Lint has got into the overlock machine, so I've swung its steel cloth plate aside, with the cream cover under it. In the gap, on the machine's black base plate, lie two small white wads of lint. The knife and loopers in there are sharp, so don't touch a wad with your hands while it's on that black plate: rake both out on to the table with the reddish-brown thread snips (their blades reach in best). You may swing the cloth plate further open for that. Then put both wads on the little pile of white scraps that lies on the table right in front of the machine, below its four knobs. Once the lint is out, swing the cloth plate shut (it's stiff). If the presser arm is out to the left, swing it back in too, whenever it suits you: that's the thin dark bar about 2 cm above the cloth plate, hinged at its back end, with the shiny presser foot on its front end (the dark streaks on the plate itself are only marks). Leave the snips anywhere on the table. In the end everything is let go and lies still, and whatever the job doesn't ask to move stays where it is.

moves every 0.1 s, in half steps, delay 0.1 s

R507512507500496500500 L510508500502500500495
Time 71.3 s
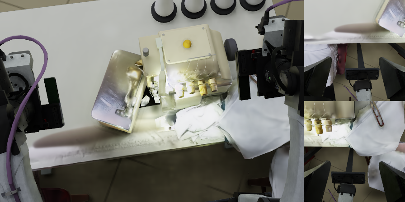C574 R560690316492589545599501517087 L436691295495589545599499514087

R513524515500492500500 L522516500504502501495
R525546527498484500489 L537528499508502501487
R531556539500476500488 L551524500516502503490
R525552539502474500492 L545514500520500504494
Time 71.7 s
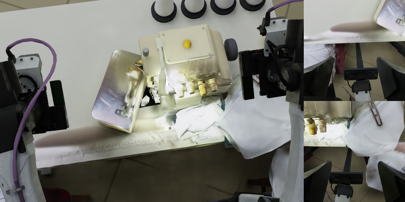C574 R563695317492590542598500518080 L440697295497590543599498511076

R524556547504470503490 L546516505524498504485
R525558550504466503491 L549524511524496503485
R529564552504466503494 L559536511524498503491
R530568555504464503490 L561534514526496503485
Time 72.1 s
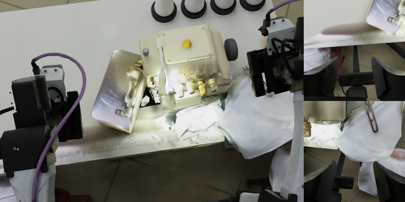C574 R569705323488591539596500529066 L449703293498587549600498507059

R528568554504462503490 L560532516528494503485
R531566553506462503494 L557530519530494504491
R527568550506462503490 L557530521530492502484
R524568547504464503490 L557532521530492502485
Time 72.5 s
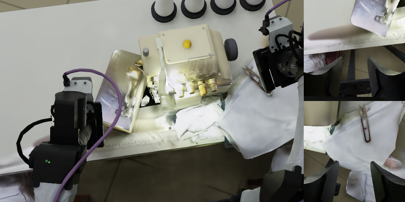C574 R576716330483592536591501542055 L461713292499584555600499502042

R520566545503464505493 L557528521531492500491
R511564539503472505500 L559528521533490500485
R502564531503480505500 L559526523533490498485
R495560526503486505500 L559526523533490498491
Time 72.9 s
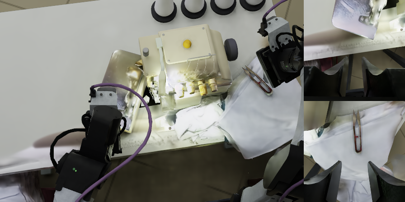C574 R580727336479592533585500553047 L472722292500579561600501499020

R491558525503490507500 L556528527533490496489
R485560524503492507500 L555530531533490496489
R482558521503494507500 L549530532533490496495
R483540515503496507500 L540534536527490495496
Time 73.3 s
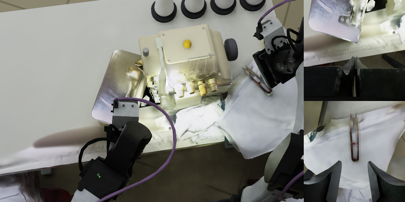C574 R581736338478592532583500556047 L482731292501573569600503496001

R485522513503496507500 L533540541521488496500
R484508509503496507500 L522542545517488495500
R483508505501496506500 L518538542515492495500
R482508501499496508500 L513530537513494494500
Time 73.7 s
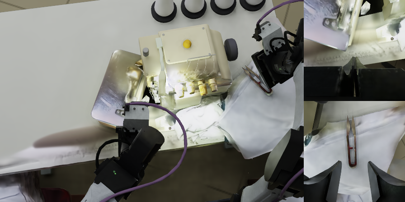C574 R581739340479591534583498556047 L487741296499569572600503498000

R480508498499496508500 L510512531513494494500
R482508497497496507500 L507508530511494494500
R489508496497496506500 L505508525511496496500
R493504497 L502514521509496498500
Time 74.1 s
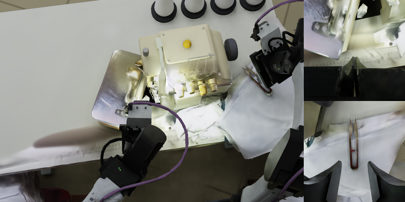C574 R580739340476591534582500557047 L489745299500567574600501499000

R496502497 L499516518506496499500
R499500496 L497512518506496499500
L499510518506496499500
L499512518504496501500
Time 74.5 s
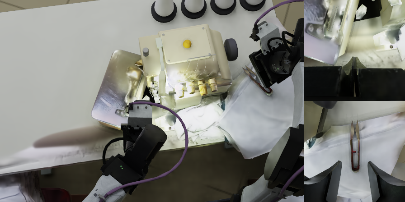C574 R579740340475591534582501557047 L490749300500567575600501499000

L497512516
L495506513
L496500511506496499500
L494498509
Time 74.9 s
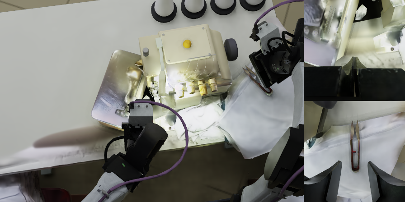C574 R579740340475591534582501557047 L490750301500566575600500500000

L495500507
L495498507
L495498507
L493498505
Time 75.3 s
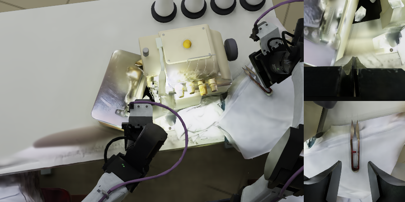C574 R579740340475591534582501557047 L490750302500566575600500500000

L493500503
L493500503
L496500501
hold
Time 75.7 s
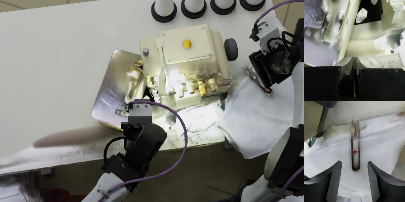C574 R579740340475591534582502557047 L490750302499565576600500501000

hold
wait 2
L493500503
L487500506498502502500
L474498509498504502500
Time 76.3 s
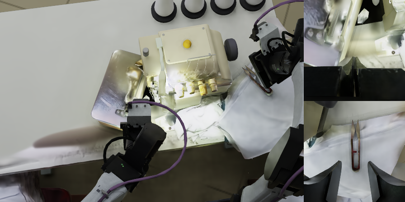C574 R579740340475591534582502557047 L489750303498565576600500502000

L469496512498508500500
L463496513498514498500
L446494514500512500500
R500506502502500498500 L426494516501510504500
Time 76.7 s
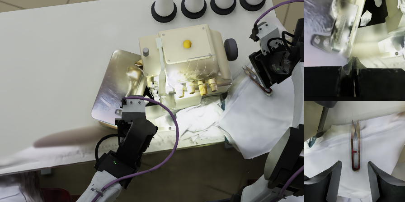C574 R579740340475591534582502557047 L486751304505566575600497497000

R499512504507498497500 L409494517504506511500
R497528506513496496500 L401496518506504513500
R496534511522494494500 L403496518505504515500
R496530524530492493493 L402496522505502515500
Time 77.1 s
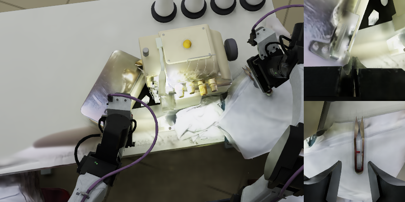C574 R578746337474592531581504558047 L478750305513566574599493489000

R497512536536492491493 L408494525507502516500
R502490543536492491500 L424492522508502514500
R501490535527494495500 L426492525507498516500
R503494529521496496500 L417492529509490518500
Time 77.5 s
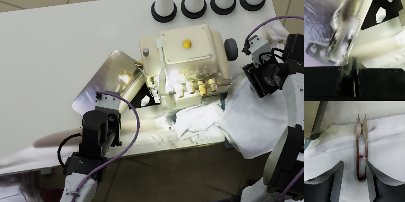C574 R577751338475590537580497560040 L473751306522566571597490479000

R504496521517498497500 L408492533508484520500
R503496515513498498500 L401492536510478524500
R502498511510500500500 L395492537509474526500
R504498511510500500500 L393494539510470531500
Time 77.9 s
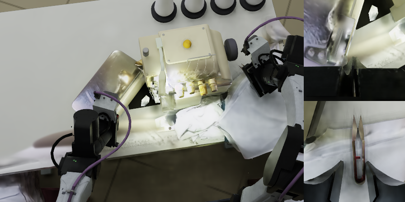C574 R578753339475588540579495561040 L474750305533565569594484470000

R506502513510500500500 L393494539510466532500
R506506513510500500500 L391494540509464536500
R504504513510500500500 L391494540509462536500
R504502513508498500500 L391494540509462536500
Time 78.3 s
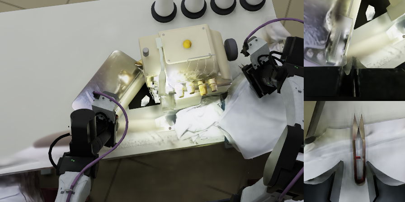C574 R578754339475588540579494561040 L474750305536564568593482467000

R504500513508498500500 L391494540509462536500
R504502511508498500500 L391494540509462536500
R504502511508500500500 L391494540509462536500
R504500511508500500500 L391494540509462536500
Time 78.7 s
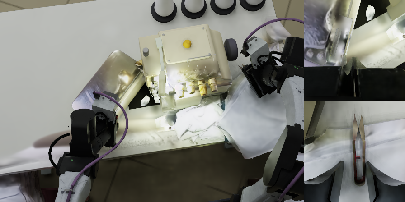C574 R578754339475588541579494562040 L474750305536564568593482467000

R502500509506500499500 L391494540509462536500
R503500507 L391494540509462536500
R503500507 L391494540509462536500
R503500505 L391494540510462534500
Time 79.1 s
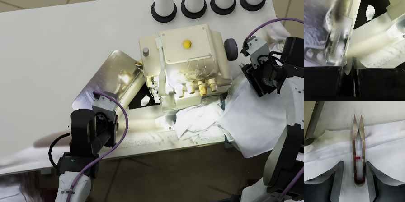C574 R578754340475587542578493562040 L474750305536564568593482467000

R503500505 L391494540510462534500
R503500505 L391494540509462536500
R504500503 L391494540509460536500
L391494540509460536500
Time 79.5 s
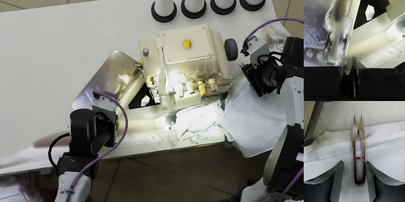C574 R578754340475587542578492562040 L474750305537564568593482467000

L391494540509460536500
L391494540509460536500
L391494540509460536500
R504500501502500500478 L400494532509460536500
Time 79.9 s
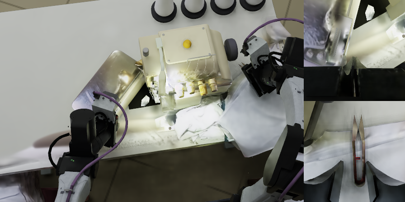C574 R578754340475587543578492562040 L474750305537564568593482467000

R506500503502500500478 L410494522509460536500
R508500501500502500468 L433490501509460536500
R513502498498502498481 L453488481510460534500
R511502498496502497483 L459488478507464528500
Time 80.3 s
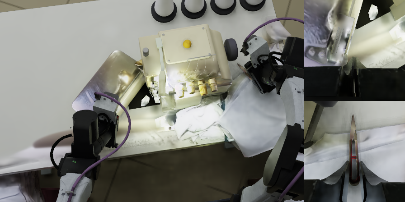C574 R577754341474586544578491562018 L473750305529565571595489470000

R511502498496502497484 L486478467505472515500
R511502498496502499484 L510468457503480507500
R511502498 L509442461506482501500
R509500498 L502424470507484497500
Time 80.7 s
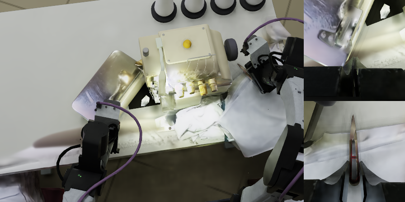C574 R578754341474586544578491562017 L471746301514562577598501481000

R508500500 L490428480505484497500
R506500499 L479414494509486496500
R506498499 L470410498513488494500
R504498499 L476428497511492494500
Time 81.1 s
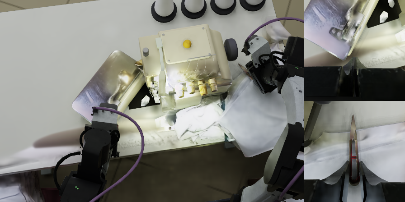C574 R578754341474586544578492562017 L469736299508559580599502489000

R502490498500502500490 L460440505511496494500
R503480496502504502490 L449450511511500496500
R503478496 L453452513511502496500
R503460494503506507490 L462444517515510497500
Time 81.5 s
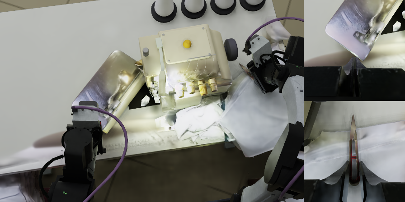C574 R579754341475587543579492561017 L457731300498556583600502501000

R501448496504506511490 L472442521517516495500
R498438498506506511490 L471442523519516496500
R492438500508504512490 L483446523519516497500
R485434501510504514490 L508448524517520497500
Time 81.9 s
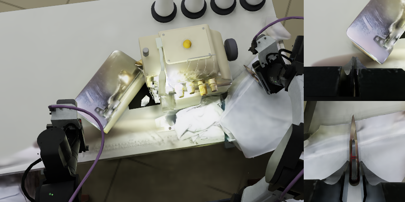C574 R582752340474587541581496559017 L448729300495554584600501505000

R485430501512504514490 L520450522516520499500
R485428503512504512490 L521450520516516499500
R485430505512504512490 L517452517516514499500
R483434505512504510490 L517454517515512499500
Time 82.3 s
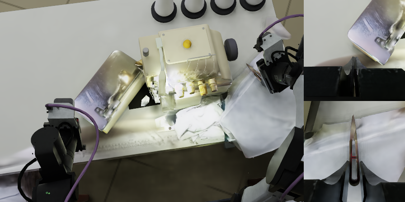C574 R582748339472587541582499557017 L447728301498553584600500502000

R485438503512504510490 L517454517515512499500
R485438501512504510490 L513460515513510498500
R487436506514504511490 L511476508508508500500
R486440508515502509490 L508490501504504499500
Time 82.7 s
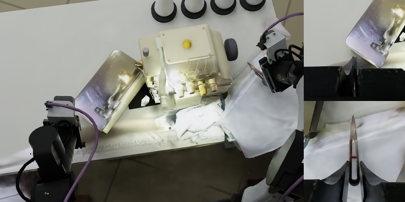C574 R582745338471586542583501556017 L449724303502549587600500498000

R484446507513502509490 L502496498
R482452507513500507490
R484454507513500507490
R484456507513500505490
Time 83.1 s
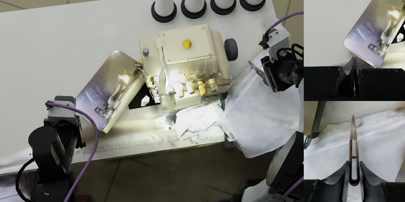C574 R582743338470586542583503555017 L449723304504548588600499496000

R484456507513500505490
R488460508511500504490
R491474506507500503490
R493492505
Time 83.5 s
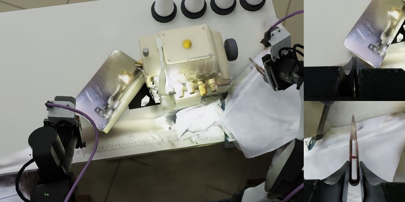C574 R581738339468583546584501555017 L449723304504548588600499496000

R496502501
R498504500
R500504500
R500504500
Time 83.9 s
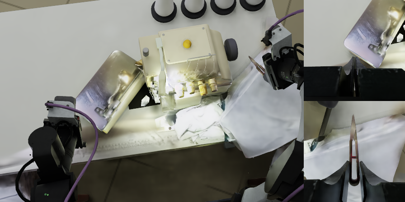C574 R581737339468582547584502554017 L449723304504548588600499496000

R500504500
R500504500
R500504500
R502504500
R502504500
R502504500
R500504500
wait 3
R502504500
hold
hold
R501486494502502500490
R500470490
R499442482506506503490
R497414475509508504490
R497398473513508505490
R493390472515510507490
R486394467513510509490
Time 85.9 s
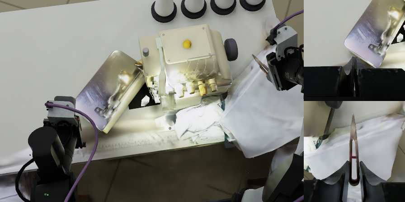C574 R581728336469580551585500552017 L449723304504548588600499496000

R480400464508510510490
R467404461508510510490 L492502500500500500514
R455410461508510510490 L482500501502500500507
R448422462508508510490 L478500500
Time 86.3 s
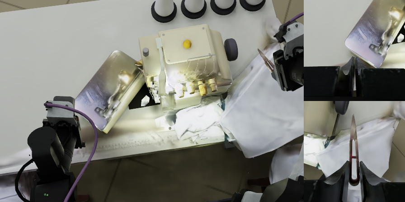C574 R579714332470577557588499547017 L448723303502548588600499498005

R435430465506508509490 L471500503506502501504
R425438467507508507490 L463498503508506501508
R421442467505510505490 L454500506510506502506
R425448465506512503490 L452504505508508500512
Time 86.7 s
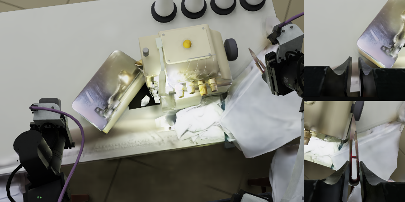C574 R568705328468573560589501546017 L440721303497545589600500504012

R429458466504516503490 L456506508508512500511
R433466469502518500490 L456506508510512500507
R457480478500518500490 L476502510508514500500
R459484482502520500490 L476500510510514502511
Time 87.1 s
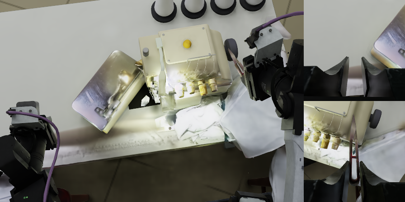C574 R553697323466570563589502546017 L429721302493542591600499508023

R454486483502522498490 L468500510510514502511
R436482482506520499490 L451500509512510500507
R459482490509518498490 L468498510510510502500
R465482500509524498490 L469490512512512502511
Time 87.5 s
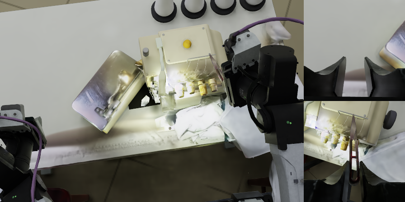C574 R541695318466571562589503545017 L420723302493539592600498509033

R458484506509526498490 L463484513513512505511
R436482504509526498490 L445486512514508503507
R457480512511524498490 L461482513513510505500
R459480521513528498490 L484476517511512506500
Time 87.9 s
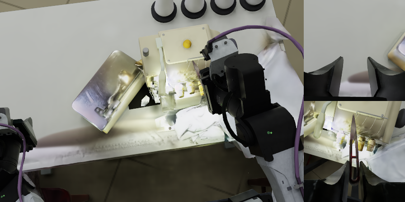C574 R530696314469573562591503542017 L413724302492536593599496510044

R452480526513530498490 L503476517509514506500
R431478521513528498490 L505480515507512505500
R449476523514526501490 L506484513506510503500
R455480524514528501490 L506488511504510503500
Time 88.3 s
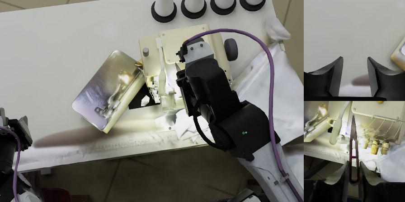C574 R519696313474573563593501537017 L411722302493533594600498508044

R449480521514530501490 L504490509502508500500
R431480519512528500490 L505494505
R448484517510524500490 L504500503
R456492516508526500490 L504504501
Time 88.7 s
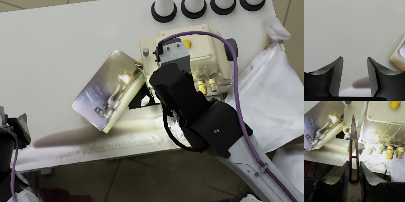C574 R507695314477572565595501532017 L411720304496531595600499505044

R453494513509526498490 L502504498
R433494512509526498490 L500504498
R453496511509522498490
R460506517507524495490
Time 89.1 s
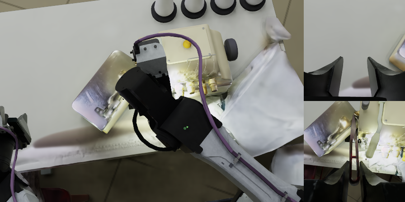C574 R498696314480572566596502527017 L411720304496531595600499504044

R459510521507524495490
R442514526509524496490
R436530525507522495490
R441538530505522495490
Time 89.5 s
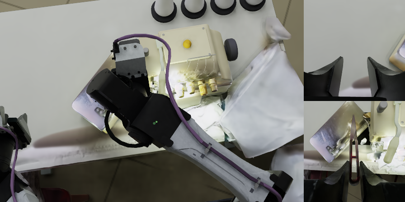C574 R486700315485573567598502520017 L411720304496531595600499504044

R447536533505522495490
R448540537505520495490
R450544537505520495490
R452550538505518495490
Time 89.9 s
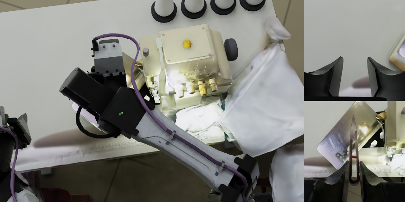C574 R474707318490575566599502513017 L411720304496531595600499504044

R470534529505516493490
R468536529505514493490
R461538531505514493490
R452550536505516493490
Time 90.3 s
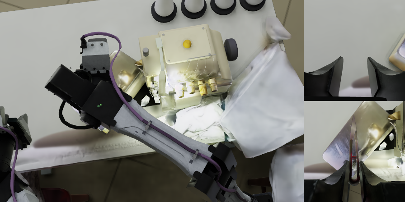C574 R466714322492576564600503509017 L412721304496532595600498504044

R473544525506514491490
R484556519504512489490
R491554517506510489490
R490544519508510491490
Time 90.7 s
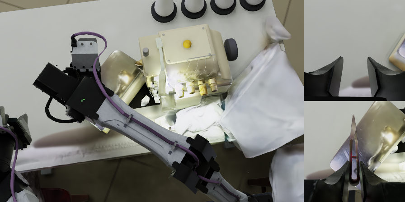C574 R460722325495577563600502505017 L412721304496532595600498504044

R492552519509508494490
R495548517511506496490
R499546516511506496490
R499524516513506498490
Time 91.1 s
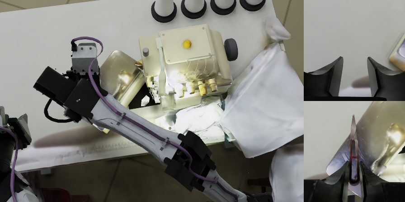C574 R459732325499579561600499503017 L412721304496532595600498504044

R495510517514506501490
R497508518514506501490
R501512515515504499490
R504508513513504498490
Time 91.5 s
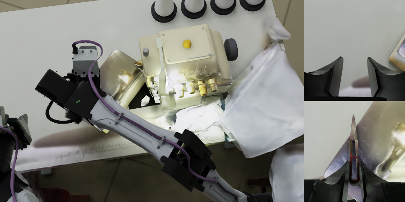C574 R458736326498579561600500503017 L412721304496532595600498504044

R504502513513504498490
R506502509511504498490
R506508509511504498490
R506514509511504496490
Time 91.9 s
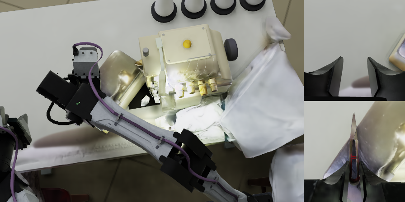C574 R458738326498578563600500503017 L412721304496532595600498504044

R506512509509504496490
R508512510507504495490
R508514510507504495490
R508512510507504495490
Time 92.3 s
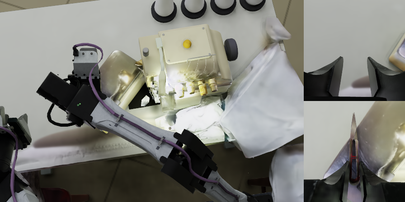C574 R458737326498577564600501503017 L412721304496532595600498504044

R506514509507504495490
R508514510507504495490
R509514508507504495490
R509514508505504495490
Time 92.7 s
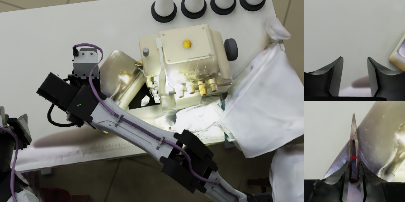C574 R458737326498576565600501502017 L412721304496532595600498504044

R509514508503504494490
R507514505503504494490
R507514505503502494490
R507510505503502494520
R509506506501502494520
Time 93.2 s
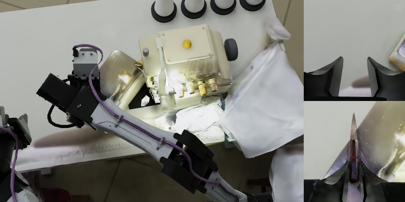C574 R458737327498575566600501502018 L412721304496532595600498504044

R508504501501502494517
R510502500499502494500
R510488500499502494500
R510474502499502494500
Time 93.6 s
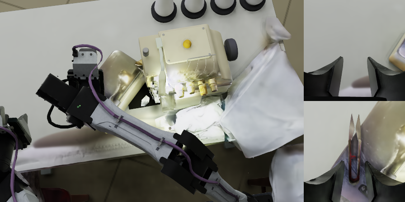C574 R457737327497575566600502502036 L412721304496532595600498504044

R510444500499502494500
R510420500
R515434497499502494500
R538444483500500490500
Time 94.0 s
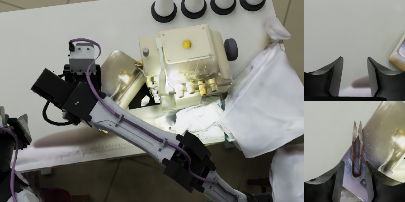C574 R456728328496574567600504502036 L412721304496532595600498504044

R556454472499498485500
R565440470500496488500
R573408467505494495500
R578388466510492500500
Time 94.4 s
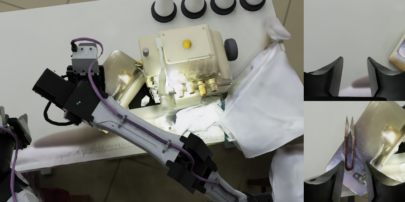C574 R461726325500576565600499502036 L412721304496532595600498504044

R580388462512492500500
R560414473510494500500
R560428475511494498500 L507500503
R566436472509492496500 L517502507502500500500
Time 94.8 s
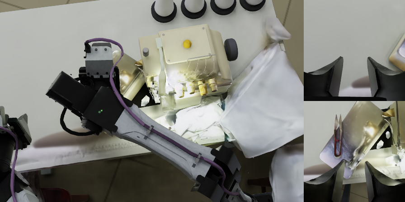C574 R470713320496574567600501505036 L411721304496532595600498505044

R578428466511490496500 L524502511
R557426476512492500500 L523500508
R561424479514492503500 L534494515506500503500
R571436479512492500500 L547492521507498503500
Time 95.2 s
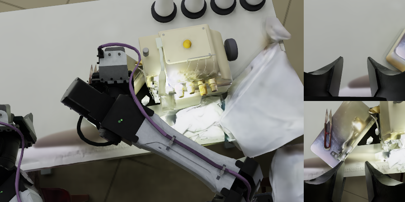C574 R479707315495573568600500508036 L415722305497533594600498504044

R586444476511492498500 L562494526509500504500
R590440478512492502500 L566492529510496502500
R592444485511494504500 L561490532512494502500
R596454488509494504500 L563488534512492502500
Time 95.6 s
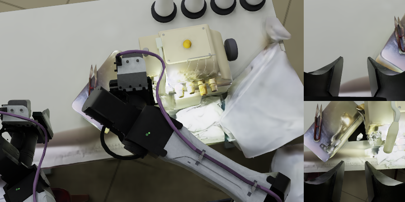C574 R491703310493572569599498512036 L426723309501532595600498500044

R562464494507494503500 L534486523512490502500
R559472491507492503500 L528486522512488502500
R563478490505490505500 L534486523512490502500
R582482487506490503500 L552488528514492503500
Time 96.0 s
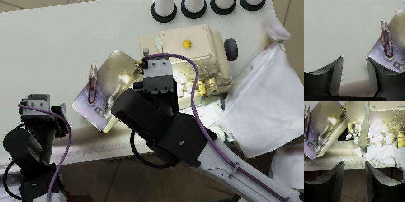C574 R504700309493570571599497512036 L436724313500531595600499500044

R563472492507492507500 L541484522514494501500
R559470491507490507500 L529486518514490501500
R561478489505488507500 L529486518514488501500
R574484488505488505500 L539492518512490500500
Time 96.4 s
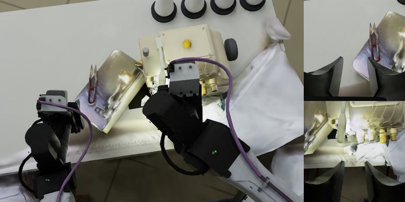C574 R516699307493569572599498512036 L445725316501530595600500499044

R558480487507488505500 L532492514510492500500
R543476488507486505500 L516494511510490500500
R532480492505486505500 L511498508508490500500
R534484494505488505500 L513502507509492498500
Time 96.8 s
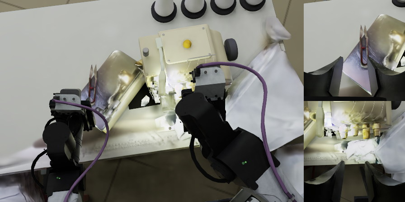C574 R527699305492568573599498513036 L451726317500528596600501499044

R528482493505488505500 L513502507509494498500
R520478492507488505500 L509498506509494498500
R513478494507488505500 L507496505509496498500
R511482496507488505500 L507494505509496498500
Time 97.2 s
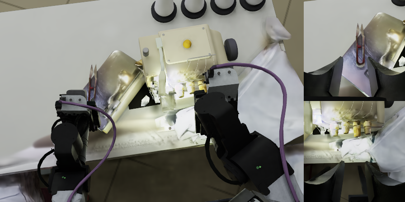C574 R533699305491569572599498514036 L454727317499528596600501500044

R511482496507490505500 L507496505506496499500
R511480496507490505500 L509496506506496499500
R509478496507490505500 L509498506507496497500
R505478497507490505500 L505496505507496497500
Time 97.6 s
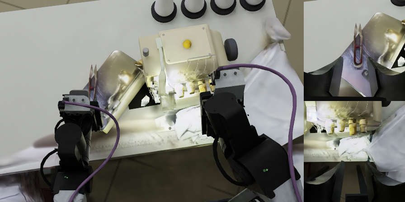C574 R536699304491569572599498515036 L455728317499528596600501501044

R498480498507490505500 L503496505507496497500
R494482497507492505500 L501494504507498497500
R494482497507492505500 L501494504507498497500
R494480499509494506500 L501494504507498497500
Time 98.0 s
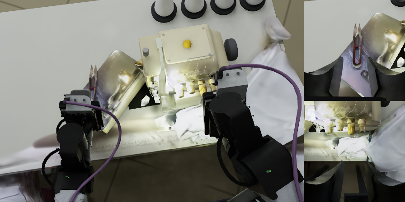C574 R537699304490569572599498516036 L455728318498528596600501501044

R494480499509494506500 L501494504507498497500
R496480499507494505500 L501494504
R496488501505496505500 L502494502
R497494504 L500496502
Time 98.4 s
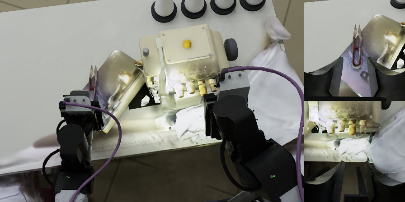C574 R537698304487567573598499518036 L455728318498526597600500502044

R497496504
hold
hold
hold
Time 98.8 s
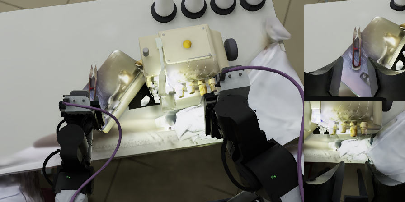C574 R537697304486566574598500519036 L456727318498525597600500502044

hold
L500510500
L502516502
L503530505
L507534507500502500500
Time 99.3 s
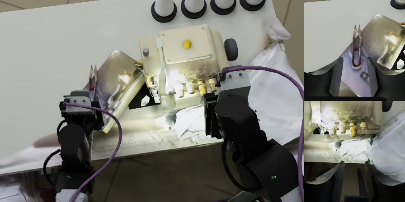C574 R537697304486566574598500519036 L455729318498526597600500502044

L507524507
L504514509506502501500
L504506511508502501500
L504508509508502501500
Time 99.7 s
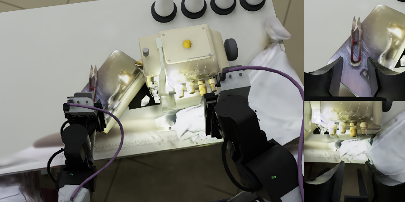C574 R537697304486566574598500519036 L456736318498528596600500502044

L504506509506502501500
L503508505
L504514503
L502520500
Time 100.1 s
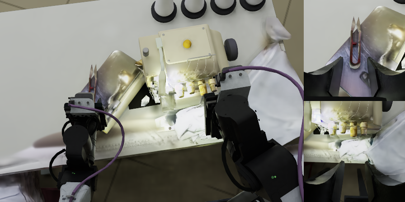C574 R537697304486566574598500519036 L456737320498525597600500502044

L502524498
L503524494
L501524492492502500500
L501524492492502500500
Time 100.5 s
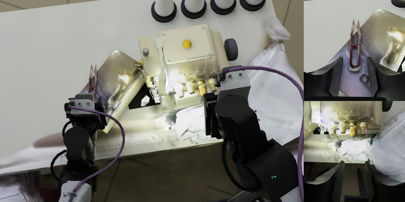C574 R537697304486566574598500519036 L456737321498521598600500502044

L501526492492502500500
L501524492492502500500
L501524492490502500500
L501524492489502502500
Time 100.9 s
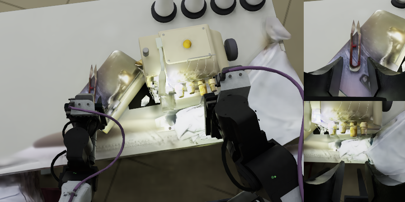C574 R537697304486566574598500519036 L456737321498520598600500502044

L501524492489502502500
L501524492489502502500
L501524492490500500500
L501524492490500500500
L501522492490500500500
L501520492492500500500
L501518494492500500500
L501520494492500500460
L501520494492502500460
L501520492492502500473
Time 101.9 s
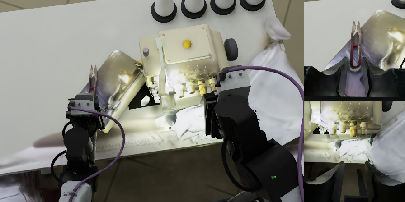C574 R537697304486566574598500519036 L456737321498520598600500502023

L501518492492500500481
L501518492492500500481
L501518492492500500481
L501518492492502500490
L501520492492502500490
L501520492492502500490
L501520492492500500490
L501518492492500500490
L501518492492500500490
L501518492492500500490
L501518492492500500490
L501504492494502501490
L501490492496502499490
L504460491500500500490
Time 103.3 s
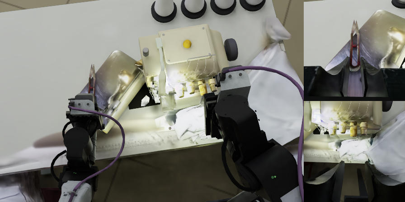C574 R537697304486566574598500519036 L456737321498521598600500502019

L508432491506500501490
L522422480501508496490
L535416474498514491490
L549414465492520486490
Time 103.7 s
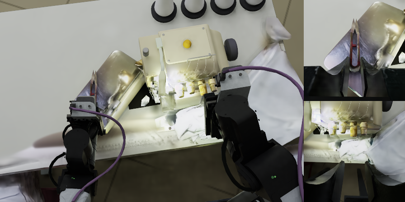C574 R537697304486566574598500519036 L458736315500529596600500500019

L563416457491524482490
L555424468497522483490
L560436465494524480490
L564440463490526478490
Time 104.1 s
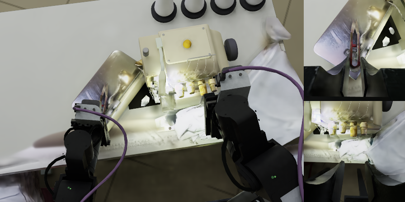C574 R537697304486566574598500519036 L464733307511542590599494491019

L557436476498522479490
L557452480497516481490
L553464488497508483490
L553470490497506485490
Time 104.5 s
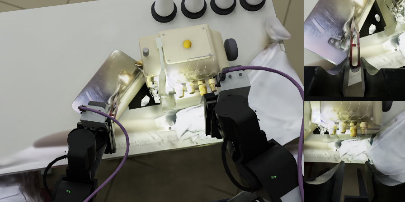C574 R537697304486566574598500519036 L472733301522551583598486483019

L541474500496500487490
L528472512502496490490
L519460526510494490490
L518446536518494491490
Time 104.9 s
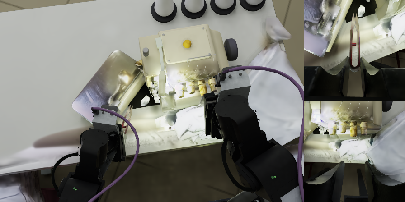C574 R537697304486566574598500519036 L478740295527563573596480482019

L516436542522494490490
L520434545524494490490
L520436546524494490490
L522434547525494488490
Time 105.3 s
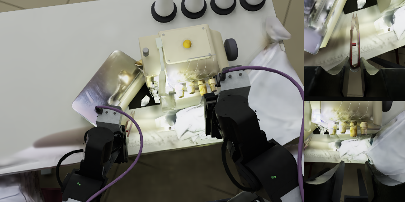C574 R537697304486566574598500519036 L480743293526568569596479483019

L517428550527494489490
L515424552531494490490
L513420551532494490490
L513420551532496490490
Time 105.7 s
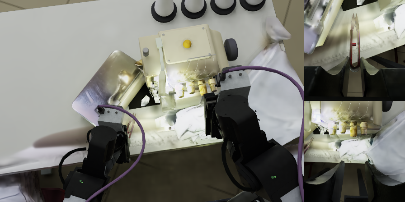C574 R537697304486566574598500519036 L480745293526569567596478485019

L513420551532496490490
L513420551532496490490
L511426547530496491490
L509442538526498493490
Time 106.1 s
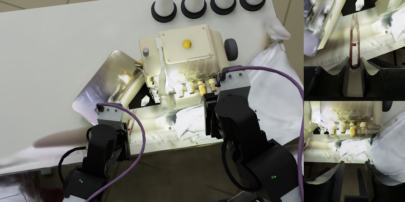C574 R537697304486566574598500519036 L481741295526567570596478485019

L507458528522498494490
L504474519515500497490
L504486513509500498490
L503494507
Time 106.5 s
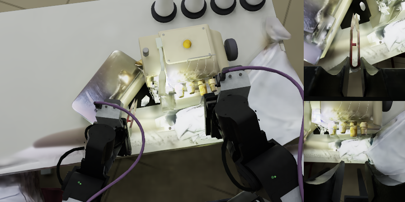C574 R537697304486566574598500519036 L482735299527559576596477484019

hold
hold
hold
L500504498
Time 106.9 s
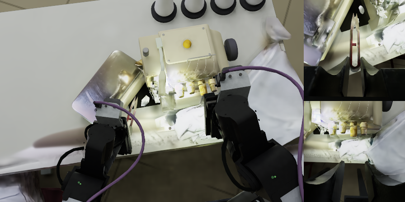C574 R537697304486566574598500519036 L482734299527558577596477483019

L500504498
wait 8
L503506505
L506508509496500499490
L512510521492502499490
L520506532493502495490
L527502542493502493490
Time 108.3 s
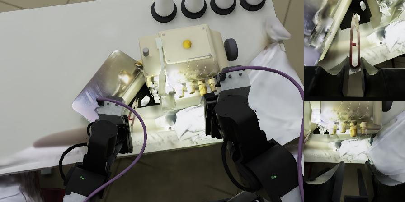C574 R537697304486566574598500519036 L483737301527562574596477484019

L532504545494502491490
L536504546492504488490
L540504546492504488490
L538506544490504488490
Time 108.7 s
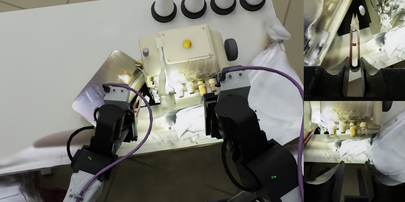C574 R537697304486566574598500519036 L486740307527566570596475486019

L537510542490506488490
L527506528492504488490
L523510519496504491490
L517512516500502492490
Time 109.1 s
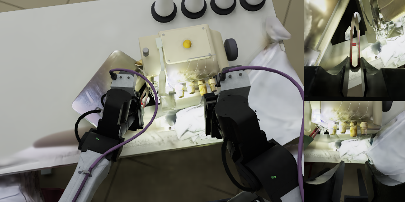C574 R537697304486566574598500519036 L490742313530569566595472486019

L515516517499502494490
L515516517501502494490
L513514515501504494490
L512506510501504494490
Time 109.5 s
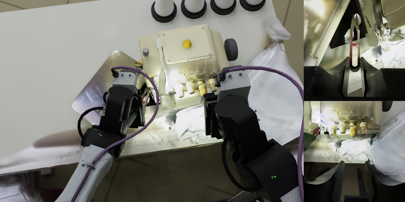C574 R537697304486566574598500519036 L491745316530569566595471487019

L513508509501504494490
L511512508
L511516508
L509516506
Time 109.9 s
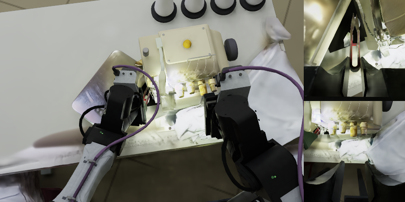C574 R537697304486566574598500519036 L492746318531568567595471486019

L508512501
L506510499
L507508497
L507510495
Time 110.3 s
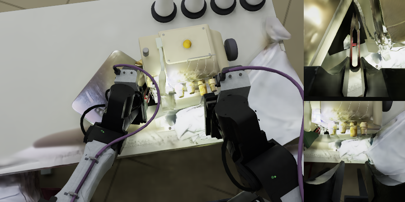C574 R537697304486566574598500519036 L492747319531567567594470486019

L505510495
L505510495
L503510494
L501508494
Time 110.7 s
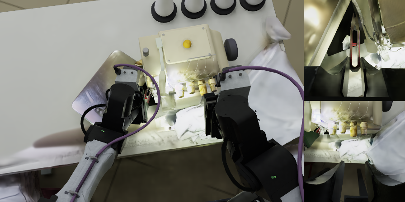C574 R537697304486566574598500519036 L493747319532567567594470485019

L499506496
L499506496
L497506495
L497506495
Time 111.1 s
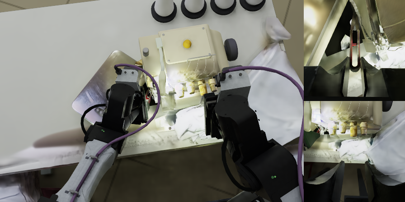C574 R537697304486566574598500519036 L493747319534567566594469484019

L497506495
L499506496
L498504498
hold
hold
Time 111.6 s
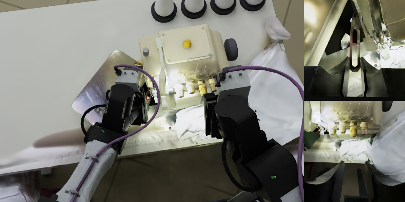C574 R537697304486566574598500519036 L493748318534567566594469485019

hold
L500504500
L500508500498500502490
L500516500495500503490
L502520502
L502520500495500503490
L502518500495500503490
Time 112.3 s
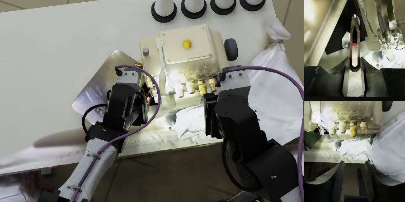C574 R537697304486566574598500519036 L493751318533569564594469485019

L503512486493500503490
L503510474489500504490
L505508462485500503490
L503508454481500504490
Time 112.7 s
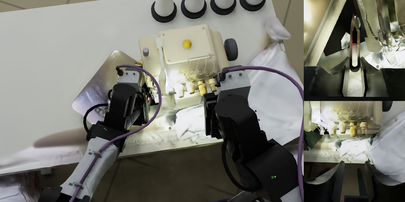C574 R537697304486566574598500519036 L494751318533569564594469485019

L500504445479500504490
L500502437477500506490
L500502435475500505490
L498502435475498503490
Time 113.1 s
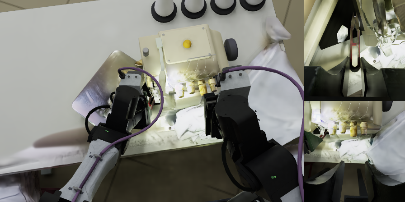C574 R537697304486566574598500519036 L495751314534572560594467487019

L498500435475498503490
L498500435475498503490
L499500433475498505490
L498500435477498504490
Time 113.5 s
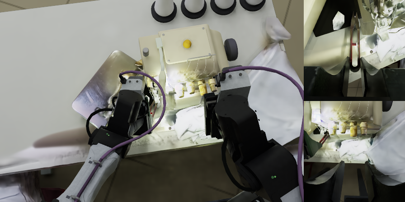C574 R537697304486566574598500519036 L497751308534576555593466490019

L497502438477498504490
L495504442477498506490
L494506444478500506490
L495508442477500506490
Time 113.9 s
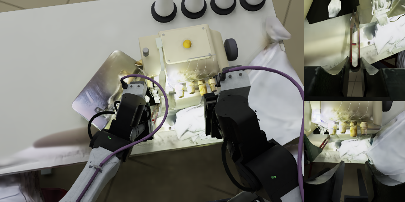C574 R537697304486566574598500519036 L498751303534579551593465492019

L493508440476502508490
L493508440478504508490
L497500442480504506490
L498500436478502508490
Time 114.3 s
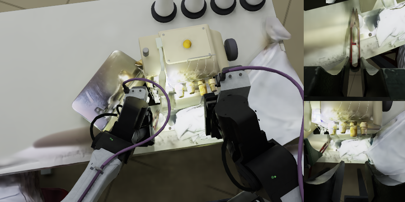C574 R537697304486566574598500519036 L498752298533583545594466494019

L497498430476502508490
L495496428477500506490
L493492427477498506490
L493492427477498506490
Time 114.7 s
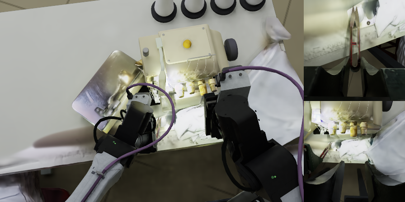C574 R537697304486566574598500519036 L500752292533586539594466495019

L494474438486502510490
L493456450496506511490
L492430466507510516490
L492406486521512518490
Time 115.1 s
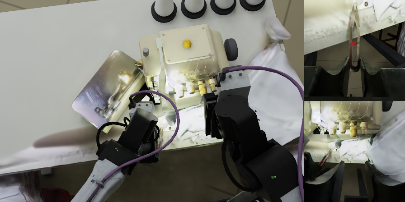C574 R537697304486566574598500519036 L501750284532589533594468494019

L481410513523510519490
L468430527521508518490
L451464546513506517490
L440484560509504516490
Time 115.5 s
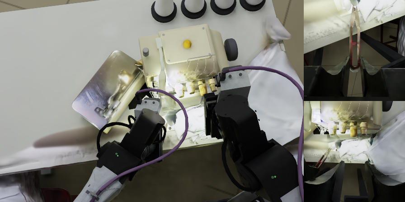C574 R537697304486566574598500519036 L502738287532586541595471486019

L439494572506504513490
L449496576506506509490
L461490576507510503490
L471484576510512500490
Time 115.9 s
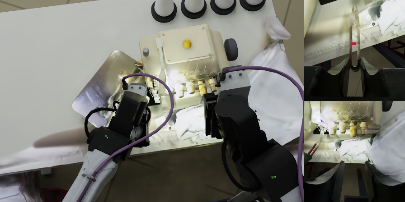C574 R537697304486566574598500519036 L492741297525587542597477490019

L482480564510512500490
L492486551510512500490
L496492540508512500490
L500492531508510500490
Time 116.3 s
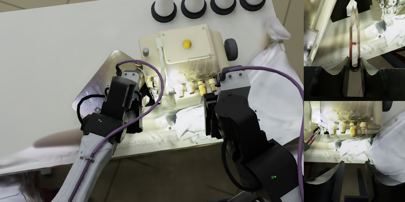C574 R537697304486566574598500519036 L488742305526587543597477488019

L501494529508508500490
L503492527508506500490
L503496527506506501490
L502494521504504501490
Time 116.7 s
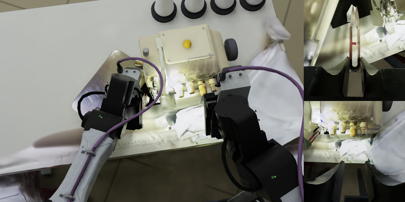C574 R537697304486566574598500519036 L489744308527586543596477487019

L501494518504504501490
L502492521506504501490
L502494523506504501490
L502498523506504501490
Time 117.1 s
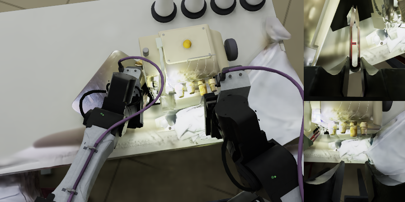C574 R537697304486566574598500519036 L489745309527586543596477486019

L501494518506504501490
L499490514506504501490
L498488510504504501490
L499490508
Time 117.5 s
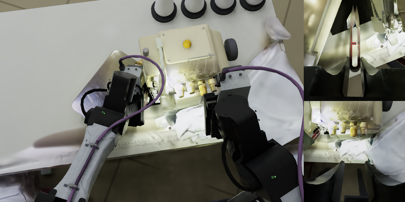C574 R537697304486566574598500519036 L489747311527586544596477486019

L497490507
L497490507
L497490506
L499490504
L500492502
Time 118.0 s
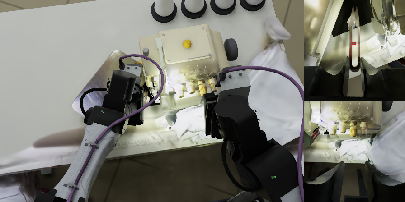C574 R537697304486566574598500519036 L489746312527585545596477485019

hold
L499500496
L497504493
L499504494
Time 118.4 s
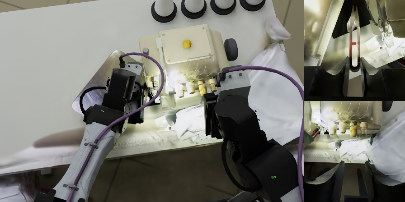C574 R537697304486566574598500519036 L489745313528585545596477484019

L499502496
hold
hold
hold
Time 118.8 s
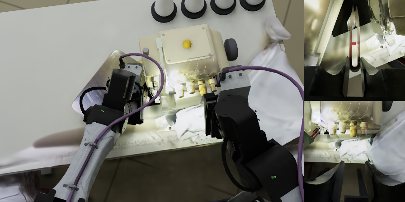C574 R537697304486566574598500519036 L489745312527585544596478484019

hold
L500504500
L498508498498500502490
L496516497496500501490
L497522495493502503490
L495528493491502504490
L494530491489502504490
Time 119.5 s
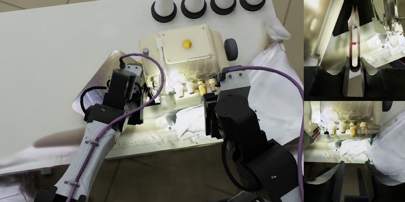C574 R537697304486566574598500519036 L489747312527587542596478485019

L492524486489502504490
L489518482489502504490
L488508475489502504490
L486506467487502506490
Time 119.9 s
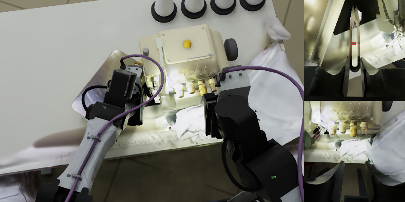C574 R537697304486566574598500519036 L488750311526588539596478485019

L483506460484502507490
L480504454484502509490
L478504447482502509490
L475504440480502510490
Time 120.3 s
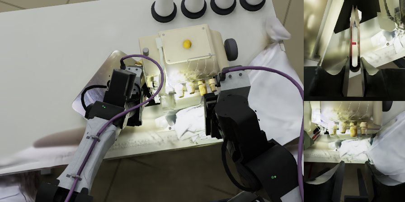C574 R537697304486566574598500519036 L488750310526589537596479484019

L474504436478500510490
L472502436478500510490
L471502438478500508490
L473504438478500508490
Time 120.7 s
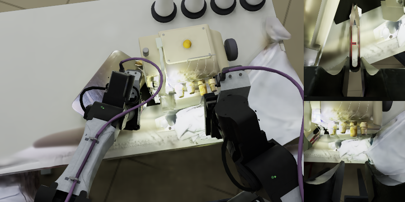C574 R537697304486566574598500519036 L486750306524592532597480485019

L475504440478500508490
L477506441478500508490
L477506441476500510490
L475506438476500510490
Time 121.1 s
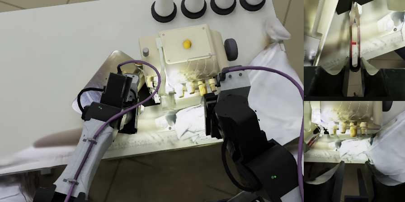C574 R537697304486566574598500519036 L484750302523594527597480486019

L475506438476500510490
L475508438476500510490
L473506438476500510490
L473504438476500510490
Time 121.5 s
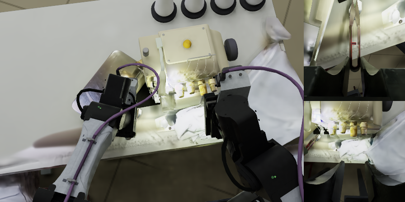C574 R537697304486566574598500519036 L482750298521596520597481487019

L476502445480500508490
L478500447480500508490
L475498438478500508490
L472494434476500510490
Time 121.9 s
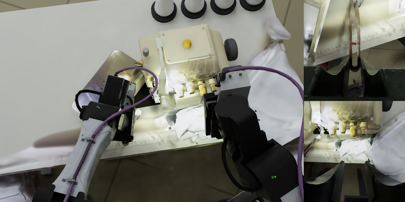C574 R537697304486566574598500519036 L481750294519597514598482488019

L473490440492500511490
L477484449508498510490
L479480459527496509490
L483480474539494509490
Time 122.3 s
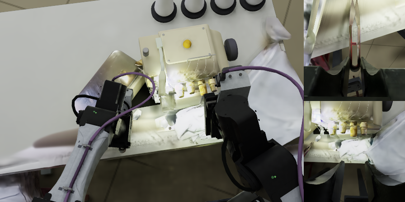C574 R537697304486566574598500519036 L478749288518597513598483489019

L488484490547494511490
L491486502553492510490
L490486510555488510490
L489484516557486509490
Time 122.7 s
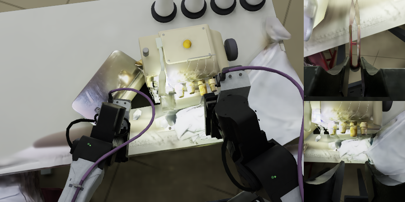C574 R537697304486566574598500519036 L477745284516593533598489485019

L490480520560484507490
L490478522560484507490
L487476524560484505490
L487474526562482506490
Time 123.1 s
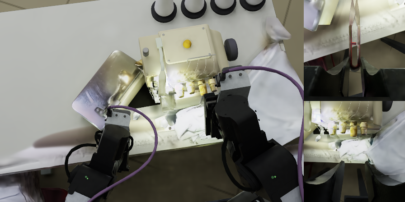C574 R537697304486566574598500519036 L477743284513582556599495484019

L487478524548484503490
L489482524533484500490
L489486524520484500490
L492492519515488499490
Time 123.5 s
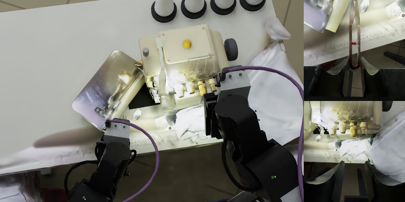C574 R537697304486566574598500519036 L476741285510571570599500486019

L493494515513490498490
L495496513513490498490
L496498509511492498490
L499496506506496499490
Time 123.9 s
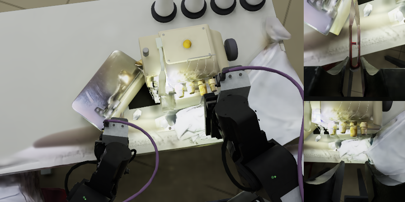C574 R537697304486566574598500519036 L476741286507568573599501490019

L499494506
L501496504
hold
hold
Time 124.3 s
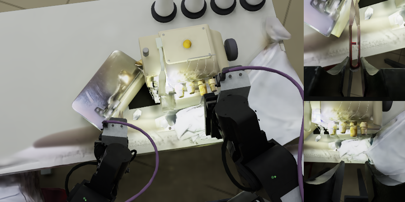C574 R537697304486566574598500519036 L475741287506566574600501491019

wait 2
L502500500494502499490
L506500503488502498490
L513498509474506497490
L520494512465508493490
L526496513452512493490
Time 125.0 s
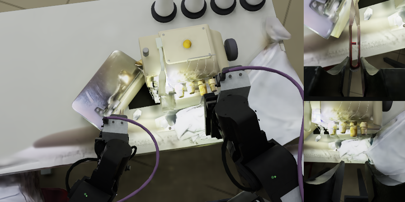C574 R537697304486566574598500519036 L476740289506570571600499492019

L528500505447514490490
L529500497443516491490
L530502493441518491490
L527506487439520490490
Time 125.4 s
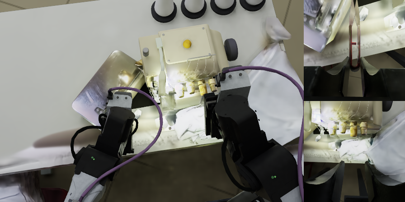C574 R537697304486566574598500519036 L480739295509584554599494491019

L522510482435520490490
L518514479447516492490
L517518477458514494490
L511522474471512494490
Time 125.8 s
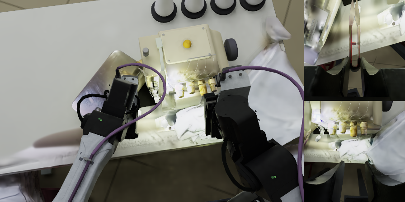C574 R537697304486566574598500519036 L483740299514593533599489489019

L508520479478510496490
L507518485482508497490
L505512487487506495490
L504512491489506496490
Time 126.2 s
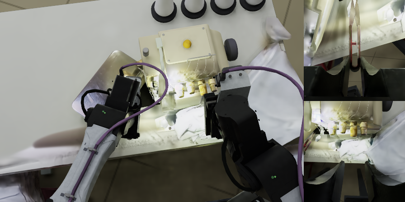C574 R537697304486566574598500519036 L484743298515595526598488487019

L505512495489506496490
L504518499491506496490
L506518501491506496490
L506512499493506495490
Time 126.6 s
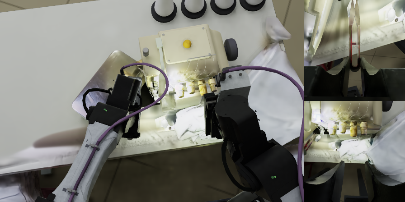C574 R537697304486566574598500519036 L484745298515596525598488487019

L505508495493506495490
L503506493493504497490
L502506490491504496490
L502506488491504496490
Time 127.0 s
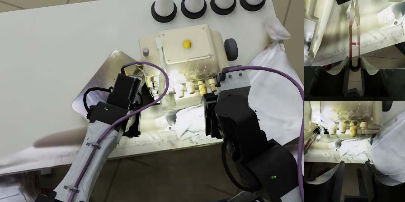C574 R537697304486566574598500519036 L485746300516595526598487487019

L502506488491504496490
L502504490491504496490
L500502490492504499490
L500500492494504499490
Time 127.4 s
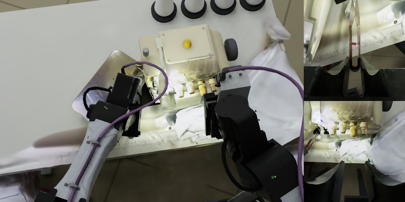C574 R537697304486566574598500519036 L485746299517596524598486486019

L499496494
L499498494
L499498496
hold
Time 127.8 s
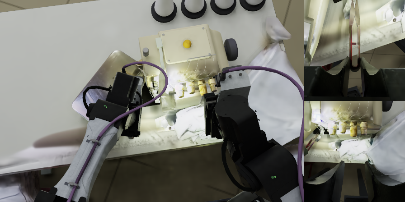C574 R537697304486566574598500519036 L485746299518596522598485485019

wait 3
L500504502
L500506502500500502490
L500514500498500502490
L498522500493500503490
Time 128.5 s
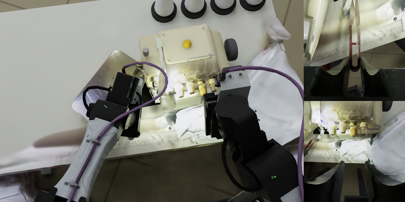C574 R537697304486566574598500519036 L485746298518596521598485485019

L500528500493500503490
L498532500491502504490
L500532502493502503490
L500532502493502503490
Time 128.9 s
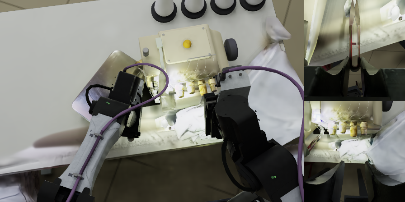C574 R537697304486566574598500519036 L485750298517597516598486486019

L500520500495502503490
L499514496
L496512489493500503490
L493510482491500502490
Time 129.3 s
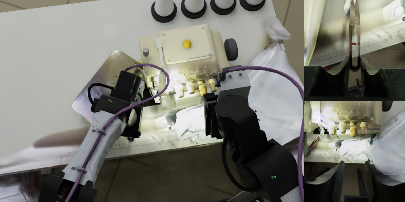C574 R537697304486566574598500519036 L485752298516598514598486485019

L491510474487502504490
L488510465484502507490
L486508459480502508490
L485508450478502508490
L483506448478502510490
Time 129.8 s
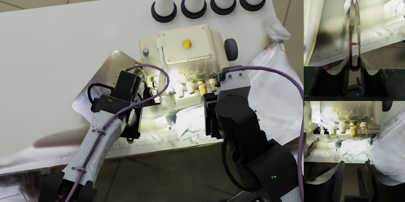C574 R537697304486566574598500519036 L484752296515598511598486485019

L482506446476500510490
L482500446482500509490
L482496446488500508490
L484488454507498507490
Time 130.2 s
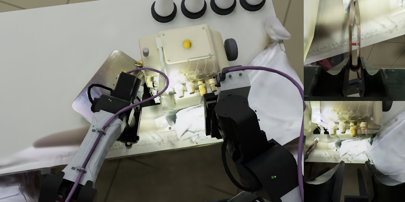C574 R537697304486566574598500519036 L483752292514599506598487485019

L485480461525496509490
L487472473541494508490
L493468493551492508490
L495472507558490507490
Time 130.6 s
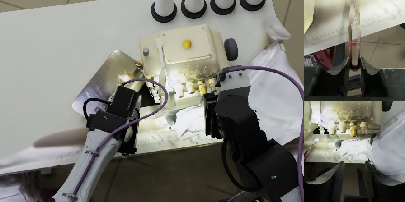C574 R537697304486566574598500519036 L481748286513598514598490483019

L493476513558488507490
L493476517560486505490
L492474521562484506490
L494480523548486503490
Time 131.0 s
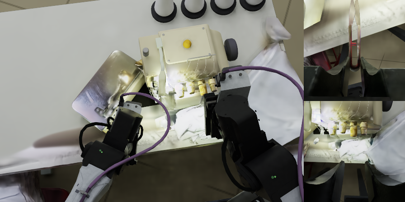C574 R537697304486566574598500519036 L481744284511592539598496482019

L493488525532486502490
L493494525520486502490
L494500519514488501490
L497502516512490500490
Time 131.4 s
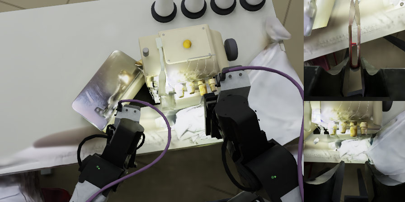C574 R537697304486566574598500519036 L481742285509586550599499484019

L497502514512492500490
L498500510510494500490
L500498508508496500490
L501494506506498499490
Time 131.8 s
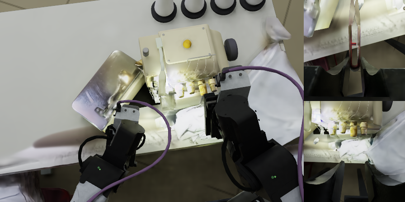C574 R537697304486566574598500519036 L480743286506585553599501487019

L501496504
hold
hold
hold
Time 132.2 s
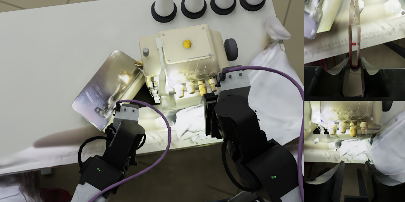C574 R537697304486566574598500519036 L480742287506583555599501488019

hold
L494486501
L489472504496504499490
L478446508496508499490
L471420513494512501490
L477420512494516499490
L464434505492516500490
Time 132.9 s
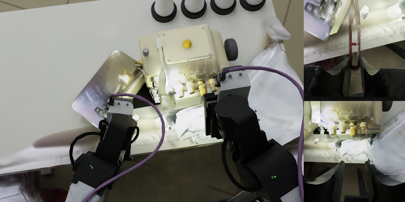C574 R537697304486566574598500519036 L477734291506582557599501489019

L449452498487516502490
L446462496485514501490
L441470499490512500490
L438482503492512499490
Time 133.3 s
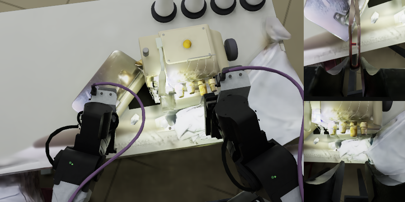C574 R537697304486566574598500519036 L467725293505582556599501490019

L434492504492510499490
R494508497502502498500 L433492508496508497490
R489516494 L434492514499510496490
R485524491506504499500 L433492518501508496490
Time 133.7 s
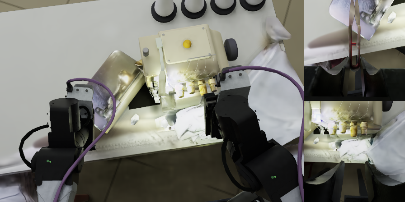C574 R536698304485566574598500519036 L454725294502584555600502494019

R478536490512510500500 L432500524501508496490
R471542490520516502500 L433506530503508496490
R471542494524520504500 L437508533503508494490
R470542498528526505500 L440514539503508496490
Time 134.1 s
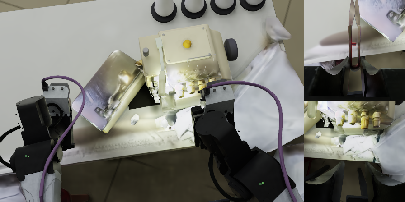C574 R530706299484566573597498523036 L441728294499585552600501499019

R469542502531530508500 L441520544501508496490
R464546499533530508500 L438526545500506498490
R469546504533530510500 L436534545500504498490
R468548508533532510500 L436538545500504498490
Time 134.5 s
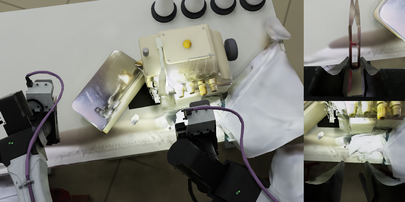C574 R523717295487559579598496519036 L431734297499588548600500502019

R469550512533530510500 L436540545500502498490
R470554521527526509500 L438546545500502498490
R474558528523522508500 L441550542500502498490
R480544531519516510500 L452542538502502498490
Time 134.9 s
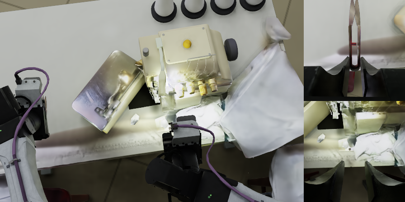C574 R517728294493552585599496511036 L421744300497590543600500506019

R478548532517512507500 L467544532
R477554534515510507500 L478546528506506499490
R480552533513508505500 L486546520506506499490
R485548534512508502500 L495554507501506496490
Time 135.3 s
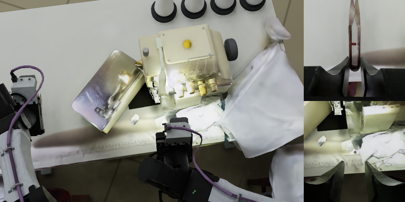C574 R513739297494550586600498508036 L416750304496590544600501507019

R485534534511506504500 L497550504499506494490
R488532532510506502500 L497542506501506494490
R493528527508504500500 L499536504501506494490
R496524524506502499500 L502534500501506494490
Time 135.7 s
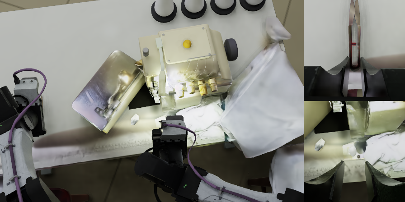C574 R511746301495548588600500506036 L416756304495590544600502507019

R500522520506502499500 L502532500499506494490
R503520519 L504532501499506494490
R501520515 L504532501497506493490
R501520515 L504530499497506493490
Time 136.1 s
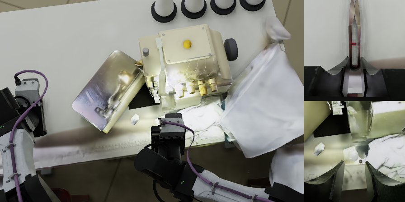C574 R510749304495546589600501505036 L415758305495589545600502507019

R504522513 L505530497497504493490
R506524511501500494500 L505530497497506493490
R507518507501500494500 L505528495497506493490
R507514503 L505524497497506493490
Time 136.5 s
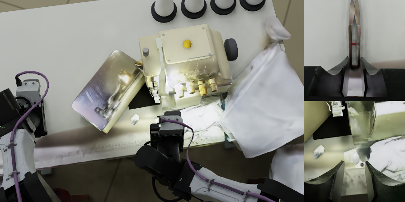C574 R509751306495546589600501505036 L415760305495589545600503507019

R508510501 L507520495497504493490
R510512502499500494500 L505518497497504493490
R512514500499502494500 L507520495498504491490
R512514500500502492500 L507518495498504491490
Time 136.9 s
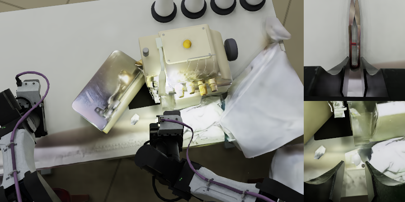C574 R508751306494545589600502506036 L415760305495589545600503507019

R510512500499502494500 L507516495497504493490
R508506500 L505510497499504494490
R506500501 L507508497497504495490
R504498501 L505506495
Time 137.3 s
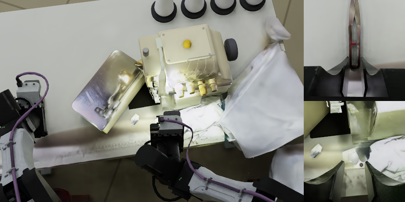C574 R509752306495546589600500506036 L415762305497589545600501506019

R504498501 L505504495
R504498501 L505502495
L503502494
R504498501 L503500494
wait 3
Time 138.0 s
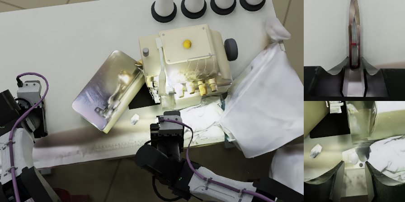C574 R509752306495546589600500506036 L415763305498589545600500504019

hold
hold
hold
hold
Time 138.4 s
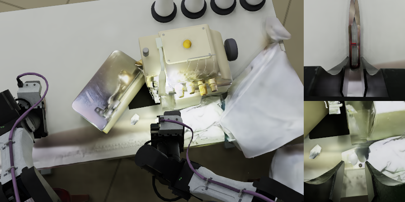C574 R510752306496546589600499505036 L416763305499590544600499504019

hold
hold
hold
hold
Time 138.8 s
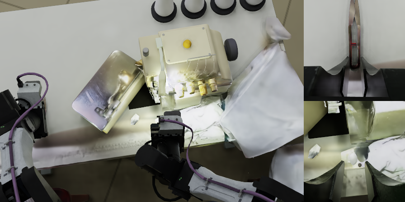C574 R510752306496546589600499505036 L416763304499590544600499504019

R497504504
R497510507 L497498504
R495524515
R494532521 L497500504
R490528519 L497500504
R487524514503494507494
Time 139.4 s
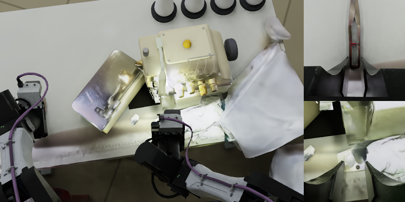C574 R511755307499546589600496503036 L416763304499590544600499504019

R482520511502494509494
R482522509501494506500
R480518506501494506500
R483516505500492508500
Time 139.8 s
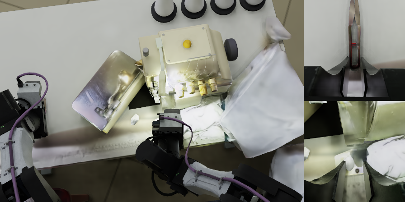C574 R511759309500546589600496502031 L416763304499590544600499504019

R485516503500494508500
R485520501499494506500
R484522499499492506500
R486516499499492506500
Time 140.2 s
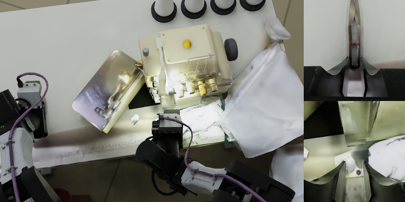C574 R511761310500544590600497502031 L416763304499590544600499504019

R491516496495492503500
R493516495494492501500
R493516495494492501500
R493516495494492501500
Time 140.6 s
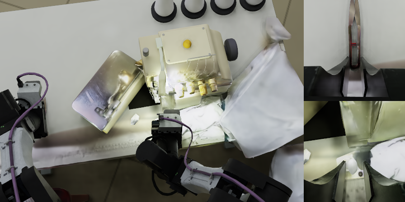C574 R510761311499543590600498502031 L416763304499590544600499504019

R493516495494492501500
R493516493494494501500
R496516491494494499500
R498514491494496499500
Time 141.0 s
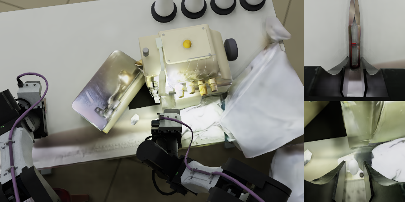C574 R510761311498543590600500503031 L416763304499590544600499504019

R500514492494496497500
R500514492494496497469
R500514492494496497469
R500514492494496497485
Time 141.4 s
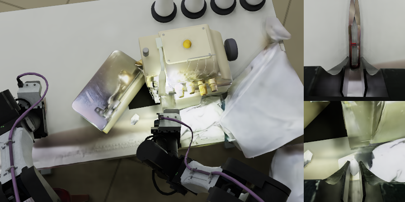C574 R509761311497543590600500503015 L416763304499590544600499504019

R502514490494496497486
R502514490494496497486
R502514490494496497490
R502514490494496497490
R501514492494496497490
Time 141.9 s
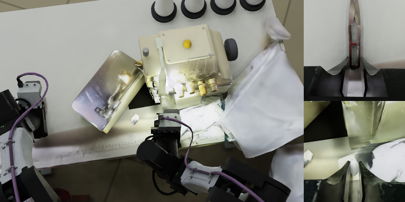C574 R509761311497543590600500503015 L416763304499590544600499504019

R501514492494496497490
R501514492494496497490
R501514492494496497490
R501514492494496497490
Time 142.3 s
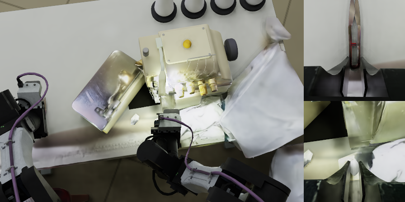C574 R509761311497542590600500503015 L416763304499590544600499504019

R501514492494498497490
R501514492494498497490
R501502492494498497490 L500498500502500500521
R501490492494498497490 L500498500502500500521
R501464492494498497490 L500498500502500500519
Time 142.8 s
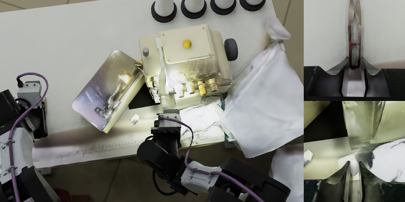C574 R509761311497542590600500504015 L416763304499590544600499505029

R501436492494498497490
R507412493504506499490 L500486500
R511394498516516503490 L500472500
R536408503522524504490 L503446505
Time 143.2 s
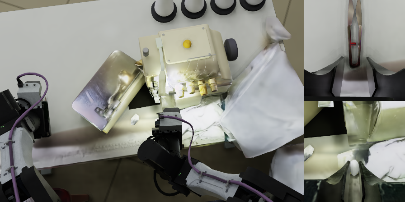C574 R511756309496547588600497506015 L416763304499590544600499505039

R562422508528532503490 L506418509
R582442518526528503490 L509416518508514500496
R596460522522524502490 L517428519513528496500
R600470531518518503490 L531456520512542490493
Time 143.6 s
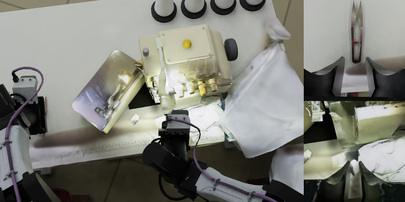C574 R518751308502543590600496500015 L415755307498589545600500503037

R587466537519512508490 L540470524513550486495
R545462531518504512490 L534474523512540488500
R537462531518500512490 L536480527514542488495
R542464536518498512490 L539488528513546486495
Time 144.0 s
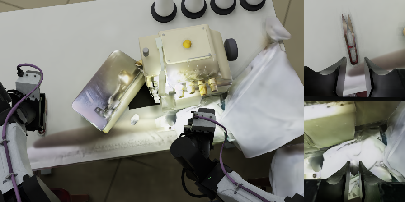C574 R534753310510542590599493492015 L417751310509586549599498485031

R537464531516500511490 L532490524510538488500
R511458527518498512490 L535488529513542486494
R481452523518494512490 L541484530515546487495
R484454521519498510490 L544482537517554485492
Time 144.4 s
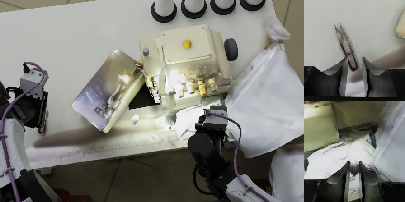C574 R541754311509543590600494492015 L420750314520584551595496469024

R486456520519500510490 L550482538517556483495
R490454520519502510490 L552482536517558483492
R493460517517504509490 L557482533518560481495
R495468513513504507490 L557482531516560481493
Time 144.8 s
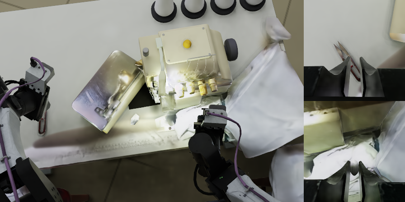C574 R540752313507540591600496494015 L423749320535579551585496447015

R499480508507504503490 L559482530516560481495
R503488507504504501490 L560482528516560479495
R503490505 L561482522516558479500
R503492505 L560484516515558476492
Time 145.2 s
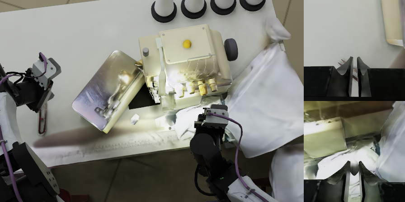C574 R539750314506537593600499494015 L427748328550574545568499426006

R501492504 L561486510515558476494
R502494502 L561492499510542480500
L560496487504528480500
L557498480501516482500
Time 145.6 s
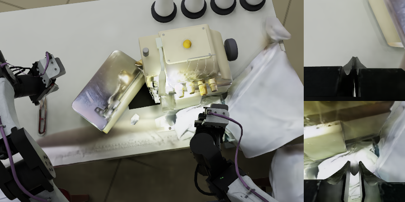C574 R539749314507536593600499493015 L430748332562569537550502413000

R500504498 L550502481499510484500
R500504498 L547504478497508483500
R500504498 L543498486501506486500
R500504498 L540494491502506488500
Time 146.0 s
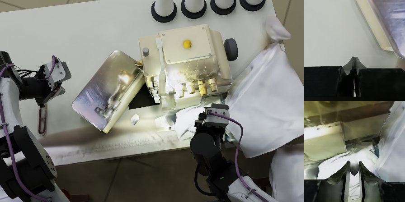C574 R539748314507536593600500493015 L435750330566568533545500411000

R500506498 L536490495504504489500
R502504498 L529484497504502489500
R502504498 L525480497504502489500
R500506498 L523478496504502489500
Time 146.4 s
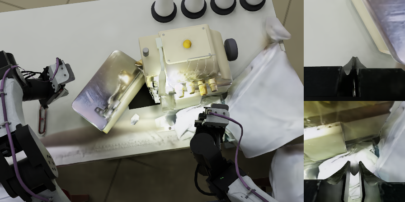C574 R539748314507536593600500493015 L437752329566568532544499410000

R498504498 L523478496504502489500
L523478496504502489500
L522480494502502490500
L517482495501502494500
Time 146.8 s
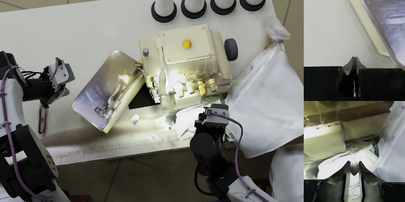C574 R539748314507536593600499493015 L438752330568566532544499410000

L511484494
L507490493
L503498493
L501502494
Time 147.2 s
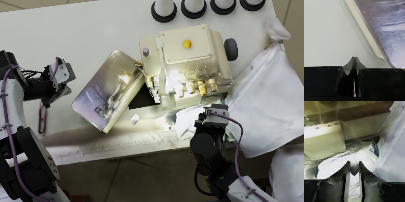C574 R539749314507536593600499493015 L440749330570564533543500410000

L499504496
L498504498
hold
L498504500
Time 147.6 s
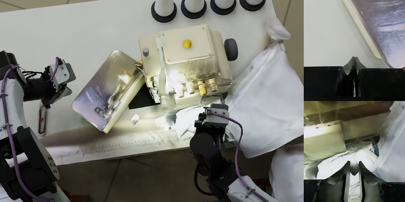C574 R539749314507536593600499493015 L440749329570564532543498410000

L498504500
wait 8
R500514500
R500528500
R500538502
R500538500505500505490
R502522500507500505516
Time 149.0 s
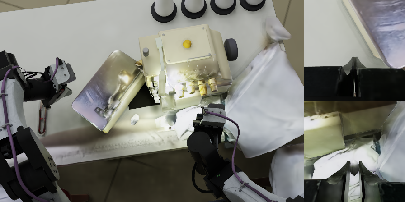C574 R539754314509540591600495493015 L440749329570564532543498410000

R500502502511500508516
R497488504510500510514
R502494498507500507500
R505502495
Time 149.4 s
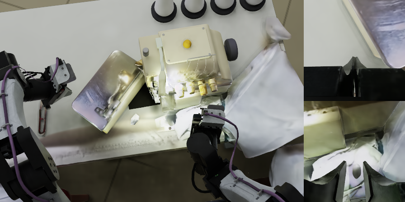C574 R539756315508538592600497493029 L440749329570564532543498410000

R505502495
R505500497
hold
hold
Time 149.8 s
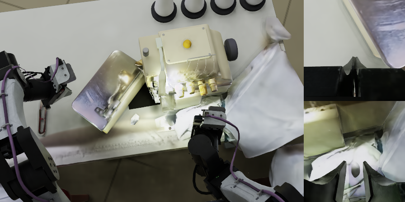C574 R539756314508537593600498493029 L440749329570564532543498410000

R498488498
R498480498
R500462492
R504456489495500495500
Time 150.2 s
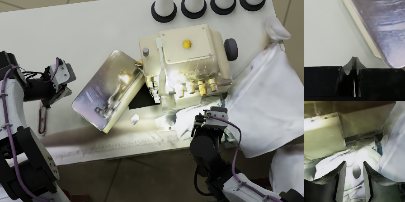C574 R539752314507534594600502493029 L440749329570564532543499410000

R482454478489500494500
R457462469483500493500
R441488458476502489510
R445504455474508487510
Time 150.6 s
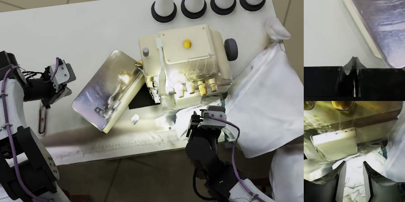C574 R532742312501533594600505497031 L440749329570564532543499410000

R450512454474512487506
R478514465480514486500
R475510471484514489506
R466510473484514489506
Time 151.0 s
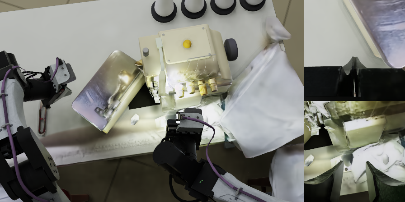C574 R520742307501543591600503498040 L440749329570564532543499410000

R444506471483510491500
R436508482487510491500
R443514491492510490500
R443518497496510489500
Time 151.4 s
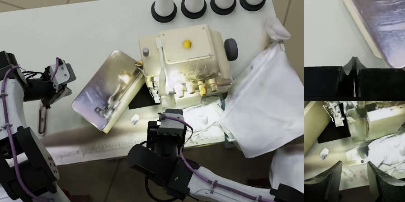C574 R507743304501549587600504496045 L440749329570564532543499410000

R442520503498508489500
R445518510500508490500
R453516513502506490500
R465514512502506488500
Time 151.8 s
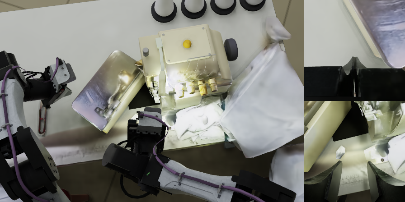C574 R495747305503551586600504494045 L440749329570564532543499410000

R478510508502504488500
R486512510502504488500
R494514511502504488500
R493516513502504488500
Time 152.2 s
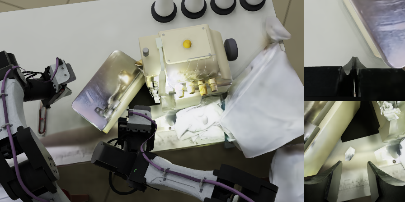C574 R490749306504551586600503494045 L440749329570564532543499410000

R493512515502504490500
R491508515504504491500
R491508515503502493500
R493510515504502491500
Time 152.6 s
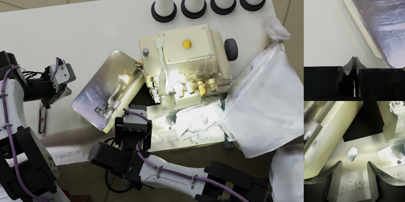C574 R487751307504551586600502494045 L440749329570564532543499410000

R495510515504502491500
R499508514502502490500
R504502513502504490500
R506500511502504490500
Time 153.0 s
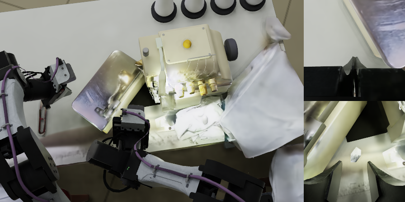C574 R486752308503551586600503494045 L440749329570564532543499410000

R506502509502504488500
R509504508502504488500
R511504508502504488500
R513504507500502488500
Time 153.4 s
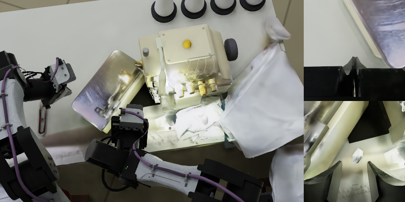C574 R485752308503550586600504494045 L440749329570564532543499410000

R513502505500502490500
R512502502500502492500
R508502500499500494500
R504502499
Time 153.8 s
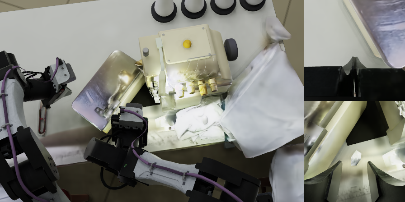C574 R486752309506550587600501493045 L440749329570564532543499410000

hold
hold
hold
hold
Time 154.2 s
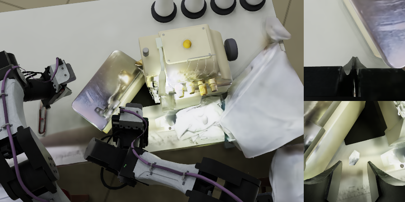C574 R486752309507550586600499493045 L440749329570564532543499410000

R499506504
R500512508
R501524516
R498532520
R497528516
R496530511
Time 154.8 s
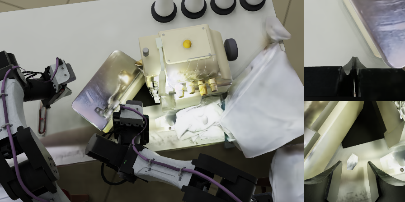C574 R487755312509550586600496492045 L440749329570564532543499410000

R495530505499498506500
R495534503499496506500
R496530501499496506500
R496528499499496506500
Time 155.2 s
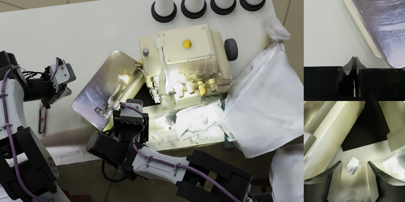C574 R487758314509549587600496492045 L440749329570564532543499410000

R494526497499498506500
R497530495497498506500
R499532494497498506500
R499524494497498506500
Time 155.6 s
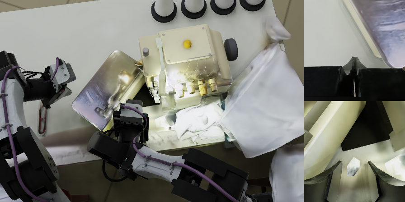C574 R487760314509549587600496492045 L440749329570564532543499410000

R499518494497498506500
R497514495497498506500
R497514493497498506500
R497514493497498506500
R497514495497498506500
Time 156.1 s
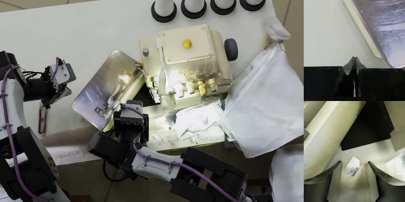C574 R487761314509549587600496492045 L440749329570564532543499410000

R499514494497498506500
R499514494
R501514494
R501514492494498499460
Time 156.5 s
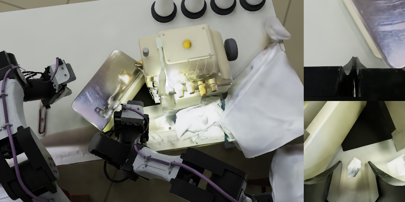C574 R487761314508548588600499492045 L440749329570564532543499410000

R501512492494498499460
R505512493494498497472
R505512493494498497485
R505512493494498497485
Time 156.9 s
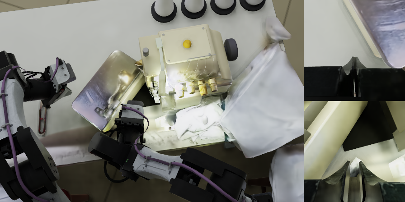C574 R486761314507548588600500492016 L440749329570564532543499410000

R505512493494498497485
R505512493494498497490
R505512493494498497490
R505512493494498497490
R505512493494498497490
R505512493494498497490
R505512493494498497490
R505512493494498497490
R505512493494498497490
R507500487494498497490
R508490481494498497490
R508464467494498497490
R513438454494498497490
R533420453500498498490
R548406464508500501490
R546422480511502504490
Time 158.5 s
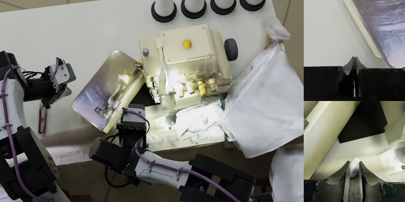C574 R489757309507551586600497493016 L440749329570564532543499410000

R560440493514502501490
R573450502518502499490
R586446506525502499490
R554436516526504505490
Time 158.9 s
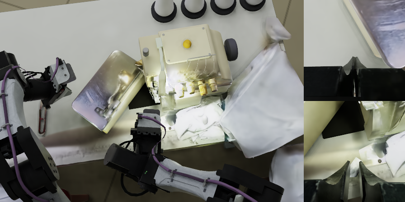C574 R501754305507550586600495495016 L440749329570564532543499410000

R548434525529504508490 L505498497
R556440529529504508490 L512498492
R572446526528504505490 L516498491
R571450532525506507490 L532490482
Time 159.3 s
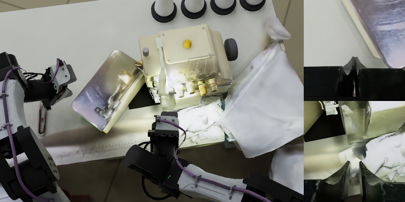C574 R512752306507545589600494495016 L441751328570564531543497410000

R565454535523504508490 L545480478506498503500
R545462531519502510490 L540470483509498504500
R541470530515498509490 L539464489513492505500
R539476532512494510490 L555468478506488499500
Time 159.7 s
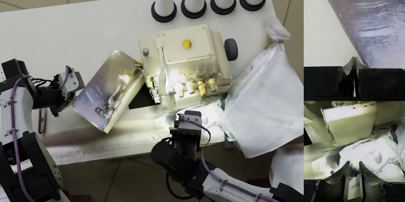C574 R526751309511540591599493491016 L445752324569565532543498410000

R531476528512494510490 L558474474501490496500
R504468521512492512490 L582476463494488491500
R478460520514492513490 L602478454490486486500
R474460517514494513490 L622482448489484484500
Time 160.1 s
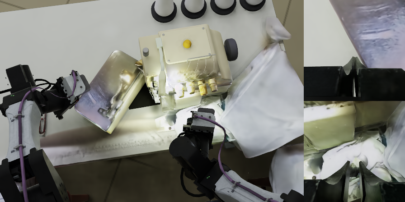C574 R534753310511541591599493491016 L447751323561567542550508414000

R481462515514496513490 L633480454490484480500
R483464513512498510490 L632480468492482480500
R485464513512498510490 L628480480496480479500
R488470512510500510490 L598480490497486481500
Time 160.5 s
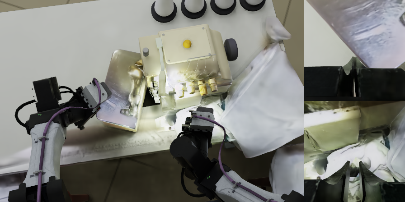C574 R532752311509539591600495493016 L461751317556569545559505419000

R490476508509500508490 L589478501501488482500
R493486505505500505490 L582478506501488484500
R495490503 L587478504505490485500
R498494502 L572478506505496487500
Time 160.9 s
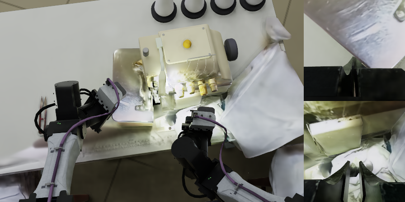C574 R531749312507536593600499493016 L470751315553569549567501425000

R498496502 L564478508507496487500
R498496502 L559478509507498487500
L561478512508500489500
L559476511510500490500
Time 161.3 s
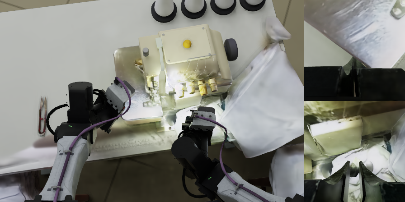C574 R531749312507536593600499493016 L475751315551570550571499429000

L555476512510502490500
L557476513512504488500
L564474514512506488500
L568474515513508486500
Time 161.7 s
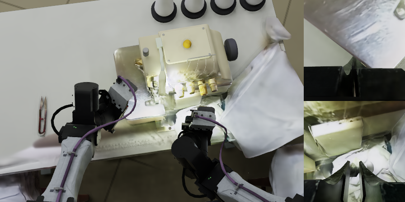C574 R531748312507536593600499493016 L476752315546572552575500434000

L569472513515512485500
L571470513516516483500
L573470512516520481500
L573470512516520481500
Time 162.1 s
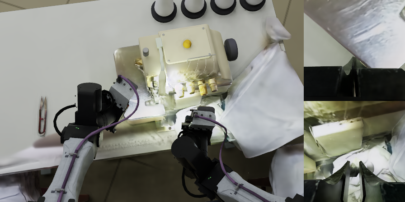C574 R531748313507536593600500493016 L475752315542573554578501437000

L573470512516522481500
L573470512516522481500
L573470512516522481500
L573470512516522481500
R502516500 L558468507516522481500
R500530500 L544466504516522481500
R500542498 L515462495516522481500
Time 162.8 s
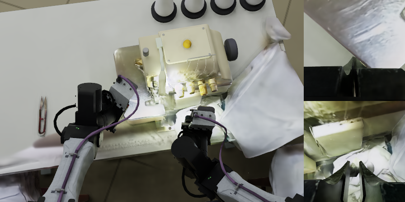C574 R530748313507536593600500493016 L475752315542573554578501438000

R503548494 L488458488514522480500
R507540493 L480458486515520485500
R505524495502502500516 L456448485514510492514
R505512495502502500516 L447444480513504496510
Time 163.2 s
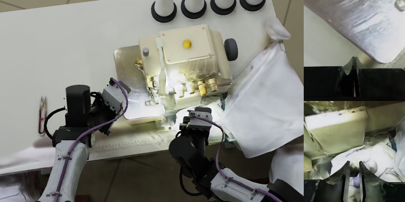C574 R530754313507537593600498493016 L473750313550569552575496434001

R507510493500502500514 L443442477513502498507
R508514491 L448428476512496500524
R508514491 L456414475512490500525
R508514491 L460404476512486502516
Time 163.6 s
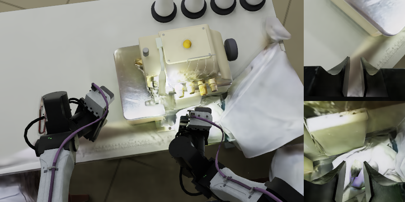C574 R530753314507536593600499493031 L464746308549569554577495437026

R508508491 L455394479512482502527
R508500491 L454398477509480504526
R505490493 L452404473507478503516
R506468489 L444398463506472503527
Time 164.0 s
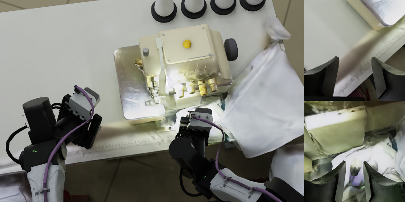C574 R530754313507536593600500492031 L457734303543568560583496445060

R507448487 L435386455503468505527
R516438483493498497511 L451410466503476505516
R523440476487496495511 L475442479503486505500
R542458461475492491528 L492476486501494504500
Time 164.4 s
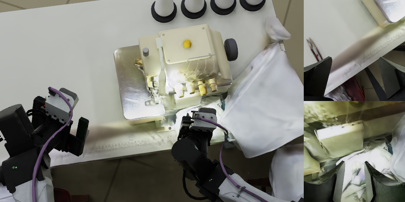C574 R530744312506533594600504493038 L448721298534567566590497457086

R550476451465488489521 L493482495503496505500
R558482444456484487537 L490476500507496507500
R557482438451480489525 L489476504509496508500
R541494445455478489516 L491474504509498506500
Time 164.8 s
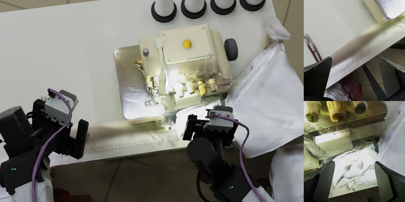C574 R538734308505540592600504493079 L449721296534569564590495458086

R535486446459476488500 L493476507509498506500
R532478447459474488500 L495484507506500503500
R533458453463474491500 L497494504
R522468461471476494500
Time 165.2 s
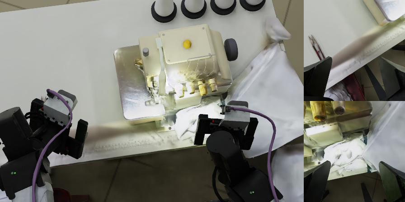C574 R546728303503553585600501496087 L448718297532568567591499458086

R511474461474474497500
R506480460476476497500
R508472467480478500500
R503470472484480501500
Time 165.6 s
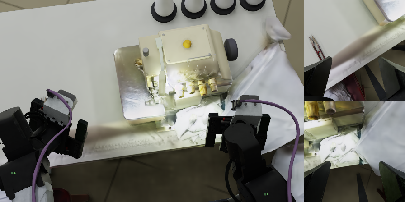C574 R550722300500561580600499500087 L448718297532567567591499458086

R501476474485482501500
R496482477485482501500
R496486479487484502500
R497486481487484502500
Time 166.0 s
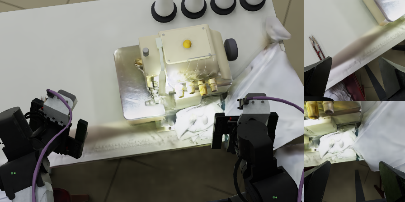C574 R552718299499564577600499502087 L448718297532567567591499458086

R496484481489484502500
R497480483491486502500
R493486484493486503500
R490490486493488503500
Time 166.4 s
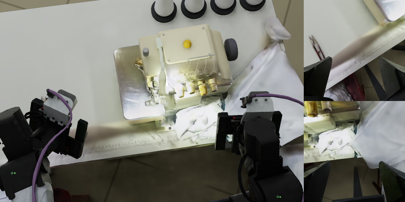C574 R554716298498566575600499504087 L448718297532567567591499458086

R488494488493488503500
R488494490495490503500
R488492490497490504500
R490492490497490504500
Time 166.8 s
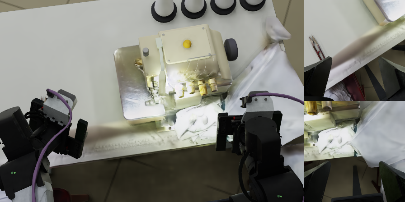C574 R554716297497567574600498506087 L448718297532568567591499458086

R491492492497492504500
R493494495499494504500
R497498495
hold
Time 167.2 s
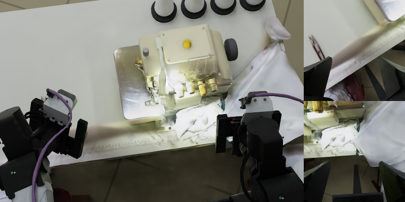C574 R553715296493568573600500509087 L448718297532568566591499458086

hold
hold
hold
hold
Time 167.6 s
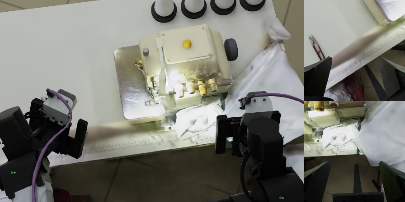C574 R552715296492568573599500510087 L448718297532568566591498458086

hold
hold
hold
hold
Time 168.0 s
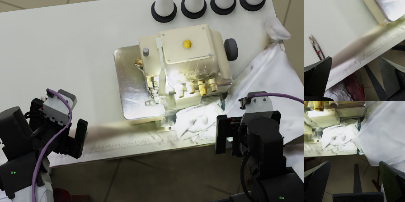C574 R552715296492568573599500510087 L448718297532568566591498458086

hold
hold
hold
hold
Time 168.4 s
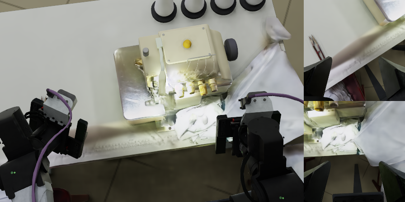C574 R552715296492568573599500510087 L448718297532568566591499458086

hold
hold
hold
hold
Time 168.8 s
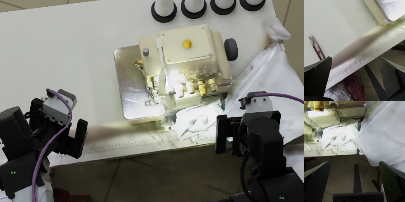C574 R552715296492568573599500510087 L448718297532568567591499458086

done
